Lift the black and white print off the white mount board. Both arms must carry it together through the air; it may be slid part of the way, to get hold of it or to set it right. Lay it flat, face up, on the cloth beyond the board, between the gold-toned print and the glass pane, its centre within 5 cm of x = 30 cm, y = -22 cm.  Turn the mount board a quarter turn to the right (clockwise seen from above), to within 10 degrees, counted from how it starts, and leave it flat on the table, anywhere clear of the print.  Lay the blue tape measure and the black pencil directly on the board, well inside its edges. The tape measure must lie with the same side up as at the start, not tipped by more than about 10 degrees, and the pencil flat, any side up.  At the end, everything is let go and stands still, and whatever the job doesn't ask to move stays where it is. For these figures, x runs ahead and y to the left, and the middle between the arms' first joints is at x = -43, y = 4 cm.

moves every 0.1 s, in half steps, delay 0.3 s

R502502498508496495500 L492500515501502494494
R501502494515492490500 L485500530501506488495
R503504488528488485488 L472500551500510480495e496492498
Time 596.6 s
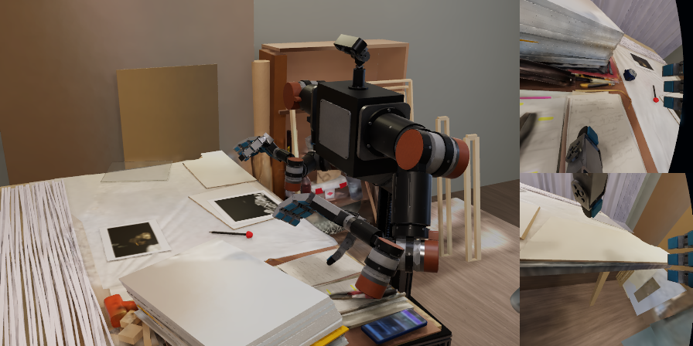C520 R482693817426560471504460408141e564700827 L541682585448584483425464556145e596685583

R502506484538482480487 L462502571501514474494e488488499
R497506470543476473490e506500513 L456504590499516470488
R492504461545474469489e497500506 L447500603496514468491
R482502450541470467485 L446500609493510475489
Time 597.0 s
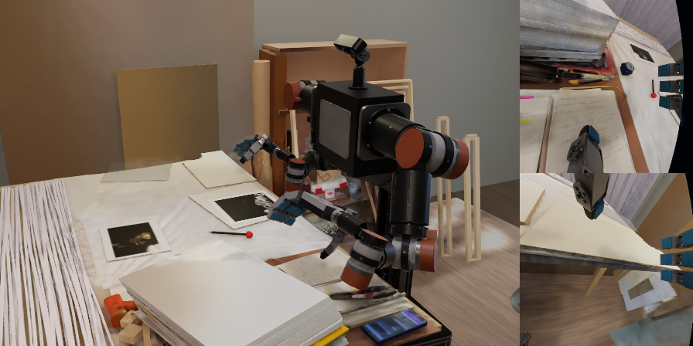C520 R482694815434572476508475403127e563700829 L537682594458590486424474559133e594684585

R473498439538466465489 L448500611492506479492
R464496430535462468484 L448502612492502483487
R457494422531458470489e440504489 L448504611493500489492
R453492419529454471485e428504490 L450506612493496495488
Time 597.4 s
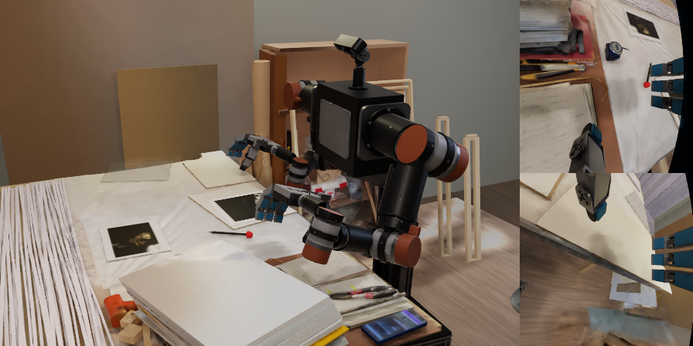C520 R479696805459591492527504404103e561700831 L526683616478597486425493566112e584680592

R448488415527452473490 L452506612496494496492
R448490417522450477485 L454506612498492500488
R448490415518446480491 L452506614498490502492
R453490419514442480487e422492505 L454508614500488504488
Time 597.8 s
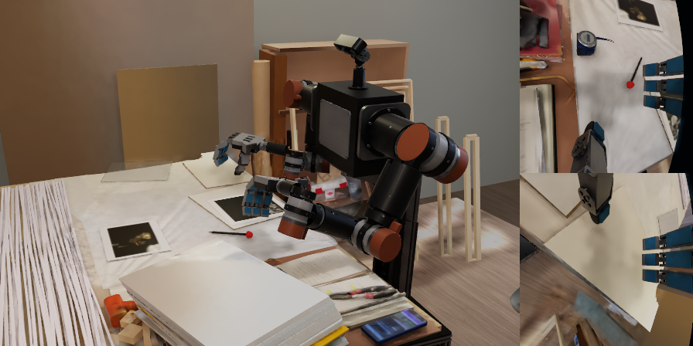C520 R468695786486598509564517425073e549701828 L513685643487597479423503564088e576680608

R455486421508442481491e413488512 L454506614501486506491
R465484436502448486488 L456506614503484508488
R472482447497452488493 L456504614503484510492e516508553
R480488464495466492495 L458506613503482510488e519508542
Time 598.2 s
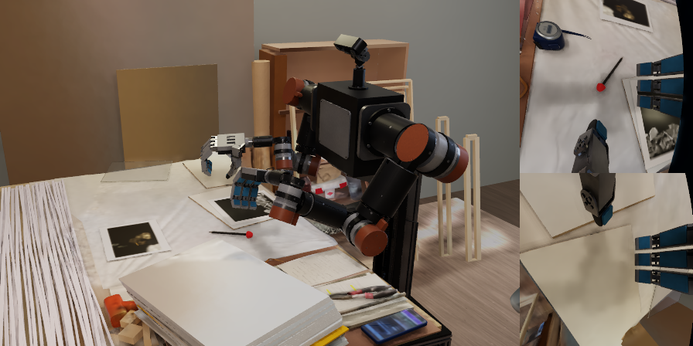C520 R458694767496598517592510462051e536699828 L502686667486596477417501555068e575681623

R485490477495480494500 L458508611503480512491
R493496491500490496500 L465506599505484511491
R498496500 L473502586505486511495e514500535
L482502558503490508495e505500506
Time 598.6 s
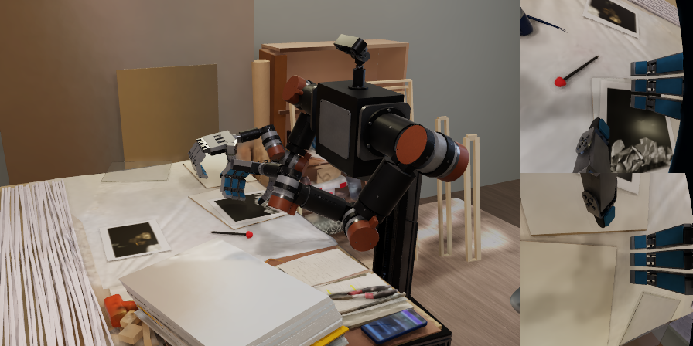C520 R454691759499599514599503488043e525697831 L492688691482596477409493542048e578682635

L488504538500494504500
L494500519
L501500506e497500492
Le497500488
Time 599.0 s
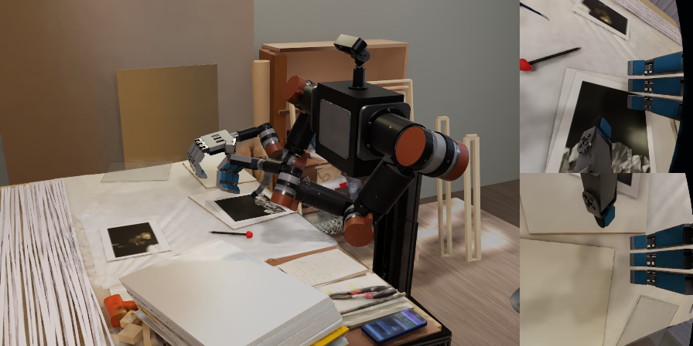C520 R454691759499599514599503489043e523696831 L488688703478595478407486535043e581682641

hold
hold
hold
R497508492507494507500 L497510506496500504500
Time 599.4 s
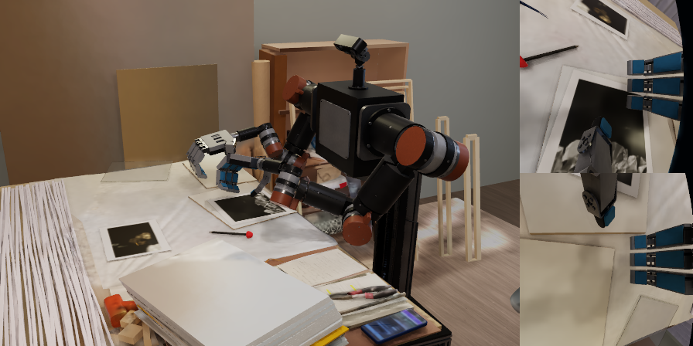C520 R454691759499599514599503489043e523696831 L487689705478595478407486534042e580682642

R496518486516488514500 L493520511493500511500
R494532481527480521500 L490534519488500515500e504506479
R491540473535472526500 L487546526484500518500e499504476
R493540477531476523500 L486544522484500518500
R494534481524482519500 L492540519489500513500
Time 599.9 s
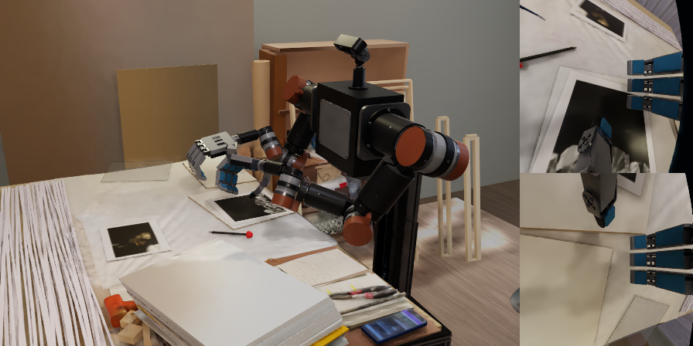C520 R453694756487596524599514499043e523696834 L485693707471592473408481534043e582683641

R497528490513490511500e484492518 L497532512497500506500e498500484
R500522498e492494515 L500524504e491496475
R498512502 L500512498
R500504502
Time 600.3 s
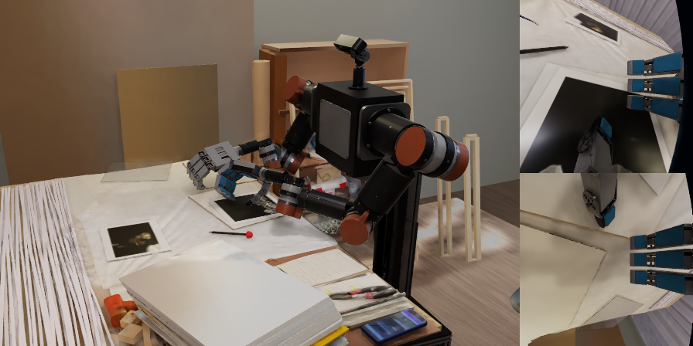C520 R452701752471588537596525515043e521695838 L483700710462586465410474536043e582683640

hold
hold
R505500493 L514500498
R511500489 L528498497
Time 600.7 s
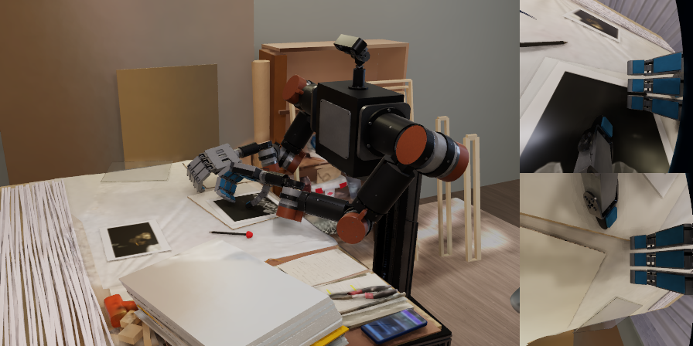C520 R452703751470588537595526516041e520694839 L483702711461585465410474536042e582684636

R516500482 L536500494498502500500
R518500480 L540502494e512512466
R516500482 L540502498500504500500e513512468
R513502487 L538500500
R507502493 L539502510
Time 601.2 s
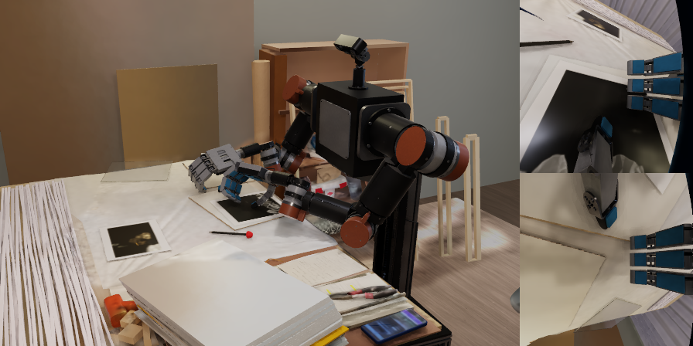C520 R454703749470587538595526516041e520695837 L489702710462586466410475536042e585686634

R504502498 L538502516498504500500
L538502520e514508496
L538500520
L536500518500504500500
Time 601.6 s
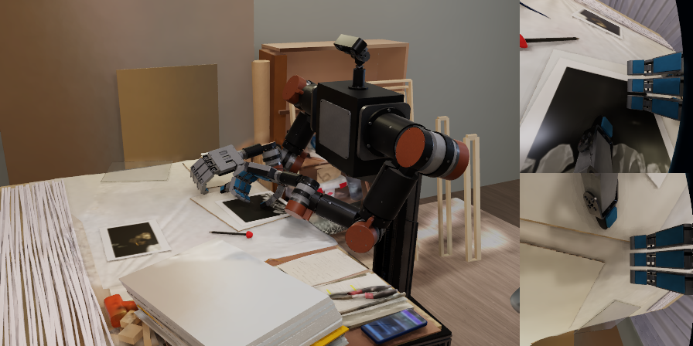C520 R456703747469587538595526516041e521695835 L499702712460585466412475539041e589689631

L538500518
L534500516
L528502515500502500500
L515500508e501500492
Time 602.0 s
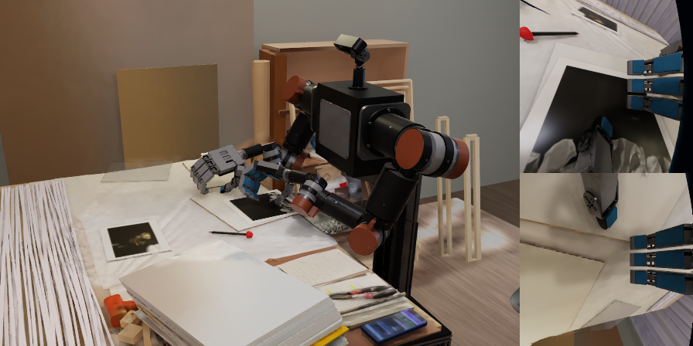C520 R456703747469587538595526516041e521695835 L506702715460585467412475541041e592691632

L504500502e495498491
hold
hold
hold
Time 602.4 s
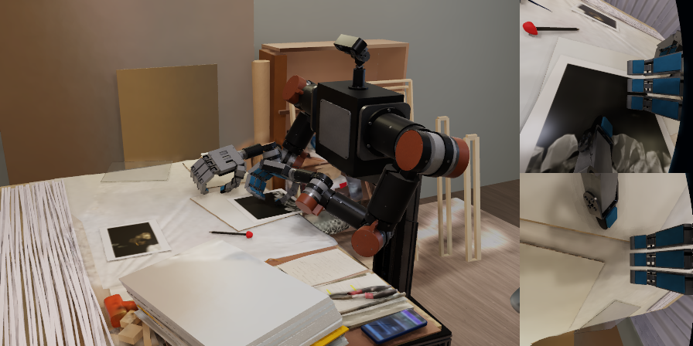C520 R456703747469587538595526516041e521695835 L510702718460586467413475542041e595693633

L513500505
L523500509
L527502511
L527500511
L515500506e506502497
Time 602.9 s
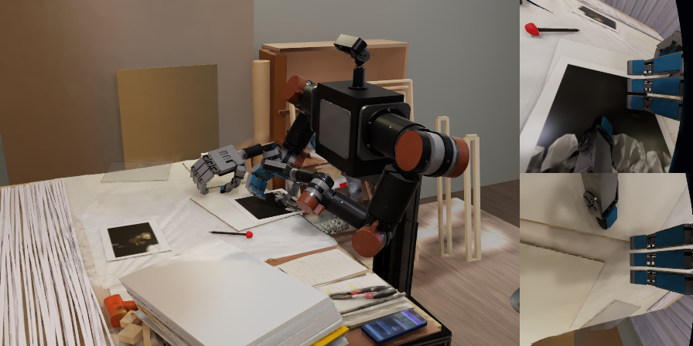C520 R456703747469587538595526516041e521695835 L512702718459585467413475542041e596693634

L504500502e495498491
hold
hold
hold
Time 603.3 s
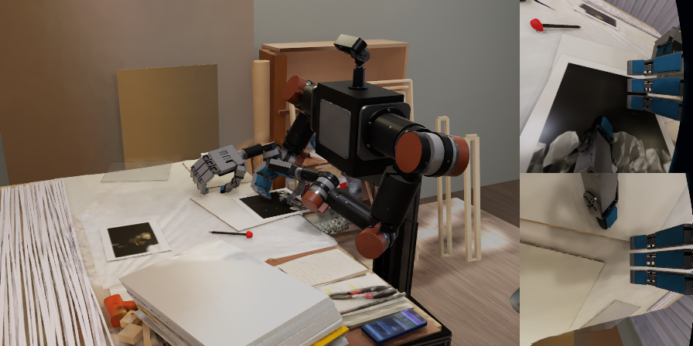C520 R456703747469587538595526516041e521695835 L516702720460586467413475542041e599694635

R512486503500500502500 L509486493503500506506
R521470506499500506500 L519472486505498509506
R540464512497498510508 L547476467508496517509
R555462520495498513508 L569480448511494525507
R578480529496498515508 L585490436513492529509
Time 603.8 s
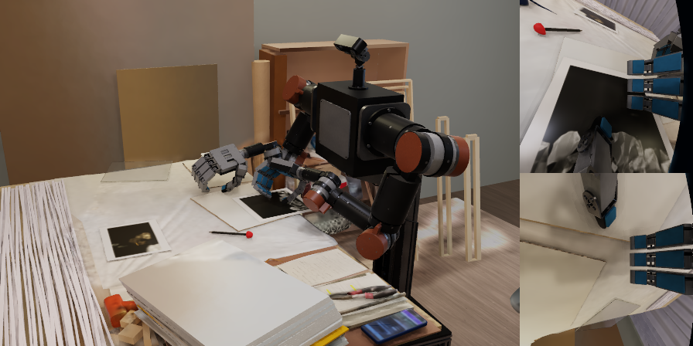C520 R458700748468587538595528516042e523696836 L518699718456584469414471541044e604696630

R597496537494498519505e573514560 L597494429516490530507
R609504542494498521506 L590504438511490525508e581490394
R614504544496498521505 L576516445512488519505
R614502544496496521506 L546536465506480515505
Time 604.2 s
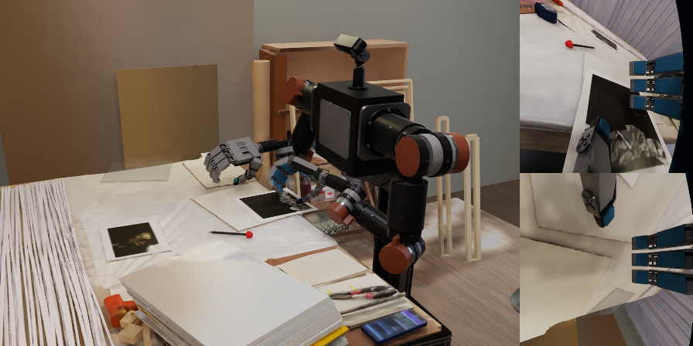C520 R474694754456584533590541515050e533698843 L534693705438574473422446531054e620699615

R612502544495496523505 L524558479501470508500
R595508538496496519505e557482558 L513554492502474502500
R578514529498496514500e546482547 L506544497502480502500
R548540519499490510500 L502522498500488502500
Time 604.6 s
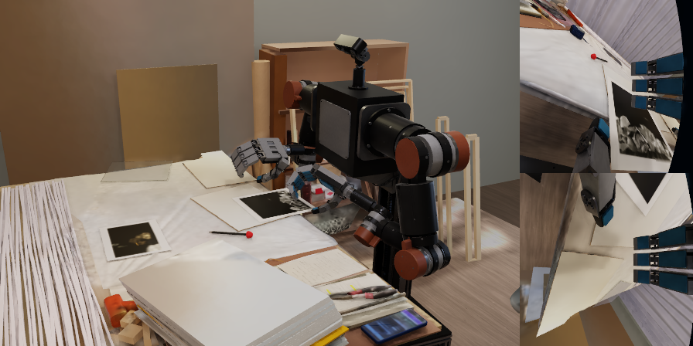C520 R498693763442576528581557514056e547697858 L545701696436569466424437516059e631698605

R525560505499482506500 L502504502
R506550501501486506500 Le485500496
R500540500502490504500 Le483500492
R500522500
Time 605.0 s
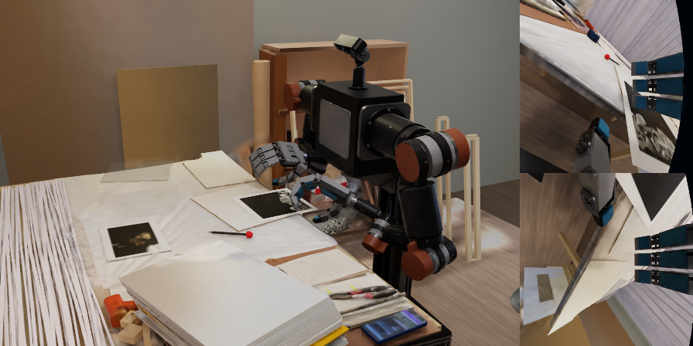C520 R509700767435573523576562518058e551694866 L546706696438568461424436508059e636699610

R498504500
hold
hold
hold
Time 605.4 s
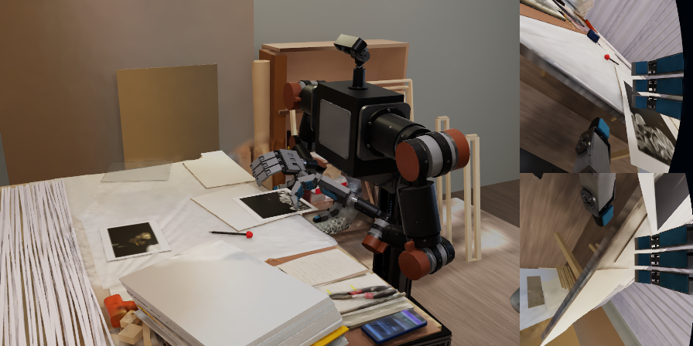C520 R510706767432571519573564523058e546692869 L546706696438568461424436508059e635699610

hold
hold
hold
R508500485 L495502509
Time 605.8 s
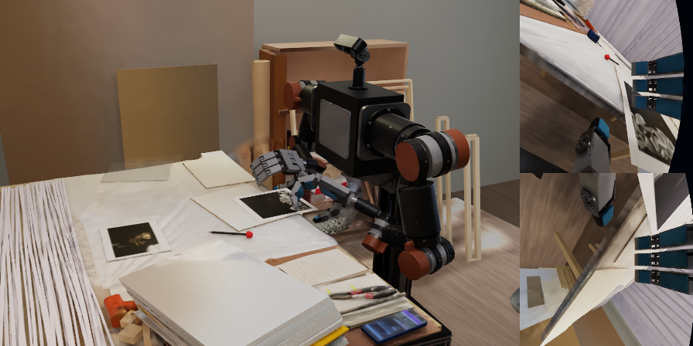C520 R510706767432571519573564523058e546693869 L546706696438568461424436508060e635699610

R515502472 L488502519
R520502460 L485502528
R521502453 L483502530
R523500451 L483500532
R522500449 L483500532
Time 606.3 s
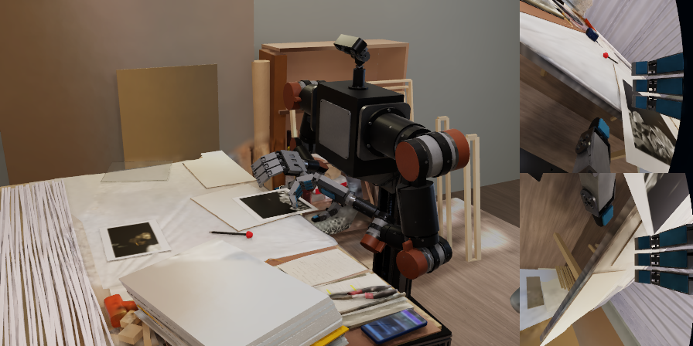C520 R512706763432571519573564523058e548694865 L544707699438568461424436508060e633700613

R519500456 L485500528
R516500464 L487500524
R510500481498500500480 L491498513500500500479
R504498496498500500480 L498496504500500500479
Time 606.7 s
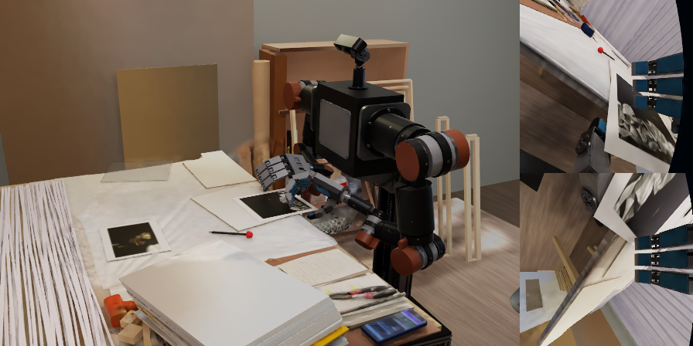C520 R516707753432571519573564523058e551698855 L541707705438568461424436508060e631701619

R500496500500500500480 L500496500500500500479
R500494500500500500482 L500496500500500500482
R500496500500500500487 L500496500500500500488
R500496500500500500488 L500496500500500498489
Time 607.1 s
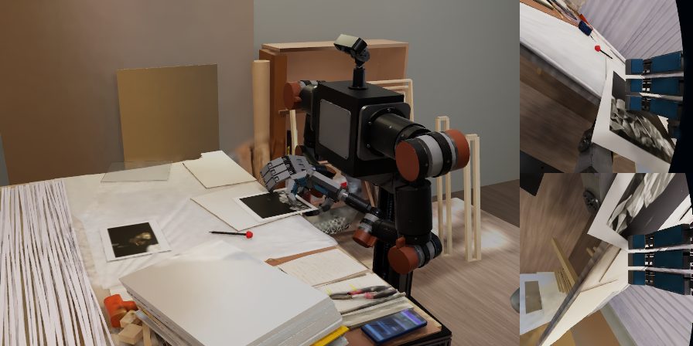C520 R518706749432571519573564523030e553699851 L539707708438568461424436508030e629701622

R500496500500500500494 L500498500502500498493
L500498500
R500498500 L500496500
R500494500 L500496500
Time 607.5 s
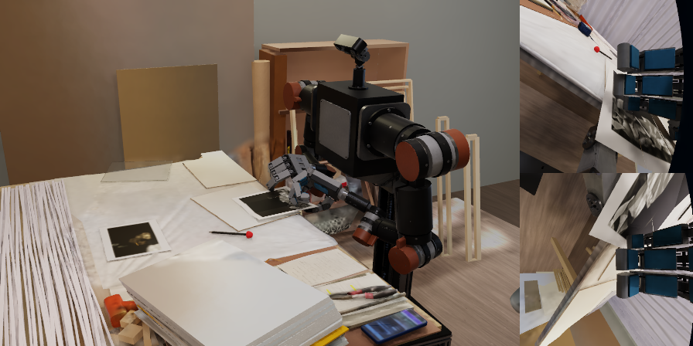C520 R518705749432571519573565523002e553699851 L539705708439569461424436508002e630701623

R498482504 L496484502498502502500
R495472507498502504500 L492472505496502504500
R483458506497504506500 L478456502497504506500
R470444503495504507500e504500500 L466444500497504508500
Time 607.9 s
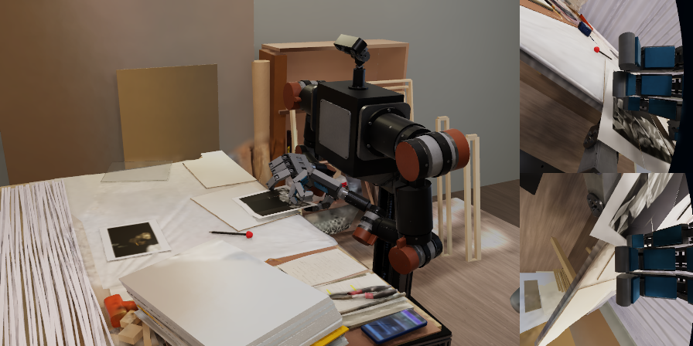C520 R518703749432571519573565523000e553699852 L539703708438568461424436509000e629701623

R457438497495504507500 L449438492497504508500
R447438492497506506500 L438436487497506506500
R444432488497506506500 L436432483499504506500
R446428486498506504500 L437428481498504504500
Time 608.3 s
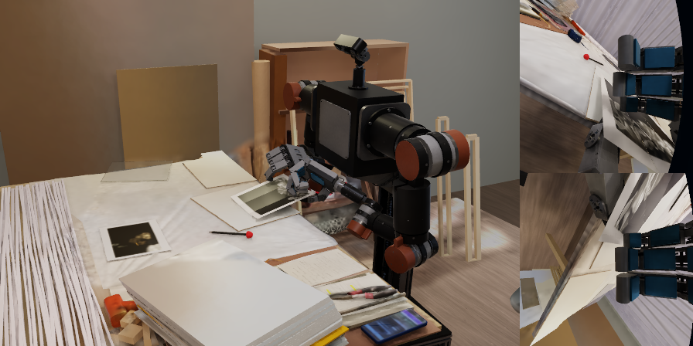C520 R513694750429568518570568519000e553699851 L534694708434564461427433513000e626701623

R454436487498506502500 L446434482498504504500
R460444488 L456442483500504502500
R471458491 L468460487
R481472496498502500500e518502480 L479472492
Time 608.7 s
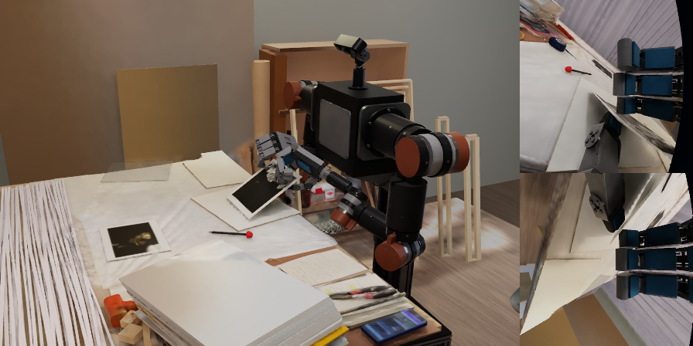C520 R502680747427565521568571516000e551700846 L520680705430561463430431517000e617700624

R492486499e519500488 L490486497
L496496498e491498493
Le491498489
Le493498491
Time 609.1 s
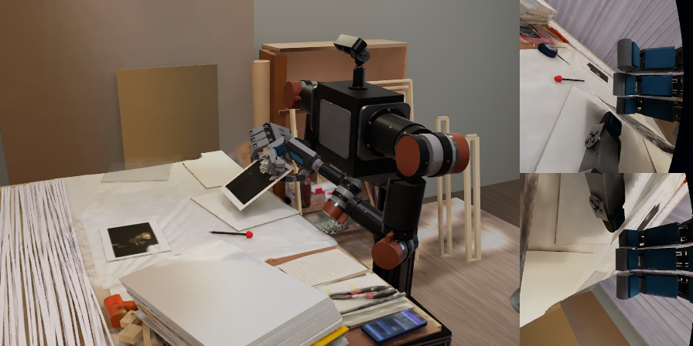C520 R496672745427565521568572514000e552701840 L514672703429561464431430518000e613699626

L502502504
hold
hold
hold
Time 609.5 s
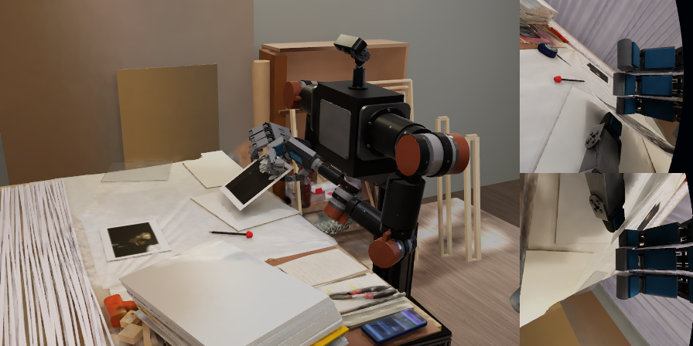C520 R496672746427565521568572514000e553701840 L514672702429561464431430517000e611699626

hold
hold
hold
R487496495502500498500 L488496497e488496497
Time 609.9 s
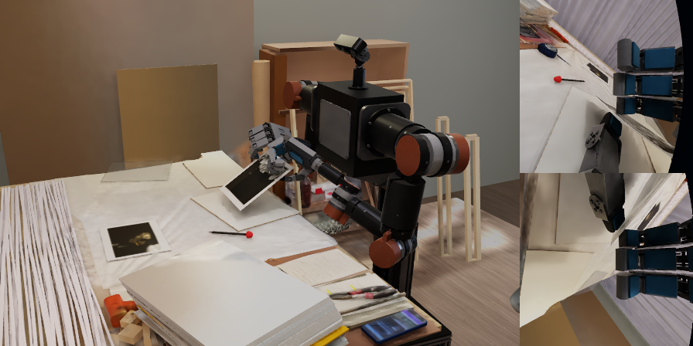C520 R496672746427565521568572514000e553701840 L514672702429561464431430517000e611699626

R475494493502502496500 L473492495502502498500e487496508
R454486489501502492500 L454486489503502492500
R440482485503500490500 L435482479503498492500
R424480482503502490500 L419482481507500489500
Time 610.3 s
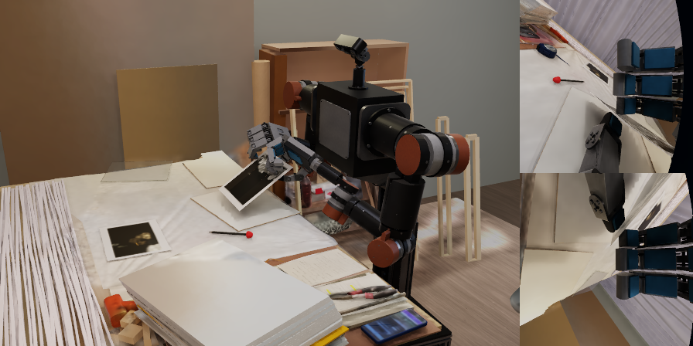C520 R493671745429566523570570514000e552701837 L512671703430562466430431518000e609698627

R409482480503502488500 L403482479505502487500e443476549
R401488479503502488500 L395488476505502487500e424466519
R399494481503504490500e387482464 L393494478507504489500
R401500483501506490500e375474482 L393498480503504492500
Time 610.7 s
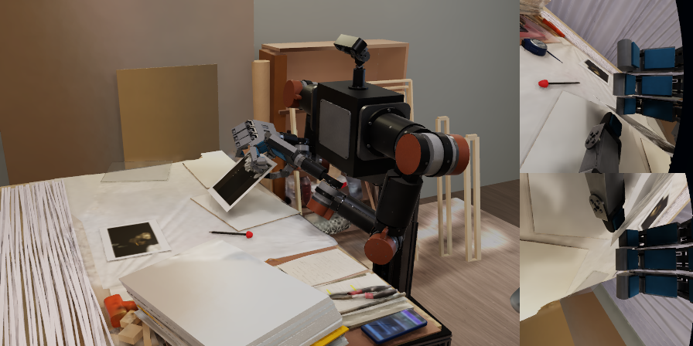C520 R480668742434570526575565516000e548700829 L497669699434568467425436517000e602695633

R402500487503506494500 L396506484503504492500
R411510500503506494500 L407512496505506491500
R421518509501506494500e426474520 L414522508505506491500
R435524515502506496500e429474534 L429522512504506496500
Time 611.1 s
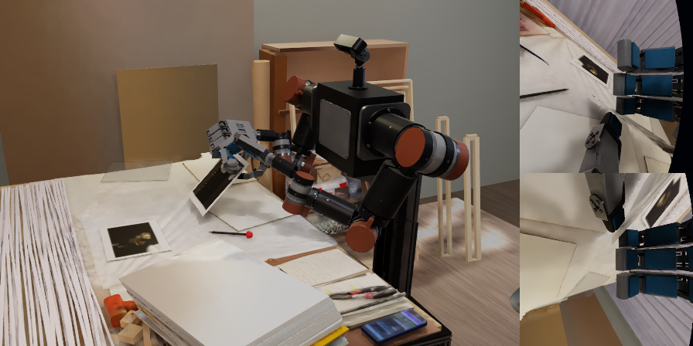C520 R458669738441575529581557515000e529697822 L474669694439574471421441517000e585686634

R444522518504506500500 L441522517504506496500e450446506
R461518512 L457518511502504496500e456454485
R475512509 L473510507
R489506505 L486504504502502500521
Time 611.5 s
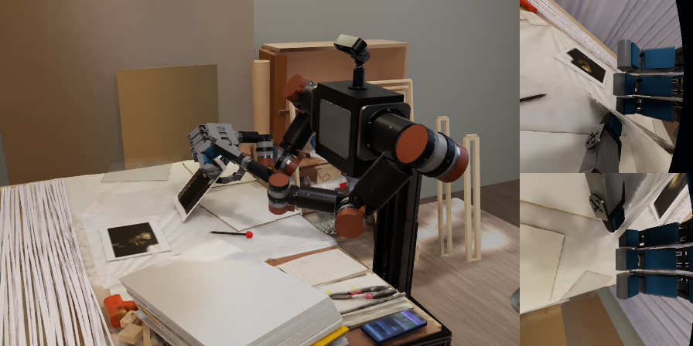C520 R443673740446578533584553512000e516692824 L457674695441577475419445519000e575676643

R496502502e487494506 L498500502502502500521
Re486492504 L500502498500500500531
L502500496500500500520
R493504513502504500500 L508500483500500500510
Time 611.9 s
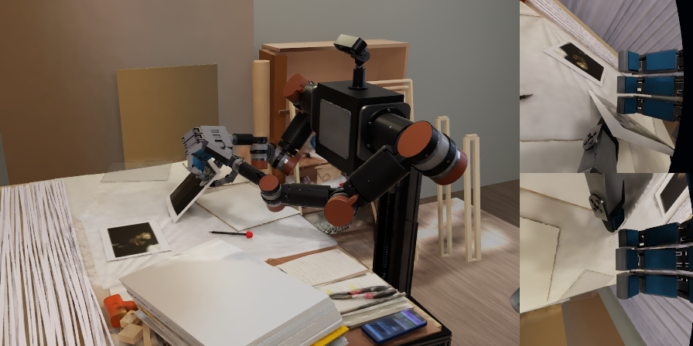C520 R438675741447578534584553511000e514691826 L452676697442578477419445520012e569670641

R485508528502506500500 L513502470
R478512539504506500500 L521504455e511524434
R475514547506506499500 L528502447e513526420
R473516549504506500500 L540506465496502498505
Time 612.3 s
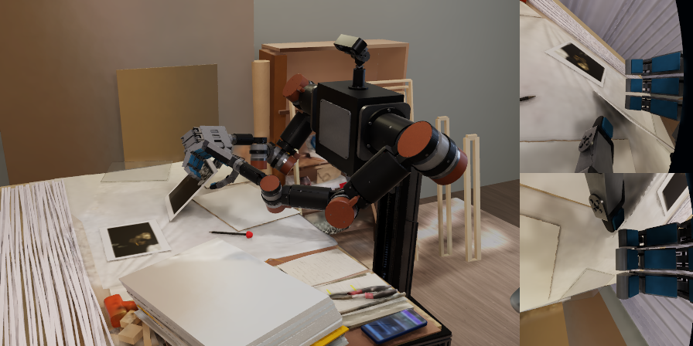C520 R437676743447577535584553510000e513691828 L453675694442578477419445520036e570671637

R471516550504506500500e486494540 L547512485494504497505
R463520544508504499500e480488536 L560518517492508497505
R454520537510504499500 L573522540490508497500
R444522520512502497500 L587524555487510495505
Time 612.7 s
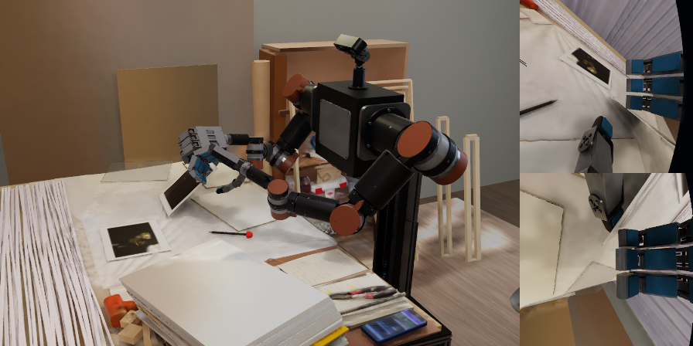C520 R432679753449576540585552508000e512691834 L460676686443578477418447522039e573676624

R438524505512498497500 L595526562485512494500
R435522497512496499500 L595526562485512494505
R433522495512496499500 L595526562485512496500
R433522493512496499500 L597526561485512496505
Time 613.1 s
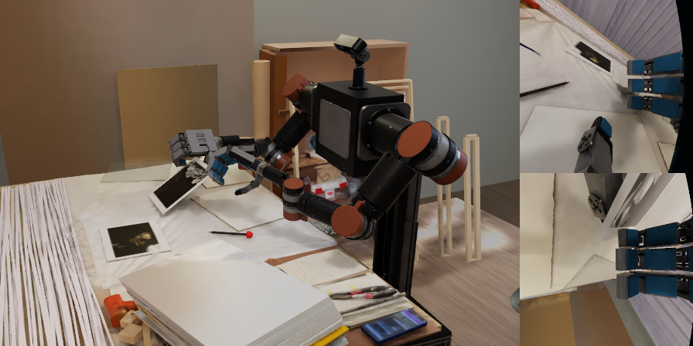C520 R420685759451573547586550512000e506687838 L480681697444579474418453533044e575677614

R433522493514496498500 L598526563485512494505e452430489
R435522495514496498500 L596526564485514496505e453432509
R435520495512498497500 L593524560486514498500
R449516496510498497500 L582520553487510495500
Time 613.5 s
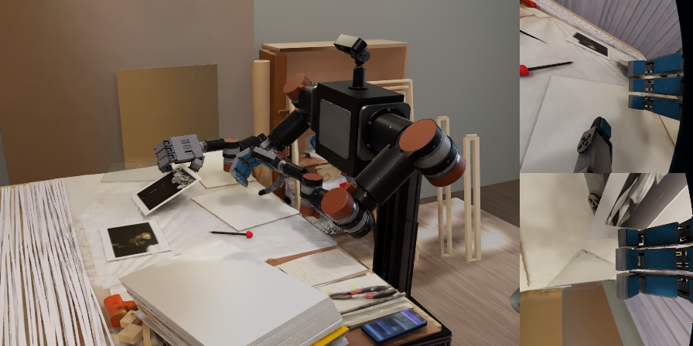C520 R407690757450570551586547519000e500682835 L498687709446579471419460542047e571670609

R461510496506498499500 L570518547489508495500
R480504500 L550512533494506497500e499506530
R494498501 L533508522496506498500e506516519
L517506512
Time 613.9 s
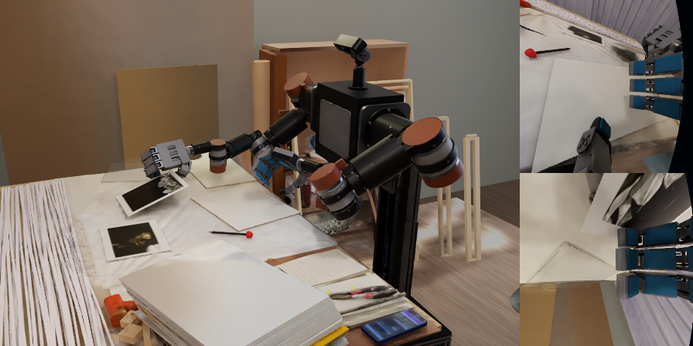C520 R394695756450566556586544525000e495677830 L518692722447578468421468553050e563660614

L504502504
hold
hold
hold
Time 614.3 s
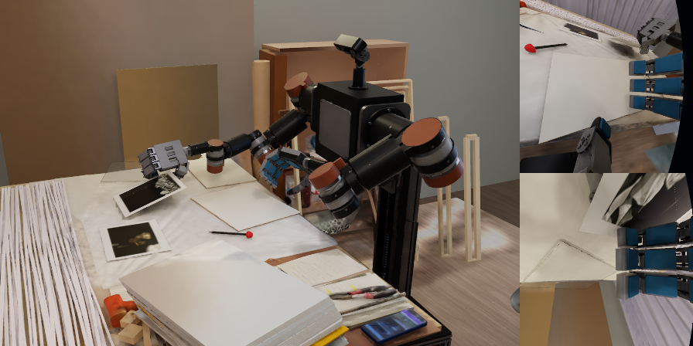C520 R394695756450566556586544525000e495677829 L522693725446578468423470556050e563660617

hold
R500500500500500500522
R500502500500500500522
R500502500500500500538
R500502500500500500527
R500502500500500500536
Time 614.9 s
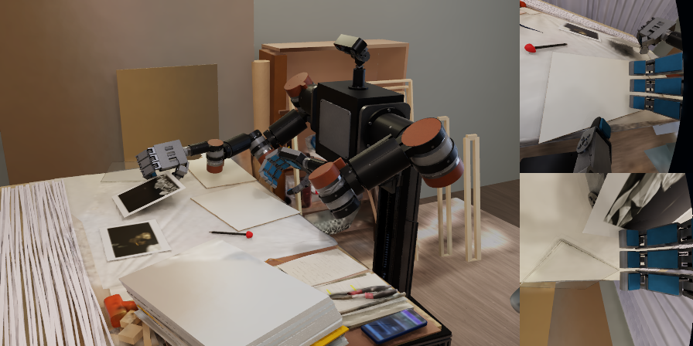C520 R394694756450566556586544525018e495676829 L522693725446578468423470556050e563660618

R502502500500500500526
R502502500500500500536
R500504500500500500526
R500502500500500500537
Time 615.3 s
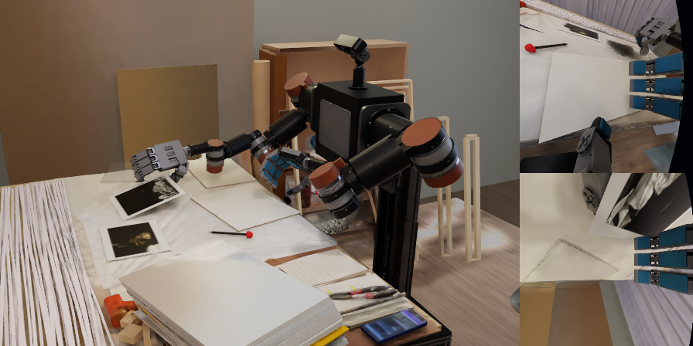C520 R394695756450566556586544525061e495677829 L522693725446578468423470556050e563660618

R500502500500500500527
R500502500500500498534
R500502502498500498524
R499504506491500491511
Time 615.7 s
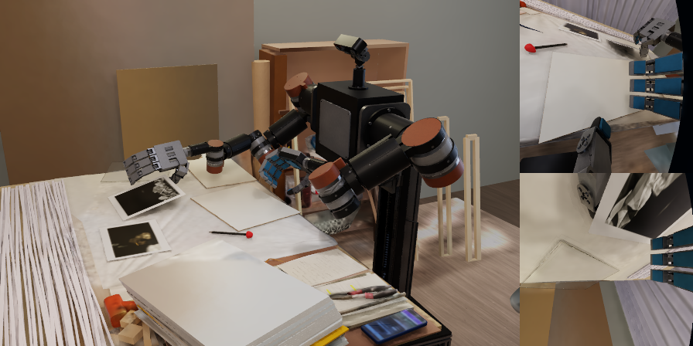C520 R394695756450566556586544525110e495677829 L522693725446578468423470556050e563660618

R499508510486502481500
R499504510484502482500
R499504510482502482500
R502506514482502480500
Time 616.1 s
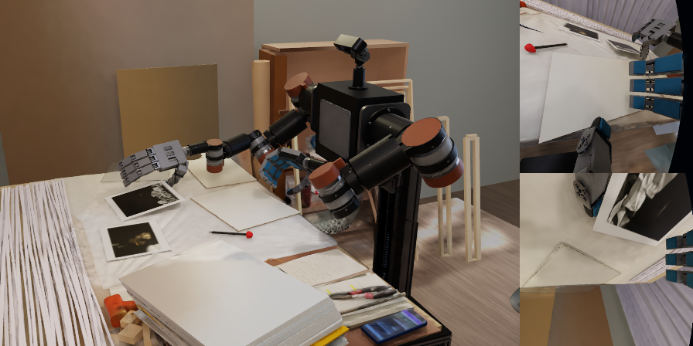C520 R394696757455572553589540523138e495676830 L522693725446578468423470556050e563660618

R506506515482502480500
R519506522481502478500
R529508529481502476500
R527496527486502483500
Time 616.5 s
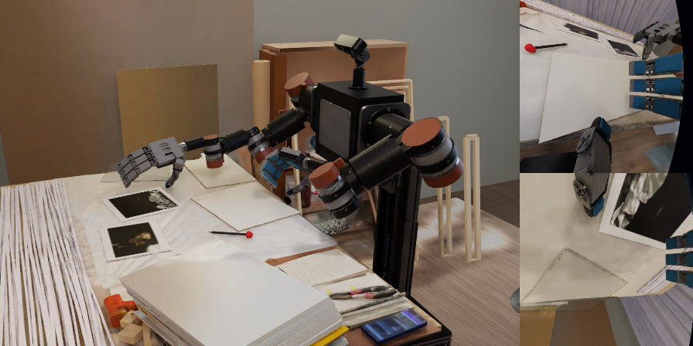C520 R394697759467584542594529517138e492674835 L522693725446578468423470556050e563660618

R527484521491500489500
R529474507497498494500
R530466495
R545478467502494504488
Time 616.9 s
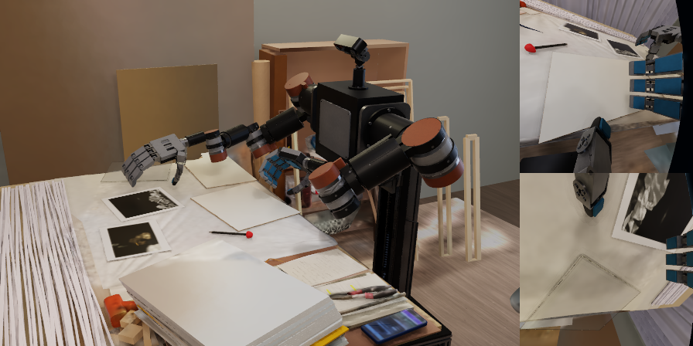C520 R400697764480593532598517513139e491671844 L522693725446578468423470556050e563660618

R556494445505490508488
R569502430505488508487
R576500421505488508490
R579500419507488507484
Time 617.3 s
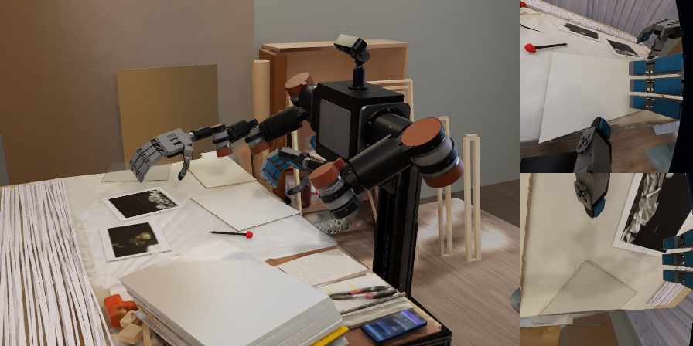C520 R410691758477592532597518517124e490669846 L522693725446578468423470556050e563660618

R579500419507486507489
R579502419507486507486e516522444
R579502419507488507490e519522439
R574500425503488506488
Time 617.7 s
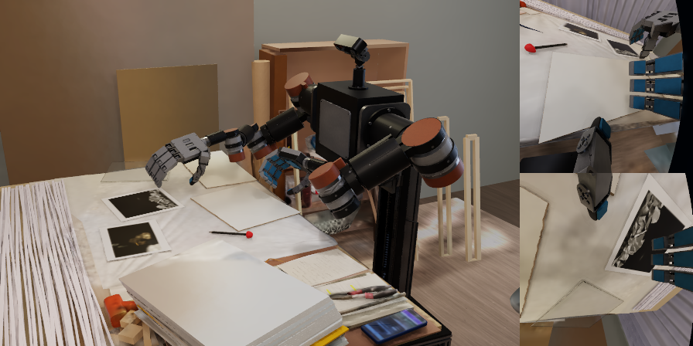C520 R424691743469589534594523525104e491672839 L522693725446578468423470556050e563660618

R565500434505490508492
R545502455505494506493
R533502468502494502500
R515504486
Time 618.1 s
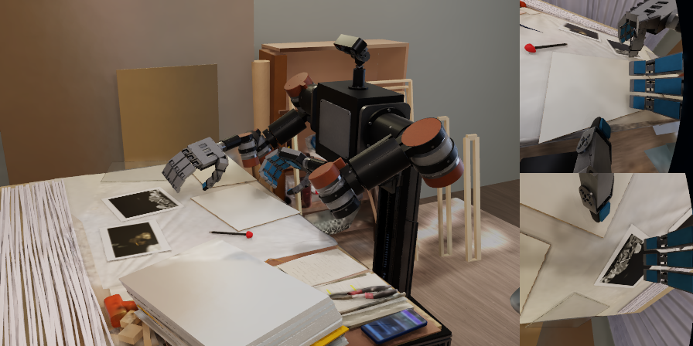C520 R441690726460585535589528535079e494675828 L522693725446578468423470556050e563660618

R504502496
hold
hold
hold
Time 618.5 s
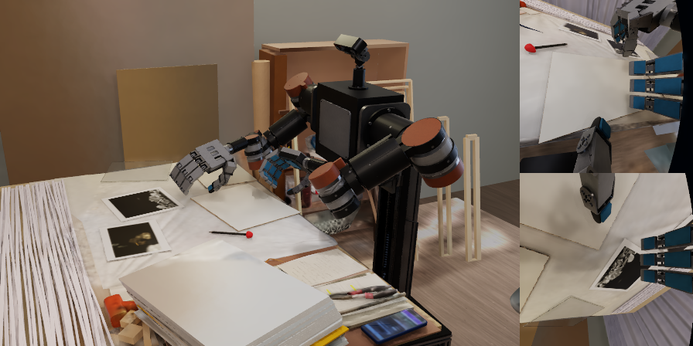C520 R445690722458584534588529537078e495675823 L522693725446578468423470556050e563660618

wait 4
R502518502500512500500 L500516498
R505536506500522500500 L498532498500504500500
R508544503500522500500 L498536498
R504544502500520500500 L498536496500504500500
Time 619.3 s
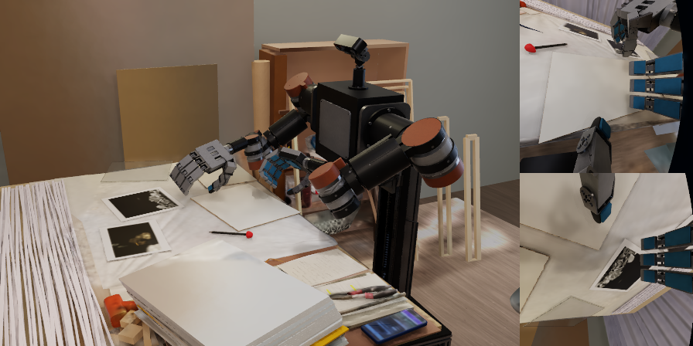C520 R445692722460584536590529533078e497677822 L523694725446578468423470556050e564662617

R504532500500510500500 L500526498
R504522500 L498516496
R500512502 L500508500e512516503
R498504502 Le508512503
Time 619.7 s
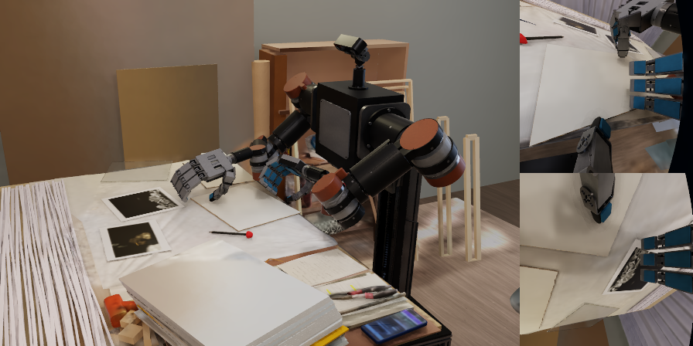C520 R446700723465584541593529521078e502680817 L522701725445578470425469558051e568668616

R498500502
hold
hold
hold
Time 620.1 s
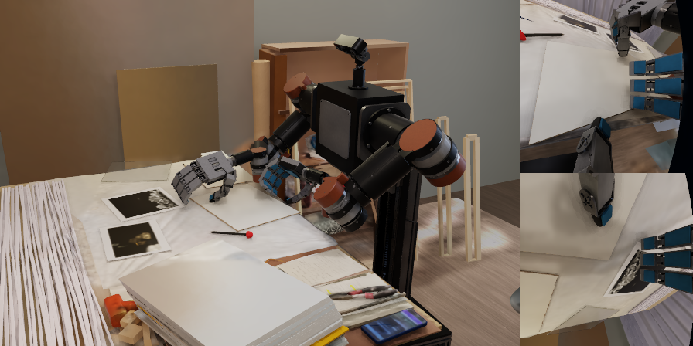C520 R446701723464584541593529521076e503681817 L522702725445578469425470558051e569670616

R500498500 L496498496
R500496500 L489498493
R501498506 L492498487
R503498510 L498500480500498500500
R504500516 L499500470500496500500
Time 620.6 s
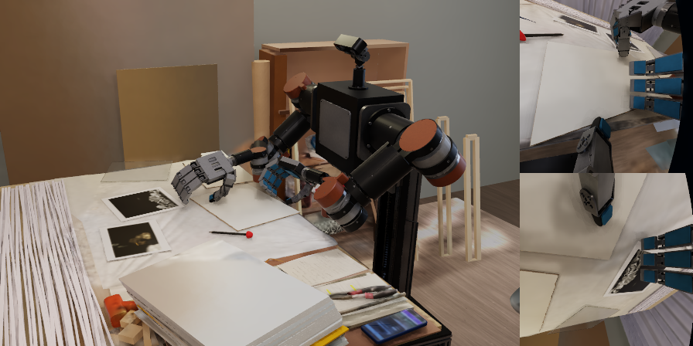C520 R446701723464584541593529521076e503681817 L522702724445578470425470558051e570670615

R504502520 L498500462500494500500
R509502527 L496500450500494500500
R514500533 L496500442500494500500
R520502538 L493502434500492500500
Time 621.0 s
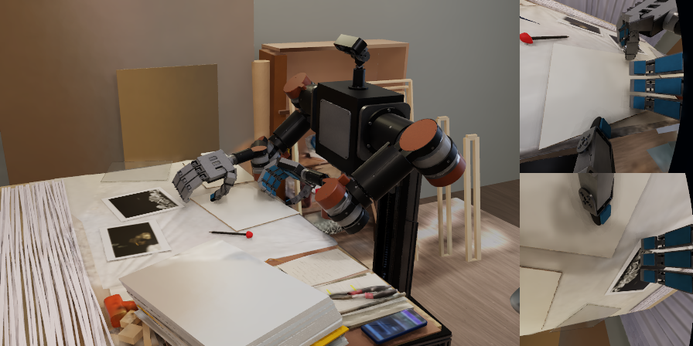C520 R447700726464584541593529521077e503682820 L521702718446578468423470556050e571670610

R527502541 L490502431500490500500
R535502540 L486500431500490500500
R539502540 L484500431500492500500
R545504539 L478502432500492500500
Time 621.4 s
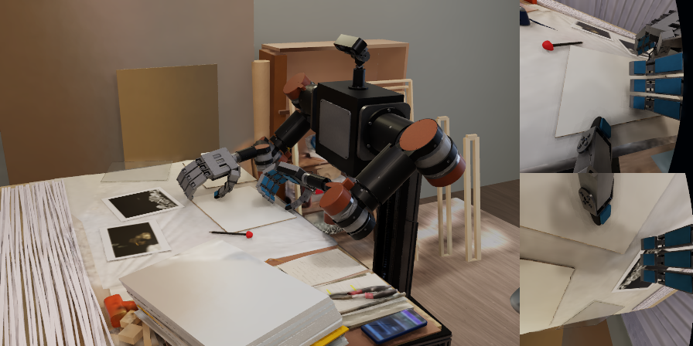C520 R450700732464584541593529521077e504684825 L520702706448578466421469552050e573669601

R548504537500498498500 L474502432498490500500
R550504533 L473500439498490500500
R550502531 L472498445500492500500
R545502525 L473500455500492500500
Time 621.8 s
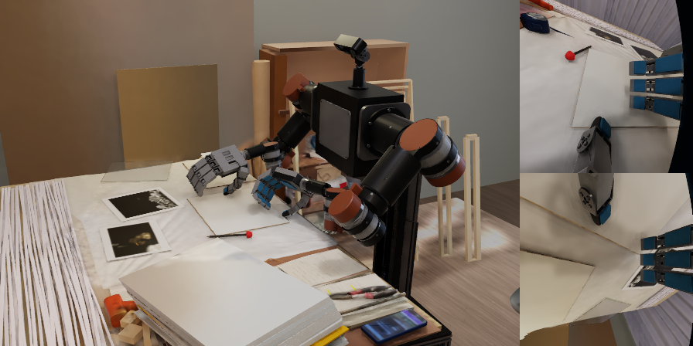C520 R460700742464584541593529522077e509688833 L515702690450578462417470546050e579669590

R538502520 L474502463500494500500
R530502513 L481500474500496500500
R521502508e532516502 L486500481
R511502505e526514501 L493500491
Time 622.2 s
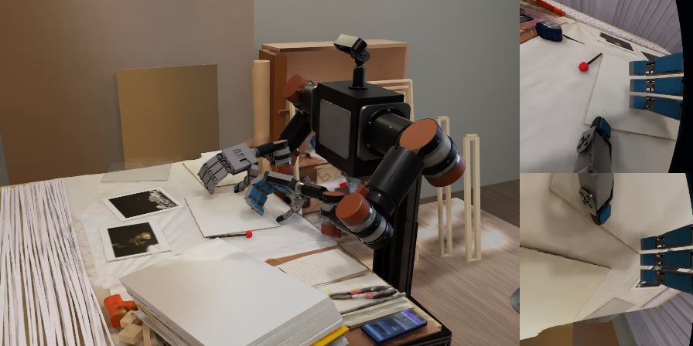C520 R469700747464584540593529522077e514691837 L510702681452578460415470542050e581668585

R504504502 L498500496
hold
hold
R500490500 L500492500
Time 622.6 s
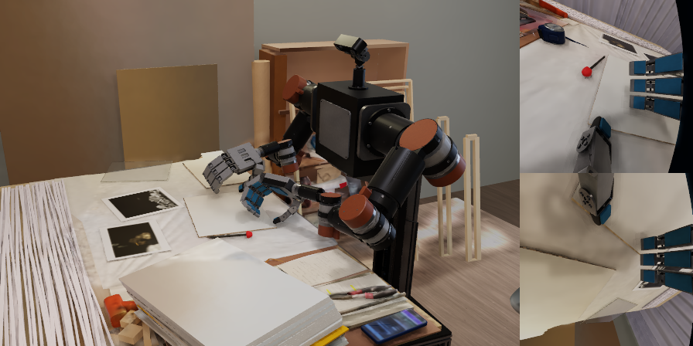C520 R473701748465584541593529522077e518694837 L508702678453578459414470541050e582668584

R498480500 L498482500
R487478491 L494478501
R476480485 L490480503
R461488472500504502500 L493488513500502500500
R449496459500506502500 L498496522500506500500
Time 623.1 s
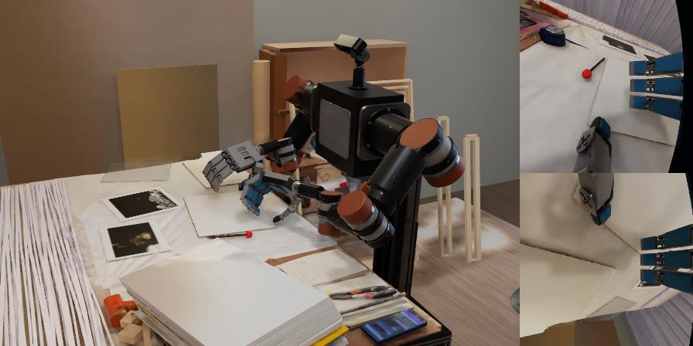C520 R472698748465584541593528522077e517693836 L508699678453578459414470541051e581665583

R445498454500506500500 L501500528500506500500
R440498452500508500500 L499500528500506500500
R438498453500508500500 L499498528500506500500
R440498452500506500500 L499498528500506500500
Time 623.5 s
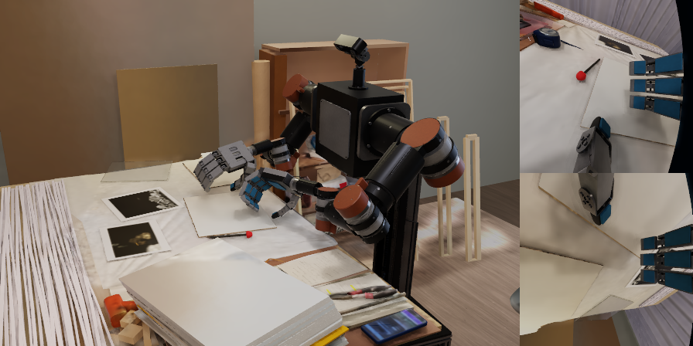C520 R461697740466584542594528519077e512689827 L507698682452578460415470543051e577663585

R440496452500506502500 L501500530500506500500
R438496453500506502500 L501500530500506500500
R440498452500506500500 L501500528500508500500
R443498454500508500500 L499500528500506500500
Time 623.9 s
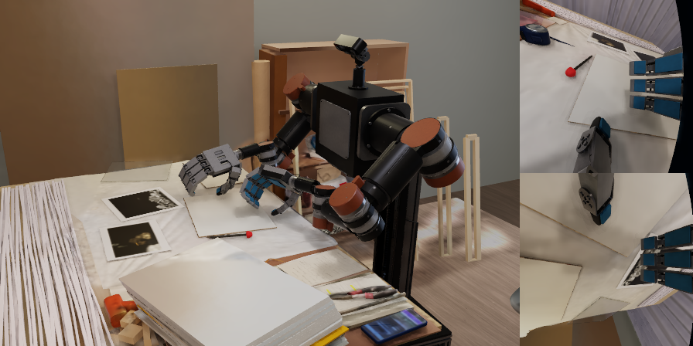C520 R450697731468584544595528514077e507684818 L507698688450578462417470547051e575663588

R454498463500506502500 L498502522500504500500
R467500472e483466472 L498504516
R482510486e487480489 L495512507
R494516499 L494522501
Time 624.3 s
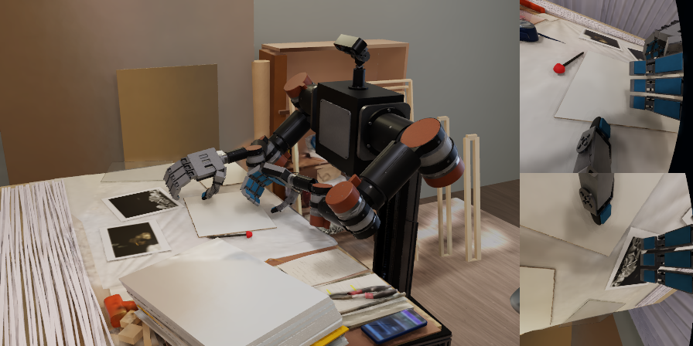C520 R437697721471584545595528509077e503678808 L507698693449578464419470551051e573664592

R500520500 L498520498
R500518500 L500514500
R500510502 L500506500
hold
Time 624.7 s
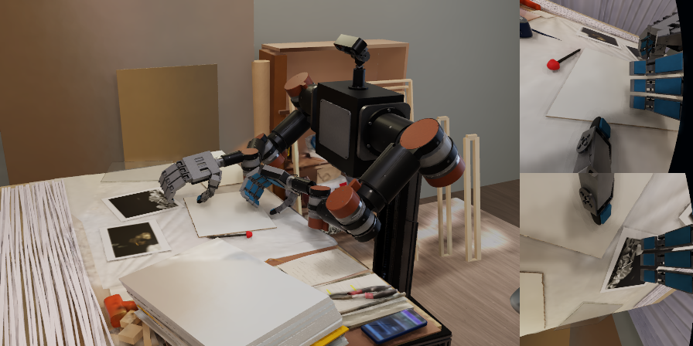C520 R434700719470584545595529509077e502674806 L506701695448578465420470551051e575667594

hold
hold
L494500499
L488500497
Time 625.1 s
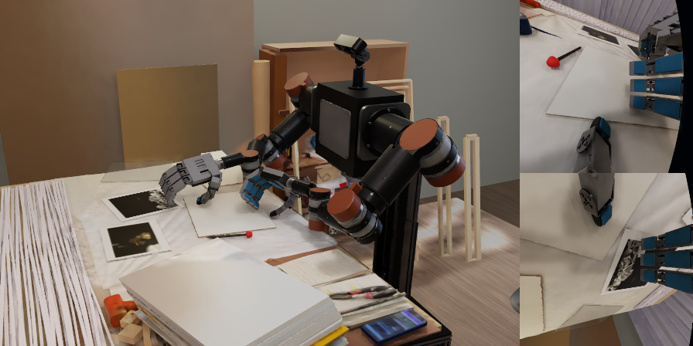C520 R434701718470584545595529509076e502675806 L506702695449578465420470551051e576669595

R505500508 L493500495
R510500513 L499500492
R514502521 L500500486
R521502526500498498500 L500500482500496500500
R528504535500496498500e491512545 L500500478
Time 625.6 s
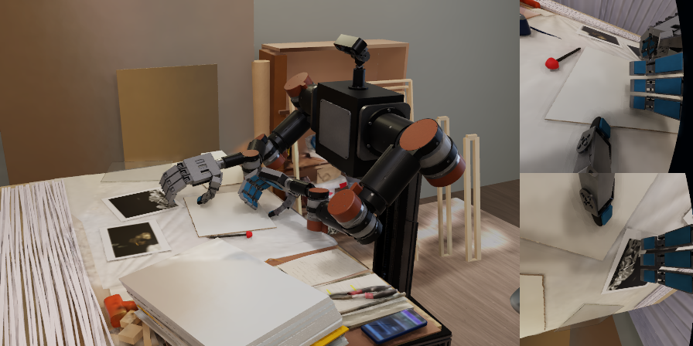C520 R435701719470584545595529509076e502676807 L504702694449578465420470551051e576669594

R535504540500494500500e494516551 L501500476500496500500
R539502544502494500500 L499502472500494500500
R545504545500494500500 L497502472500494500500
R549504545500494500500 L495500472500494500500
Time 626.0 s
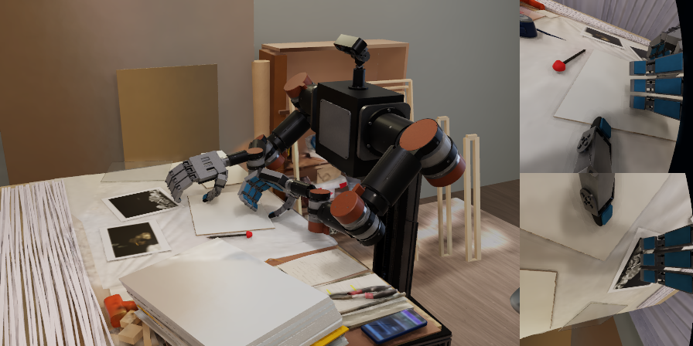C520 R441701726469584544595529511076e502679814 L505702690449578464419470550051e578669592

R549504545500494498500 L493500473500494500500
R547504539 L489500475500494500500
R542504537500496500500 L489500477500494500500
R538504530500494500500 L490500481
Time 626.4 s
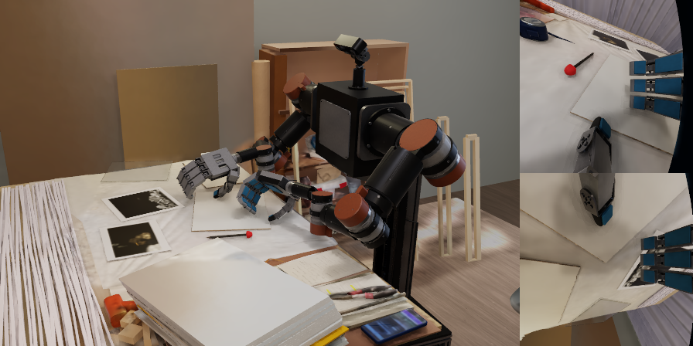C520 R451701735467584543594529516076e504684825 L504702684451578462416470546051e580669589

R531504525 L490500485500496500500
R522502518502498500500 L493500489
R517502512 L495500492
R509502507 L495500494
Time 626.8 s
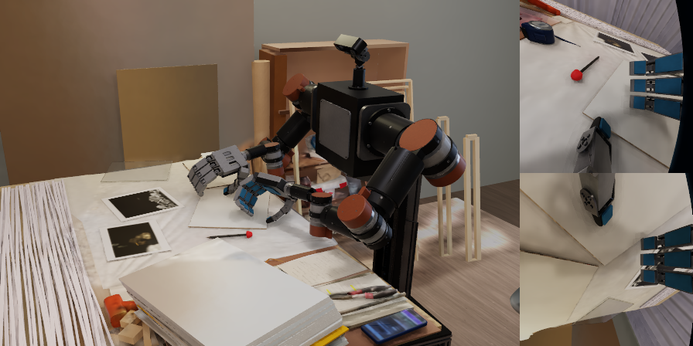C520 R460701743465584542594529519075e508687833 L501702679452578460415470542051e581669587

L498502498
hold
hold
hold
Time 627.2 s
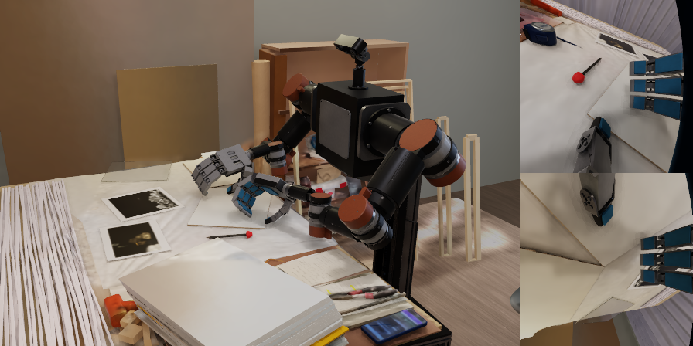C520 R462701744465584542594529520075e509688835 L501702678453578460414470542051e581669586

hold
R508500497500496500500 L497500494500498500500
R515500492 L494500487
R525502489500494498500 L490500479500496500500
R535502486500490498500 L487500473
R544502483500488500500e526516499 L482500468500496500500
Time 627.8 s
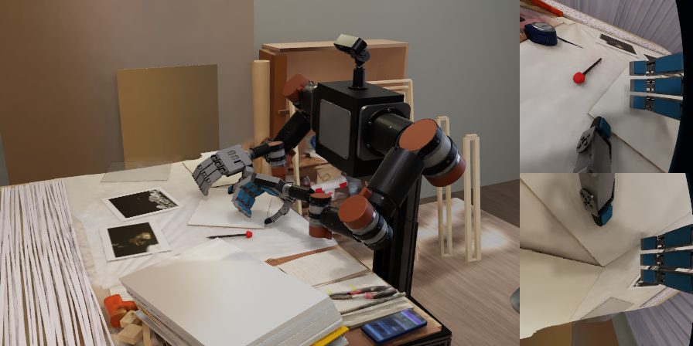C520 R463701744464584542593529521075e509688835 L500702677453578459414470542051e582669586

R552502480500486500500e532518496 L475500460500494500500
R562502479498484498500 L467500461500494500500
R564502481500484498500 L462500464500494500500
R566502480500482500500 L456500469500492500500
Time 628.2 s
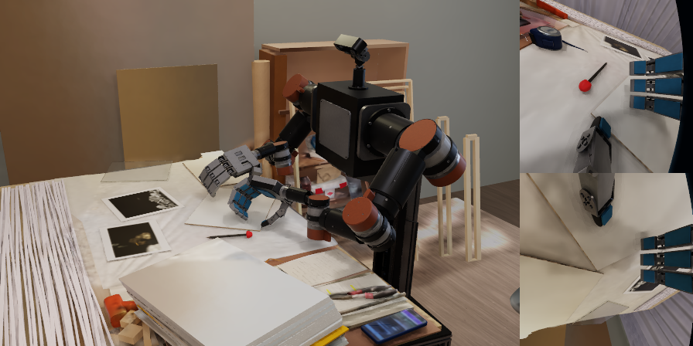C520 R471701741461583539591529529075e512690834 L497702671454578458413470539051e583669585

R566502480500482500500 L453500473500492500500
R560504481500484498500e528514499 L458500481500494500500
R556502478500484498500e528512497 L462500484500494500500
R546502479500486498500 L471500489
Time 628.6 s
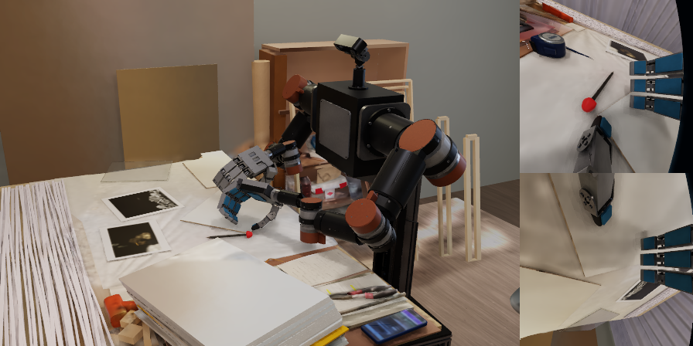C520 R485701736456584533587529540075e516693834 L488702664456578456411470534050e583670585

R538500480500490500500 L479498492500496500500
R526500485500494500500 L485498494
R521502488500494500500 L489500495
R511502495 L496500498
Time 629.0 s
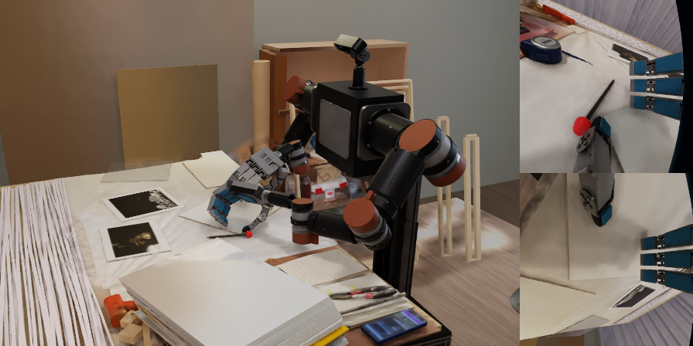C520 R496701731453584528582529550075e520694833 L480702660458578454410470531051e581670588

hold
hold
hold
hold
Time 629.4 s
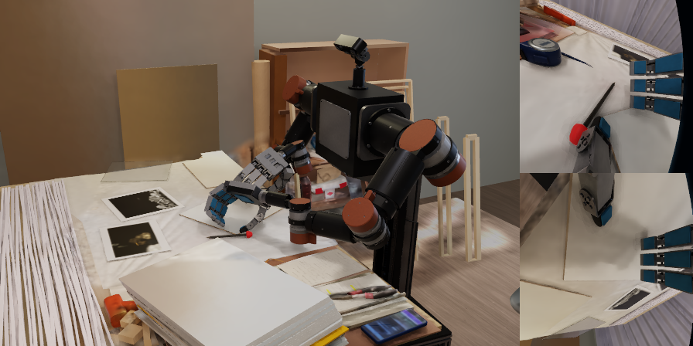C520 R499701730452584527580529552075e521695832 L479702660458578453410470530051e580670589

R506500495 L498500498
R511500491500496498500 L494500499500498500500
R518502484500492498500 L490500497
R522502479500492500500 L489500495500498500500
R531500474500488500500 L485500494500496500500
R537500470500486500500 L483500494
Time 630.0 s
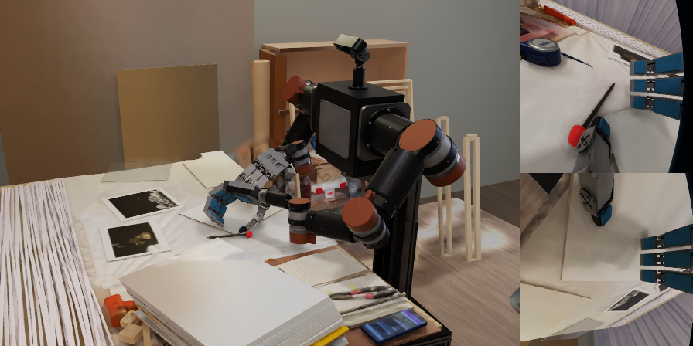C520 R500701728452584526579529554076e521695831 L478702660459578453409470530051e580670589

R540500463500486500500 L483500494500496500500
R544500459500484500500 L481502494
R540500459500484500500 L483500496500496500500
R534500464500486500500 L487500495
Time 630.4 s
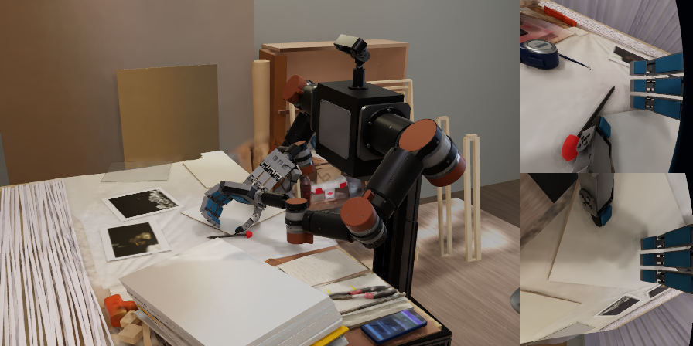C520 R508701721450584521573529561075e521694828 L475702658460578452409470527051e579670591

R529500469500490498500 L491500495500498500500
R500500500500500500500 L500500500
R500500500500500500500 L500500500
R505504491
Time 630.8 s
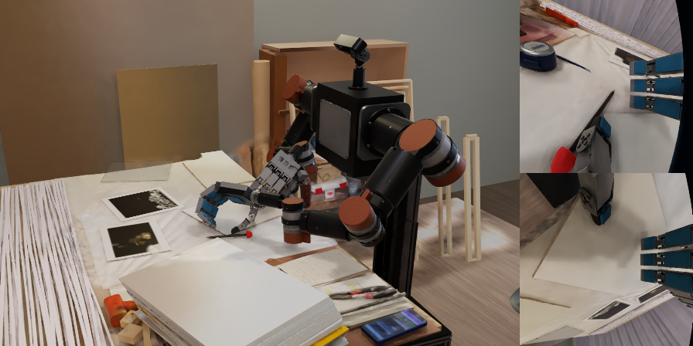C520 R513701717448584517569529566077e520694825 L472702657461578451408470525051e578670593

R504500496
hold
hold
R500498500
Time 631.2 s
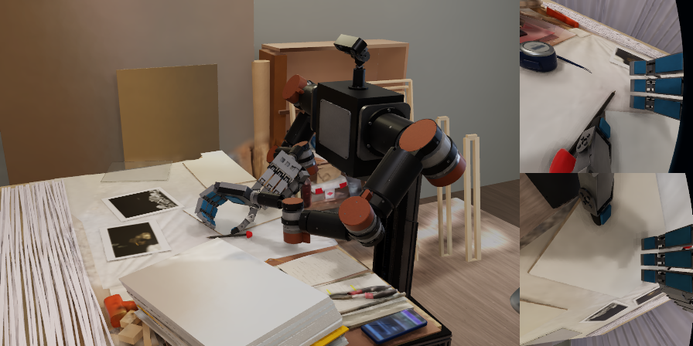C520 R513701716448584517569529567078e520693824 L472702657461578451408470525052e578670592

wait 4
R494492505 L502484498
R487484510500502500500 L505470493
R470484523500510500500 L508452481500500500505
R460486537500516500500 L509440473500498500505
R451488546500518500500e480492520 L506450443504492498512
R445488548500518500500e475490525 L503464419509490493510
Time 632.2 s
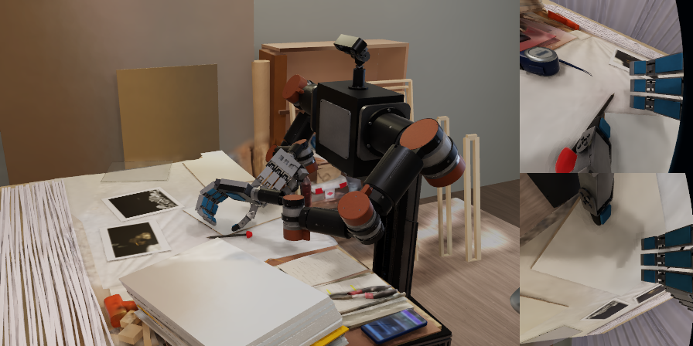C520 R510698719449584519571529565078e519693825 L473696656462579452408470524052e577664587

R438490553500520500500 L503474397511486491516
R436492558500522500500 L501476385513482488513
R436494559500522498500 L501484381515482488518
R436496559498524498500 L503492381513482490513
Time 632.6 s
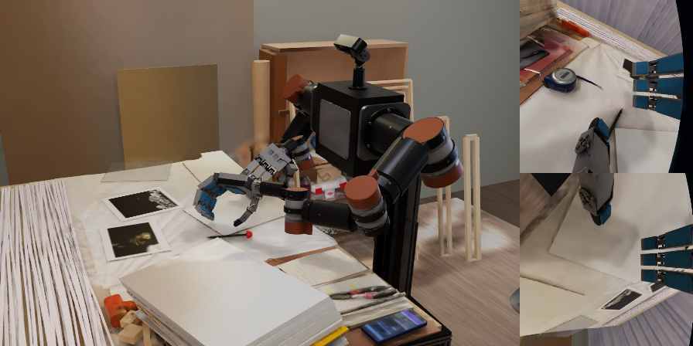C520 R500696728451584525578529555078e518693828 L474688643468583454405473517065e578654577

R436496559498524498500e524510517 L503498399511484491514
R434494558500522500500 L503500415511488491510
R436494558500522498500 L501498439508492495508
R434492560500522500500 L500498460504494498505
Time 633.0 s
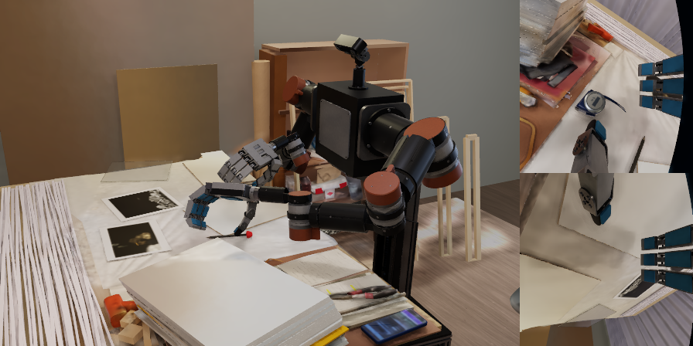C520 R484694742457584534587529539078e526697835 L475686616482590460402481501088e586648567

R434492558500522500500 L500500482
R432492560500522500500 L499500494
R436492558500522500500e443474529
R440492553500522500500e435468531
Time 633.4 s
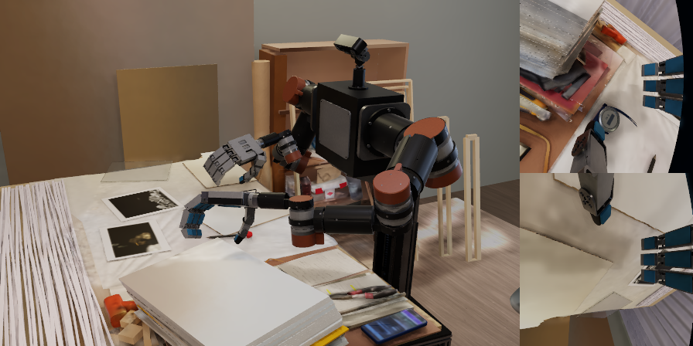C520 R470693755464584540593529524078e524696839 L475685607487592463401484496094e589647565

R450490542502514502500
R467494528502510500500
R485498514
Re493494507
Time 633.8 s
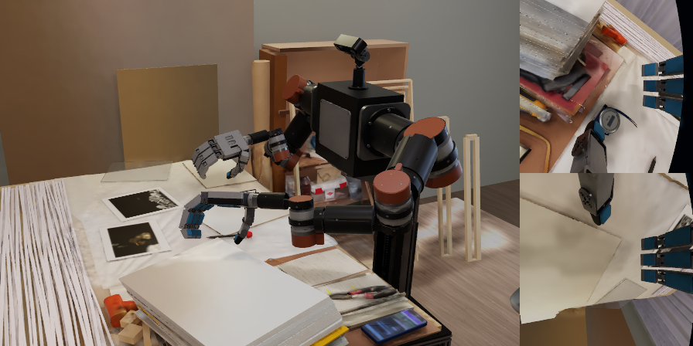C520 R457691765470584545595528510078e516692843 L475685607487592463401484496094e589647565

Re493494507
hold
hold
hold
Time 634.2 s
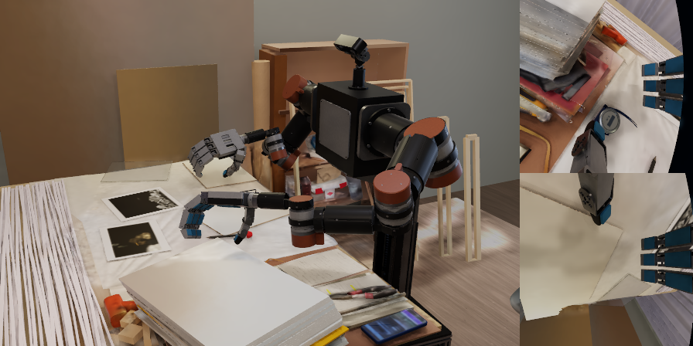C520 R456691767471584546596528508078e514691844 L475685607487592463401484496094e589647565

L506514501500494500500
L512530503500490500500
L515548504500492498506
L512558503502492498506
L506550503
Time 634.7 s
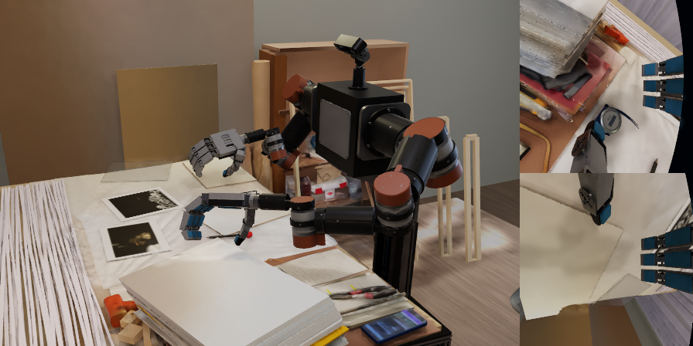C520 R456691767471584546596528508078e514691844 L476687607488592463402484493094e590649565

L502538502
L500518502500500500473
L500506502500500500473
L500500500500500500480
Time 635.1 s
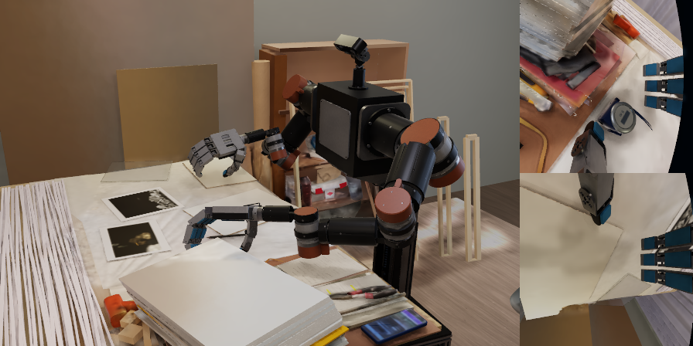C520 R456691767471584546596528508078e514691844 L477698607490592463402485488098e592657567

L500500500500500500483
L500500500500500500484
L500500500500500500490
hold
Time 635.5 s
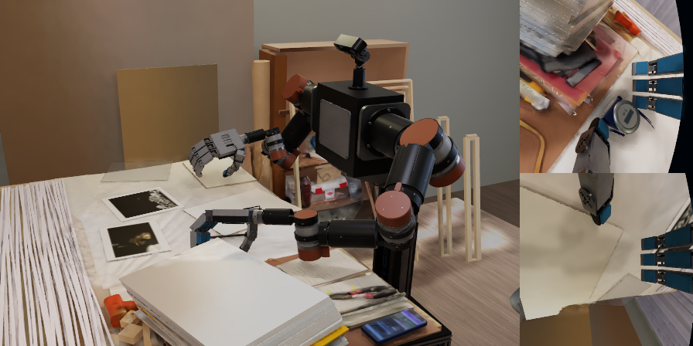C520 R456691767471584546596528508078e514691844 L478699607490592463402485488055e593660568

L500498500
L500488500
L500476500
L500462500
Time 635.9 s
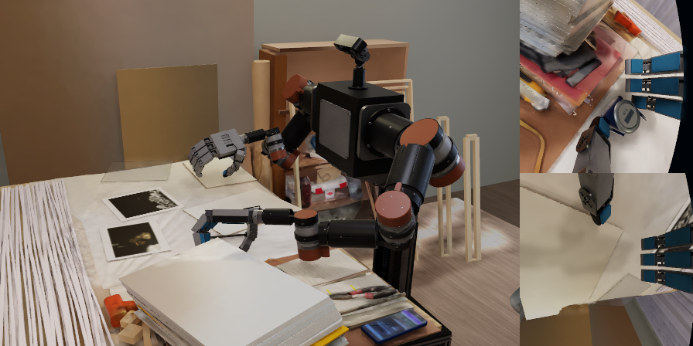C520 R456691767471584546596528508078e514691844 L478699607490592463402485488043e593659568

L500454498
L498462498
L498472500
L500486500
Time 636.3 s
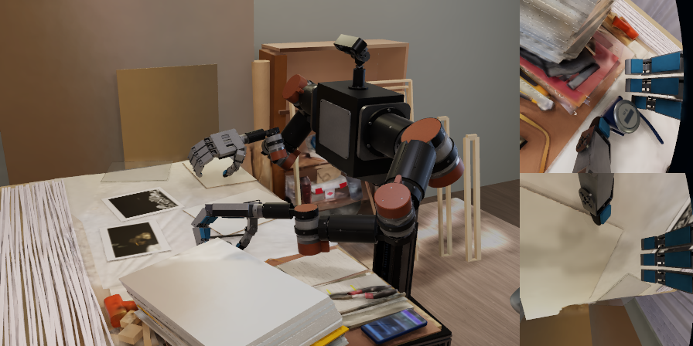C520 R456691767471584546596528508078e514691844 L478692607490592463402485488043e592653566

L500494498
hold
hold
hold
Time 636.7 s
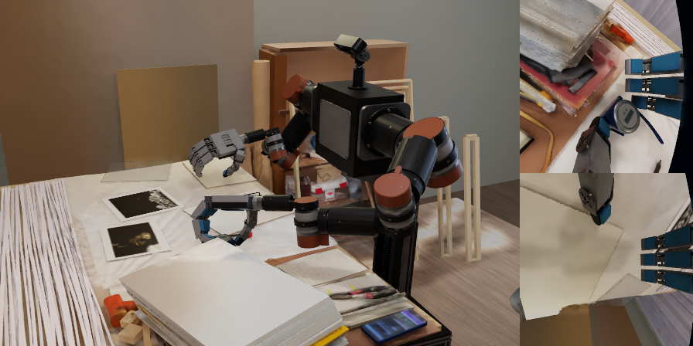C520 R456691767471584546596528508078e514691844 L477689607490592462402485488043e591648564

hold
L504500518
L510500535500504500500
L518498566500508500500
L520498588500508500500
L526496610500510500500
L530496623500510500500
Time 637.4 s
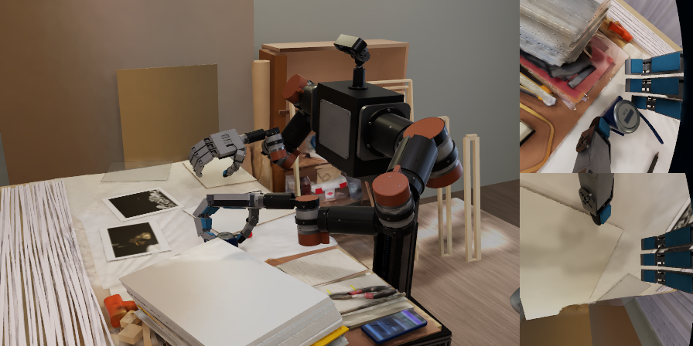C520 R456691767471584546596528508078e514691844 L479688613489592463402485490042e590648565

L530498627500512502500
L532498627500512500500e446484542
L532502627500510500500e443484551
L530500627498512502500
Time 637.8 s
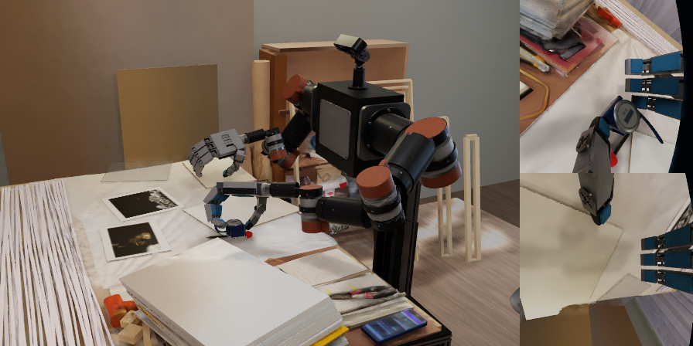C520 R456691767471584546596528508078e514691844 L485688640486592464401484498042e581646571

L533504631500512500500
L533504629500512500500
L533506629500512500500e465538584
L532508627500512500500e472548592
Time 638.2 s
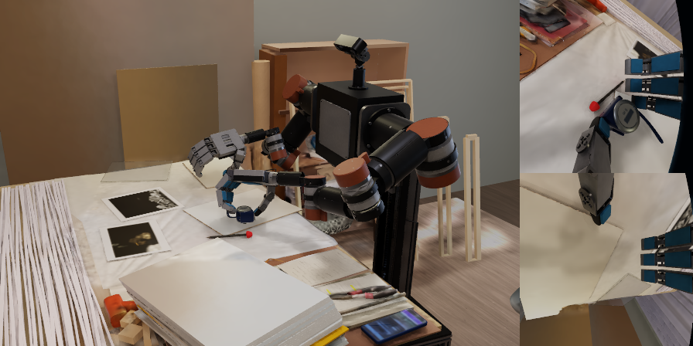C520 R456691767471584546596528508078e514691844 L491688664484592465401484504042e572646581

L531508615502510498500
L525506600502508498500
L517520564e504542554
L510536537500504500500e518554532
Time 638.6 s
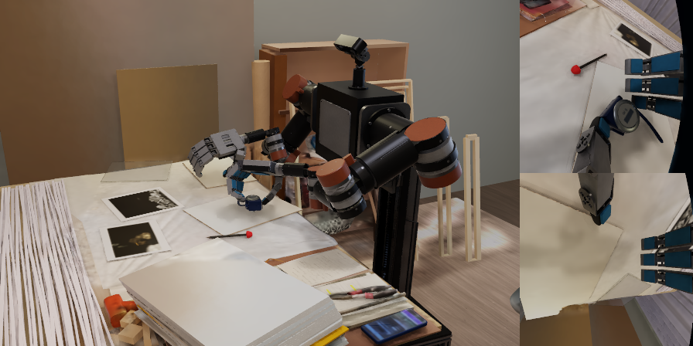C520 R456691767471584546596528508078e514691844 L498690690481592466402484512042e564652599

L506538515
L502532504
L500516500500500500528
L500504500500500500528
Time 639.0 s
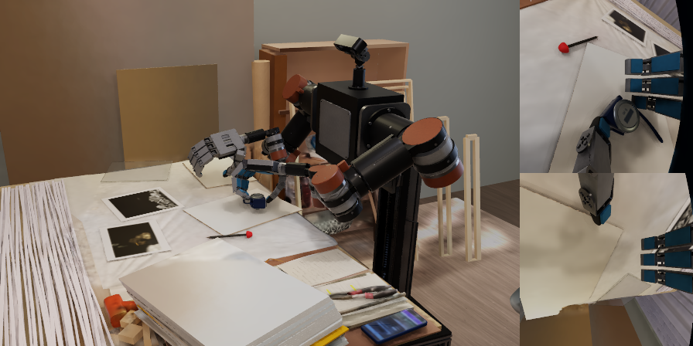C520 R456691767471584546596528508078e514691844 L501695702480592467403484516042e564659609

L500500500500500500536
L500500500500500500528
L500500500500500500513
hold
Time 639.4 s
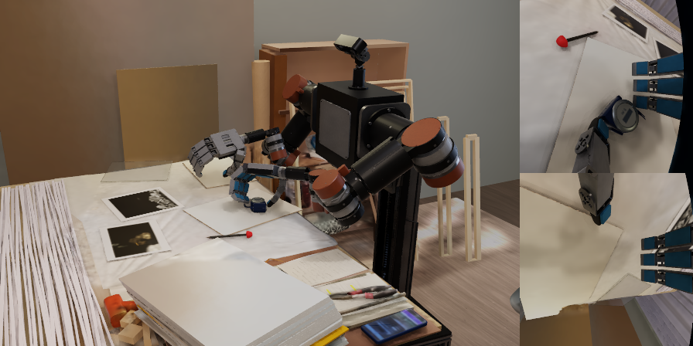C520 R456691767471584546596528508078e514691844 L501698703480592467403484516069e566662610

hold
hold
L504484498500500500516
L508468497500500500515
L504446498500500500505
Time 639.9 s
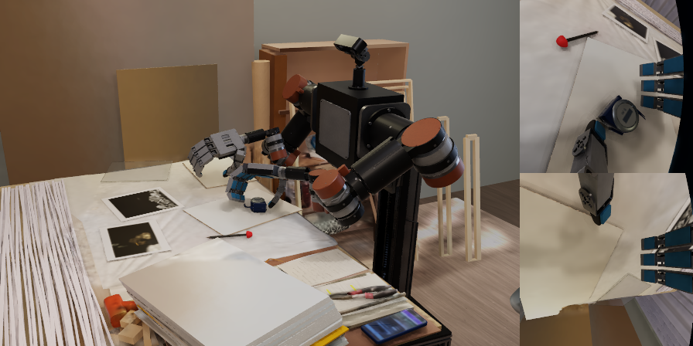C520 R456691767471584546596528508078e514691844 L501698703480592467403484516088e565662610

L500432500
L496448484502490500496e496488498
L492470467506482499500e508518497
L487490439511468495489
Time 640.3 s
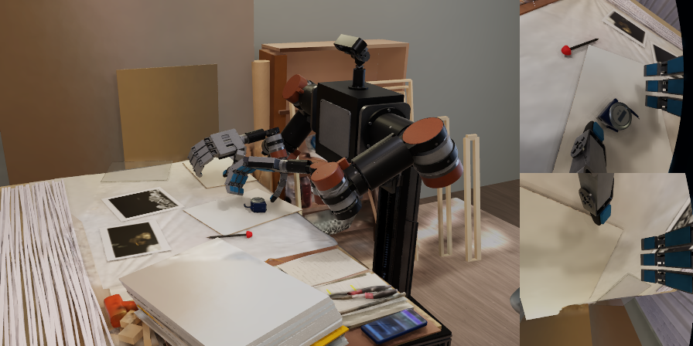C520 R456691767471584546596528508078e514691844 L502689702480592467402485516101e563657609

L480498414511456495492
L478506398513448492491
L477512386515442490490e530556503
L477520386515442492489e536564512
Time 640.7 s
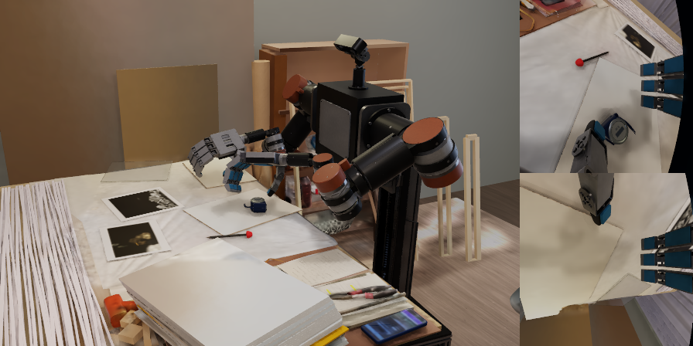C520 R456691767471584546596528508078e514691844 L499683692488594469401486496088e564658608

L478532390517442492491
L479532404513450492489
L483528419511460493494
L488520443508472495495e518528516
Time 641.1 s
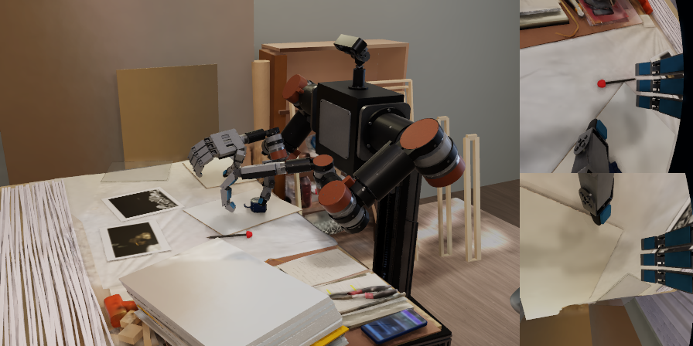C520 R456691767471584546596528508078e514691844 L493687664508598480415496448064e570668608

L492512463506480497500e516526518
L498508484504490498500
hold
hold
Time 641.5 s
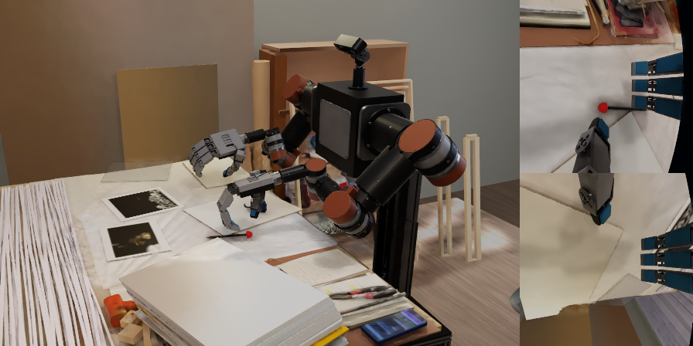C520 R456691767471584546596528508078e514691844 L491692651515598490429503430058e573673610

hold
L500516502500500500496
L502532504
L504544504500500500496
L502552502500500500494
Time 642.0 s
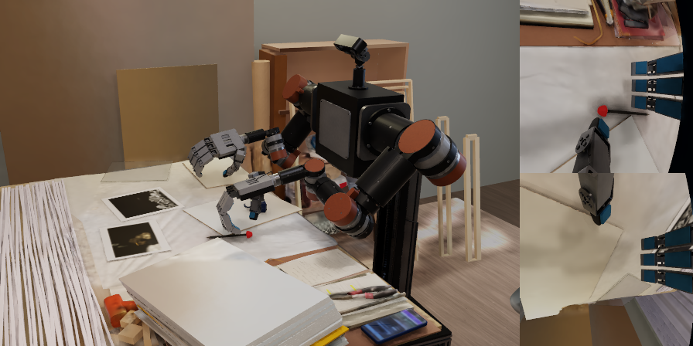C520 R456691767471584546596528508078e514691844 L490693651515598490429503429052e574674610

L502540500
L502526500e515516506
L500518500500500500486e513514507
L502518500500500500487
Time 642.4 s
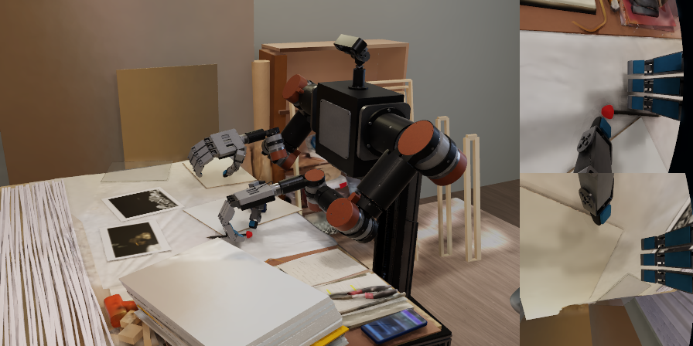C520 R456691767471584546596528508078e514691844 L491701651515598490429503429044e577677610

L502512500500500500488
L500510500500500500488
L500504500500500500490
L500502500500500500494
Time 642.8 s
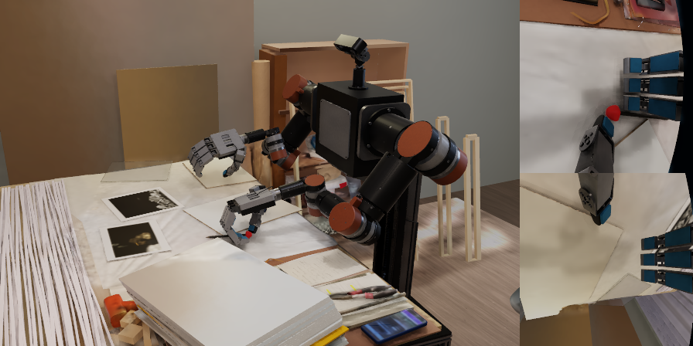C520 R456691767471584546596528508078e514691844 L491705651515598490429503429025e579680611

L500500500
L502498500
L500486500
L500476500
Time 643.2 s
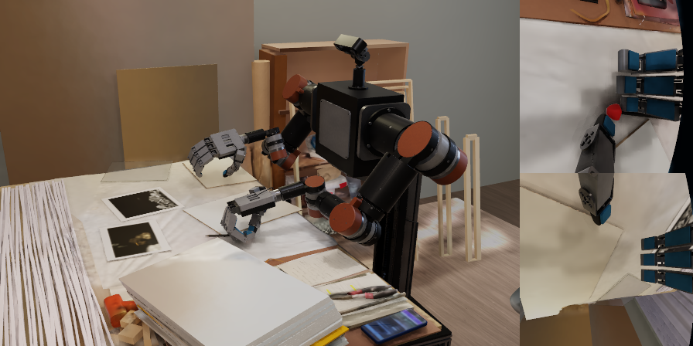C520 R456691767471584546596528508078e514691844 L491706652514598490429503429010e579680611

L500462500
L500452500
L498458500
L498470500
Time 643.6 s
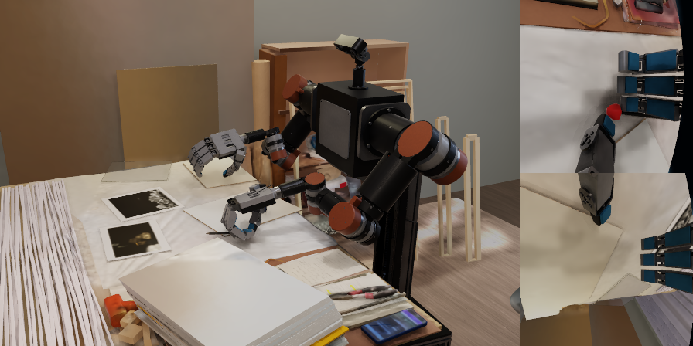C520 R456691767471584546596528508078e514691844 L491702651515598490429503429011e578679611

L500486500
L500496502
hold
hold
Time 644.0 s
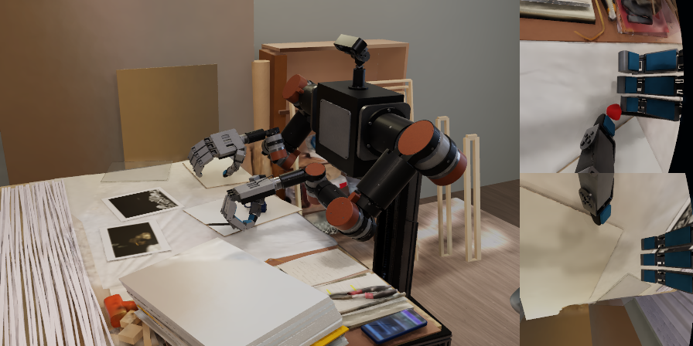C520 R456691767471584546596528508078e514691844 L491695651515598490429503429011e575676611

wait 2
L493498513500510500500
L485498526500520500500
L475496545500534500500
L467496562500546500500
L460500573500556500500e490484487
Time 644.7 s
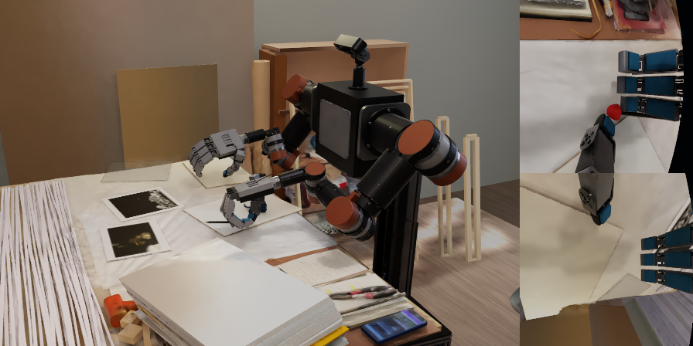C520 R456691767471584546596528508078e514691844 L490695655514598489424503435011e575675610

L455504582498562500500e483474490
L460510575502554500500
L463514563500548500500
L470526523490530503500
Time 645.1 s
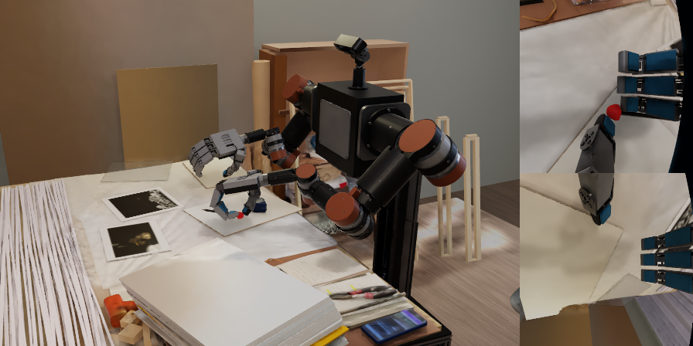C520 R456691767471584546596528508078e514691844 L481695671508598484404504472011e571668606

L485538512496514502500
L497540508
L500530500
L502514500500500500518e498494500
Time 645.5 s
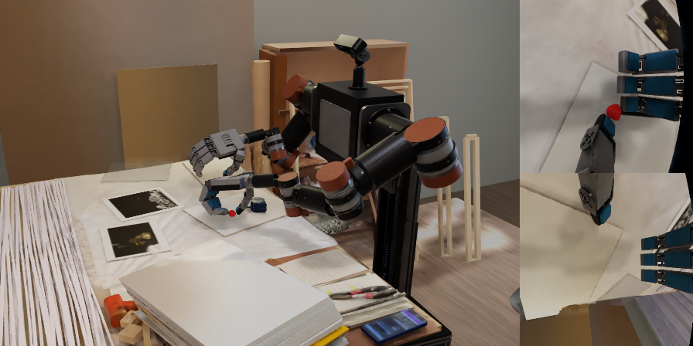C520 R456691767471584546596528508078e514691844 L476701680504598482400503496011e564655602

L500502502500500500518e491480495
L498494498498500500523
L500492500500500500518
L500494500500500500508
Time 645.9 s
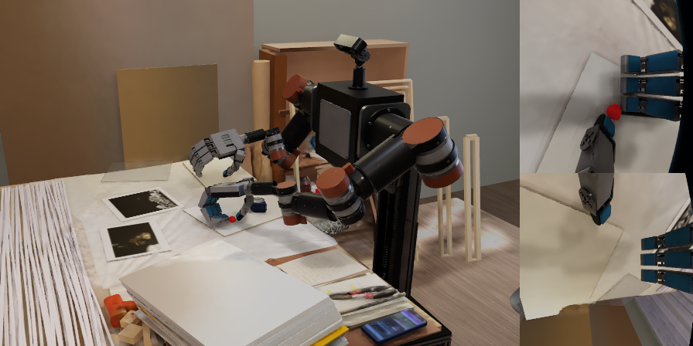C520 R456691767471584546596528508078e514691844 L476704680504598483400503496023e565657603

hold
hold
hold
hold
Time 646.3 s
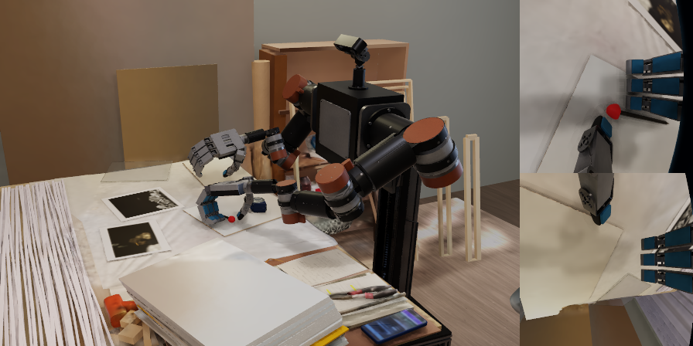C520 R456691767471584546596528508078e514691844 L476703680504598483400504496038e564655603

L500482500
L500462500500502500500
L502440500500518504512
L504426502503532508512
L531432509505540509525
L561442519505544509521
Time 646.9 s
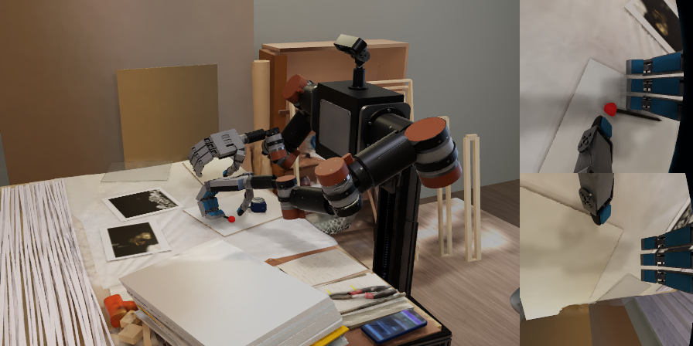C520 R456691767471584546596528508078e514691844 L476698681503598483400503500041e563651601

L573452524505544509530
L577458526505542509522
L559472520505530506518
L536482512502520504510e510524497
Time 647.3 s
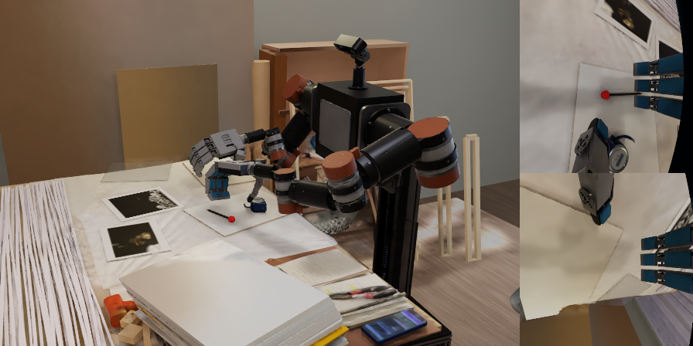C520 R456691767471584546596528508078e514691844 L488683685490599488407495535078e565645592

L517490506500510502505e506524501
L498500496
hold
hold
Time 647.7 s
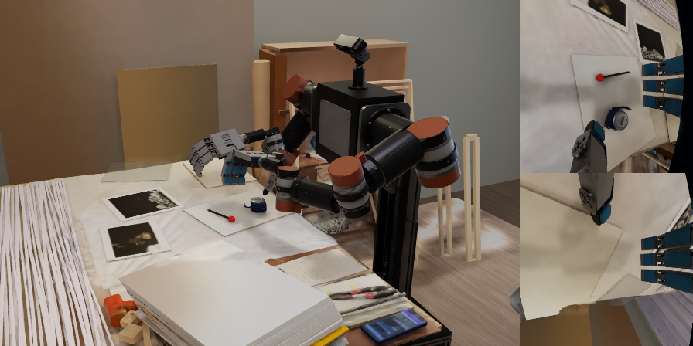C520 R456691767471584546596528508078e514691844 L497678689486599492414492550095e567646589

hold
hold
hold
hold
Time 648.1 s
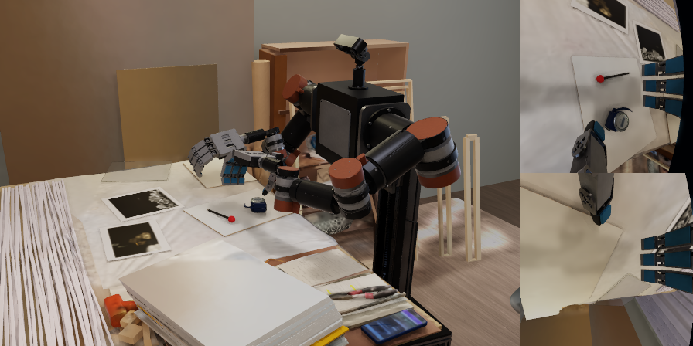C520 R456691767471584546596528508078e514691844 L497678688485599492414491550095e567647589

hold
hold
hold
hold
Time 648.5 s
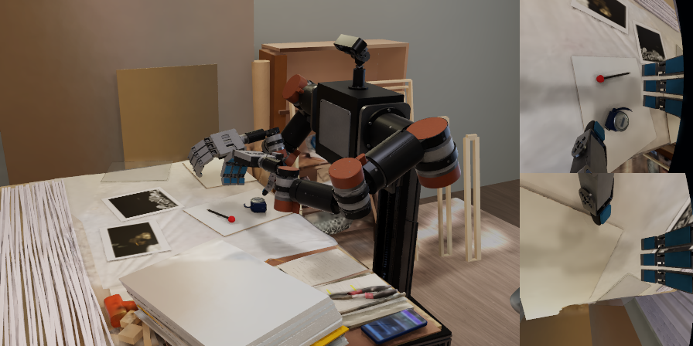C520 R456691767471584546596528508078e514691844 L497678688485599492414491550095e567647589

hold
hold
hold
hold
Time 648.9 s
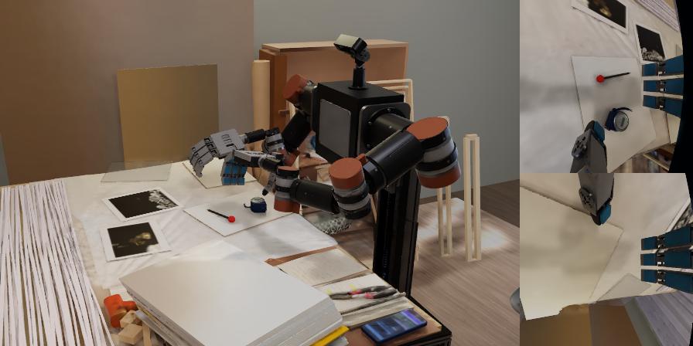C520 R456691767471584546596528508078e514691844 L497678688485599492414491550095e567647589

done
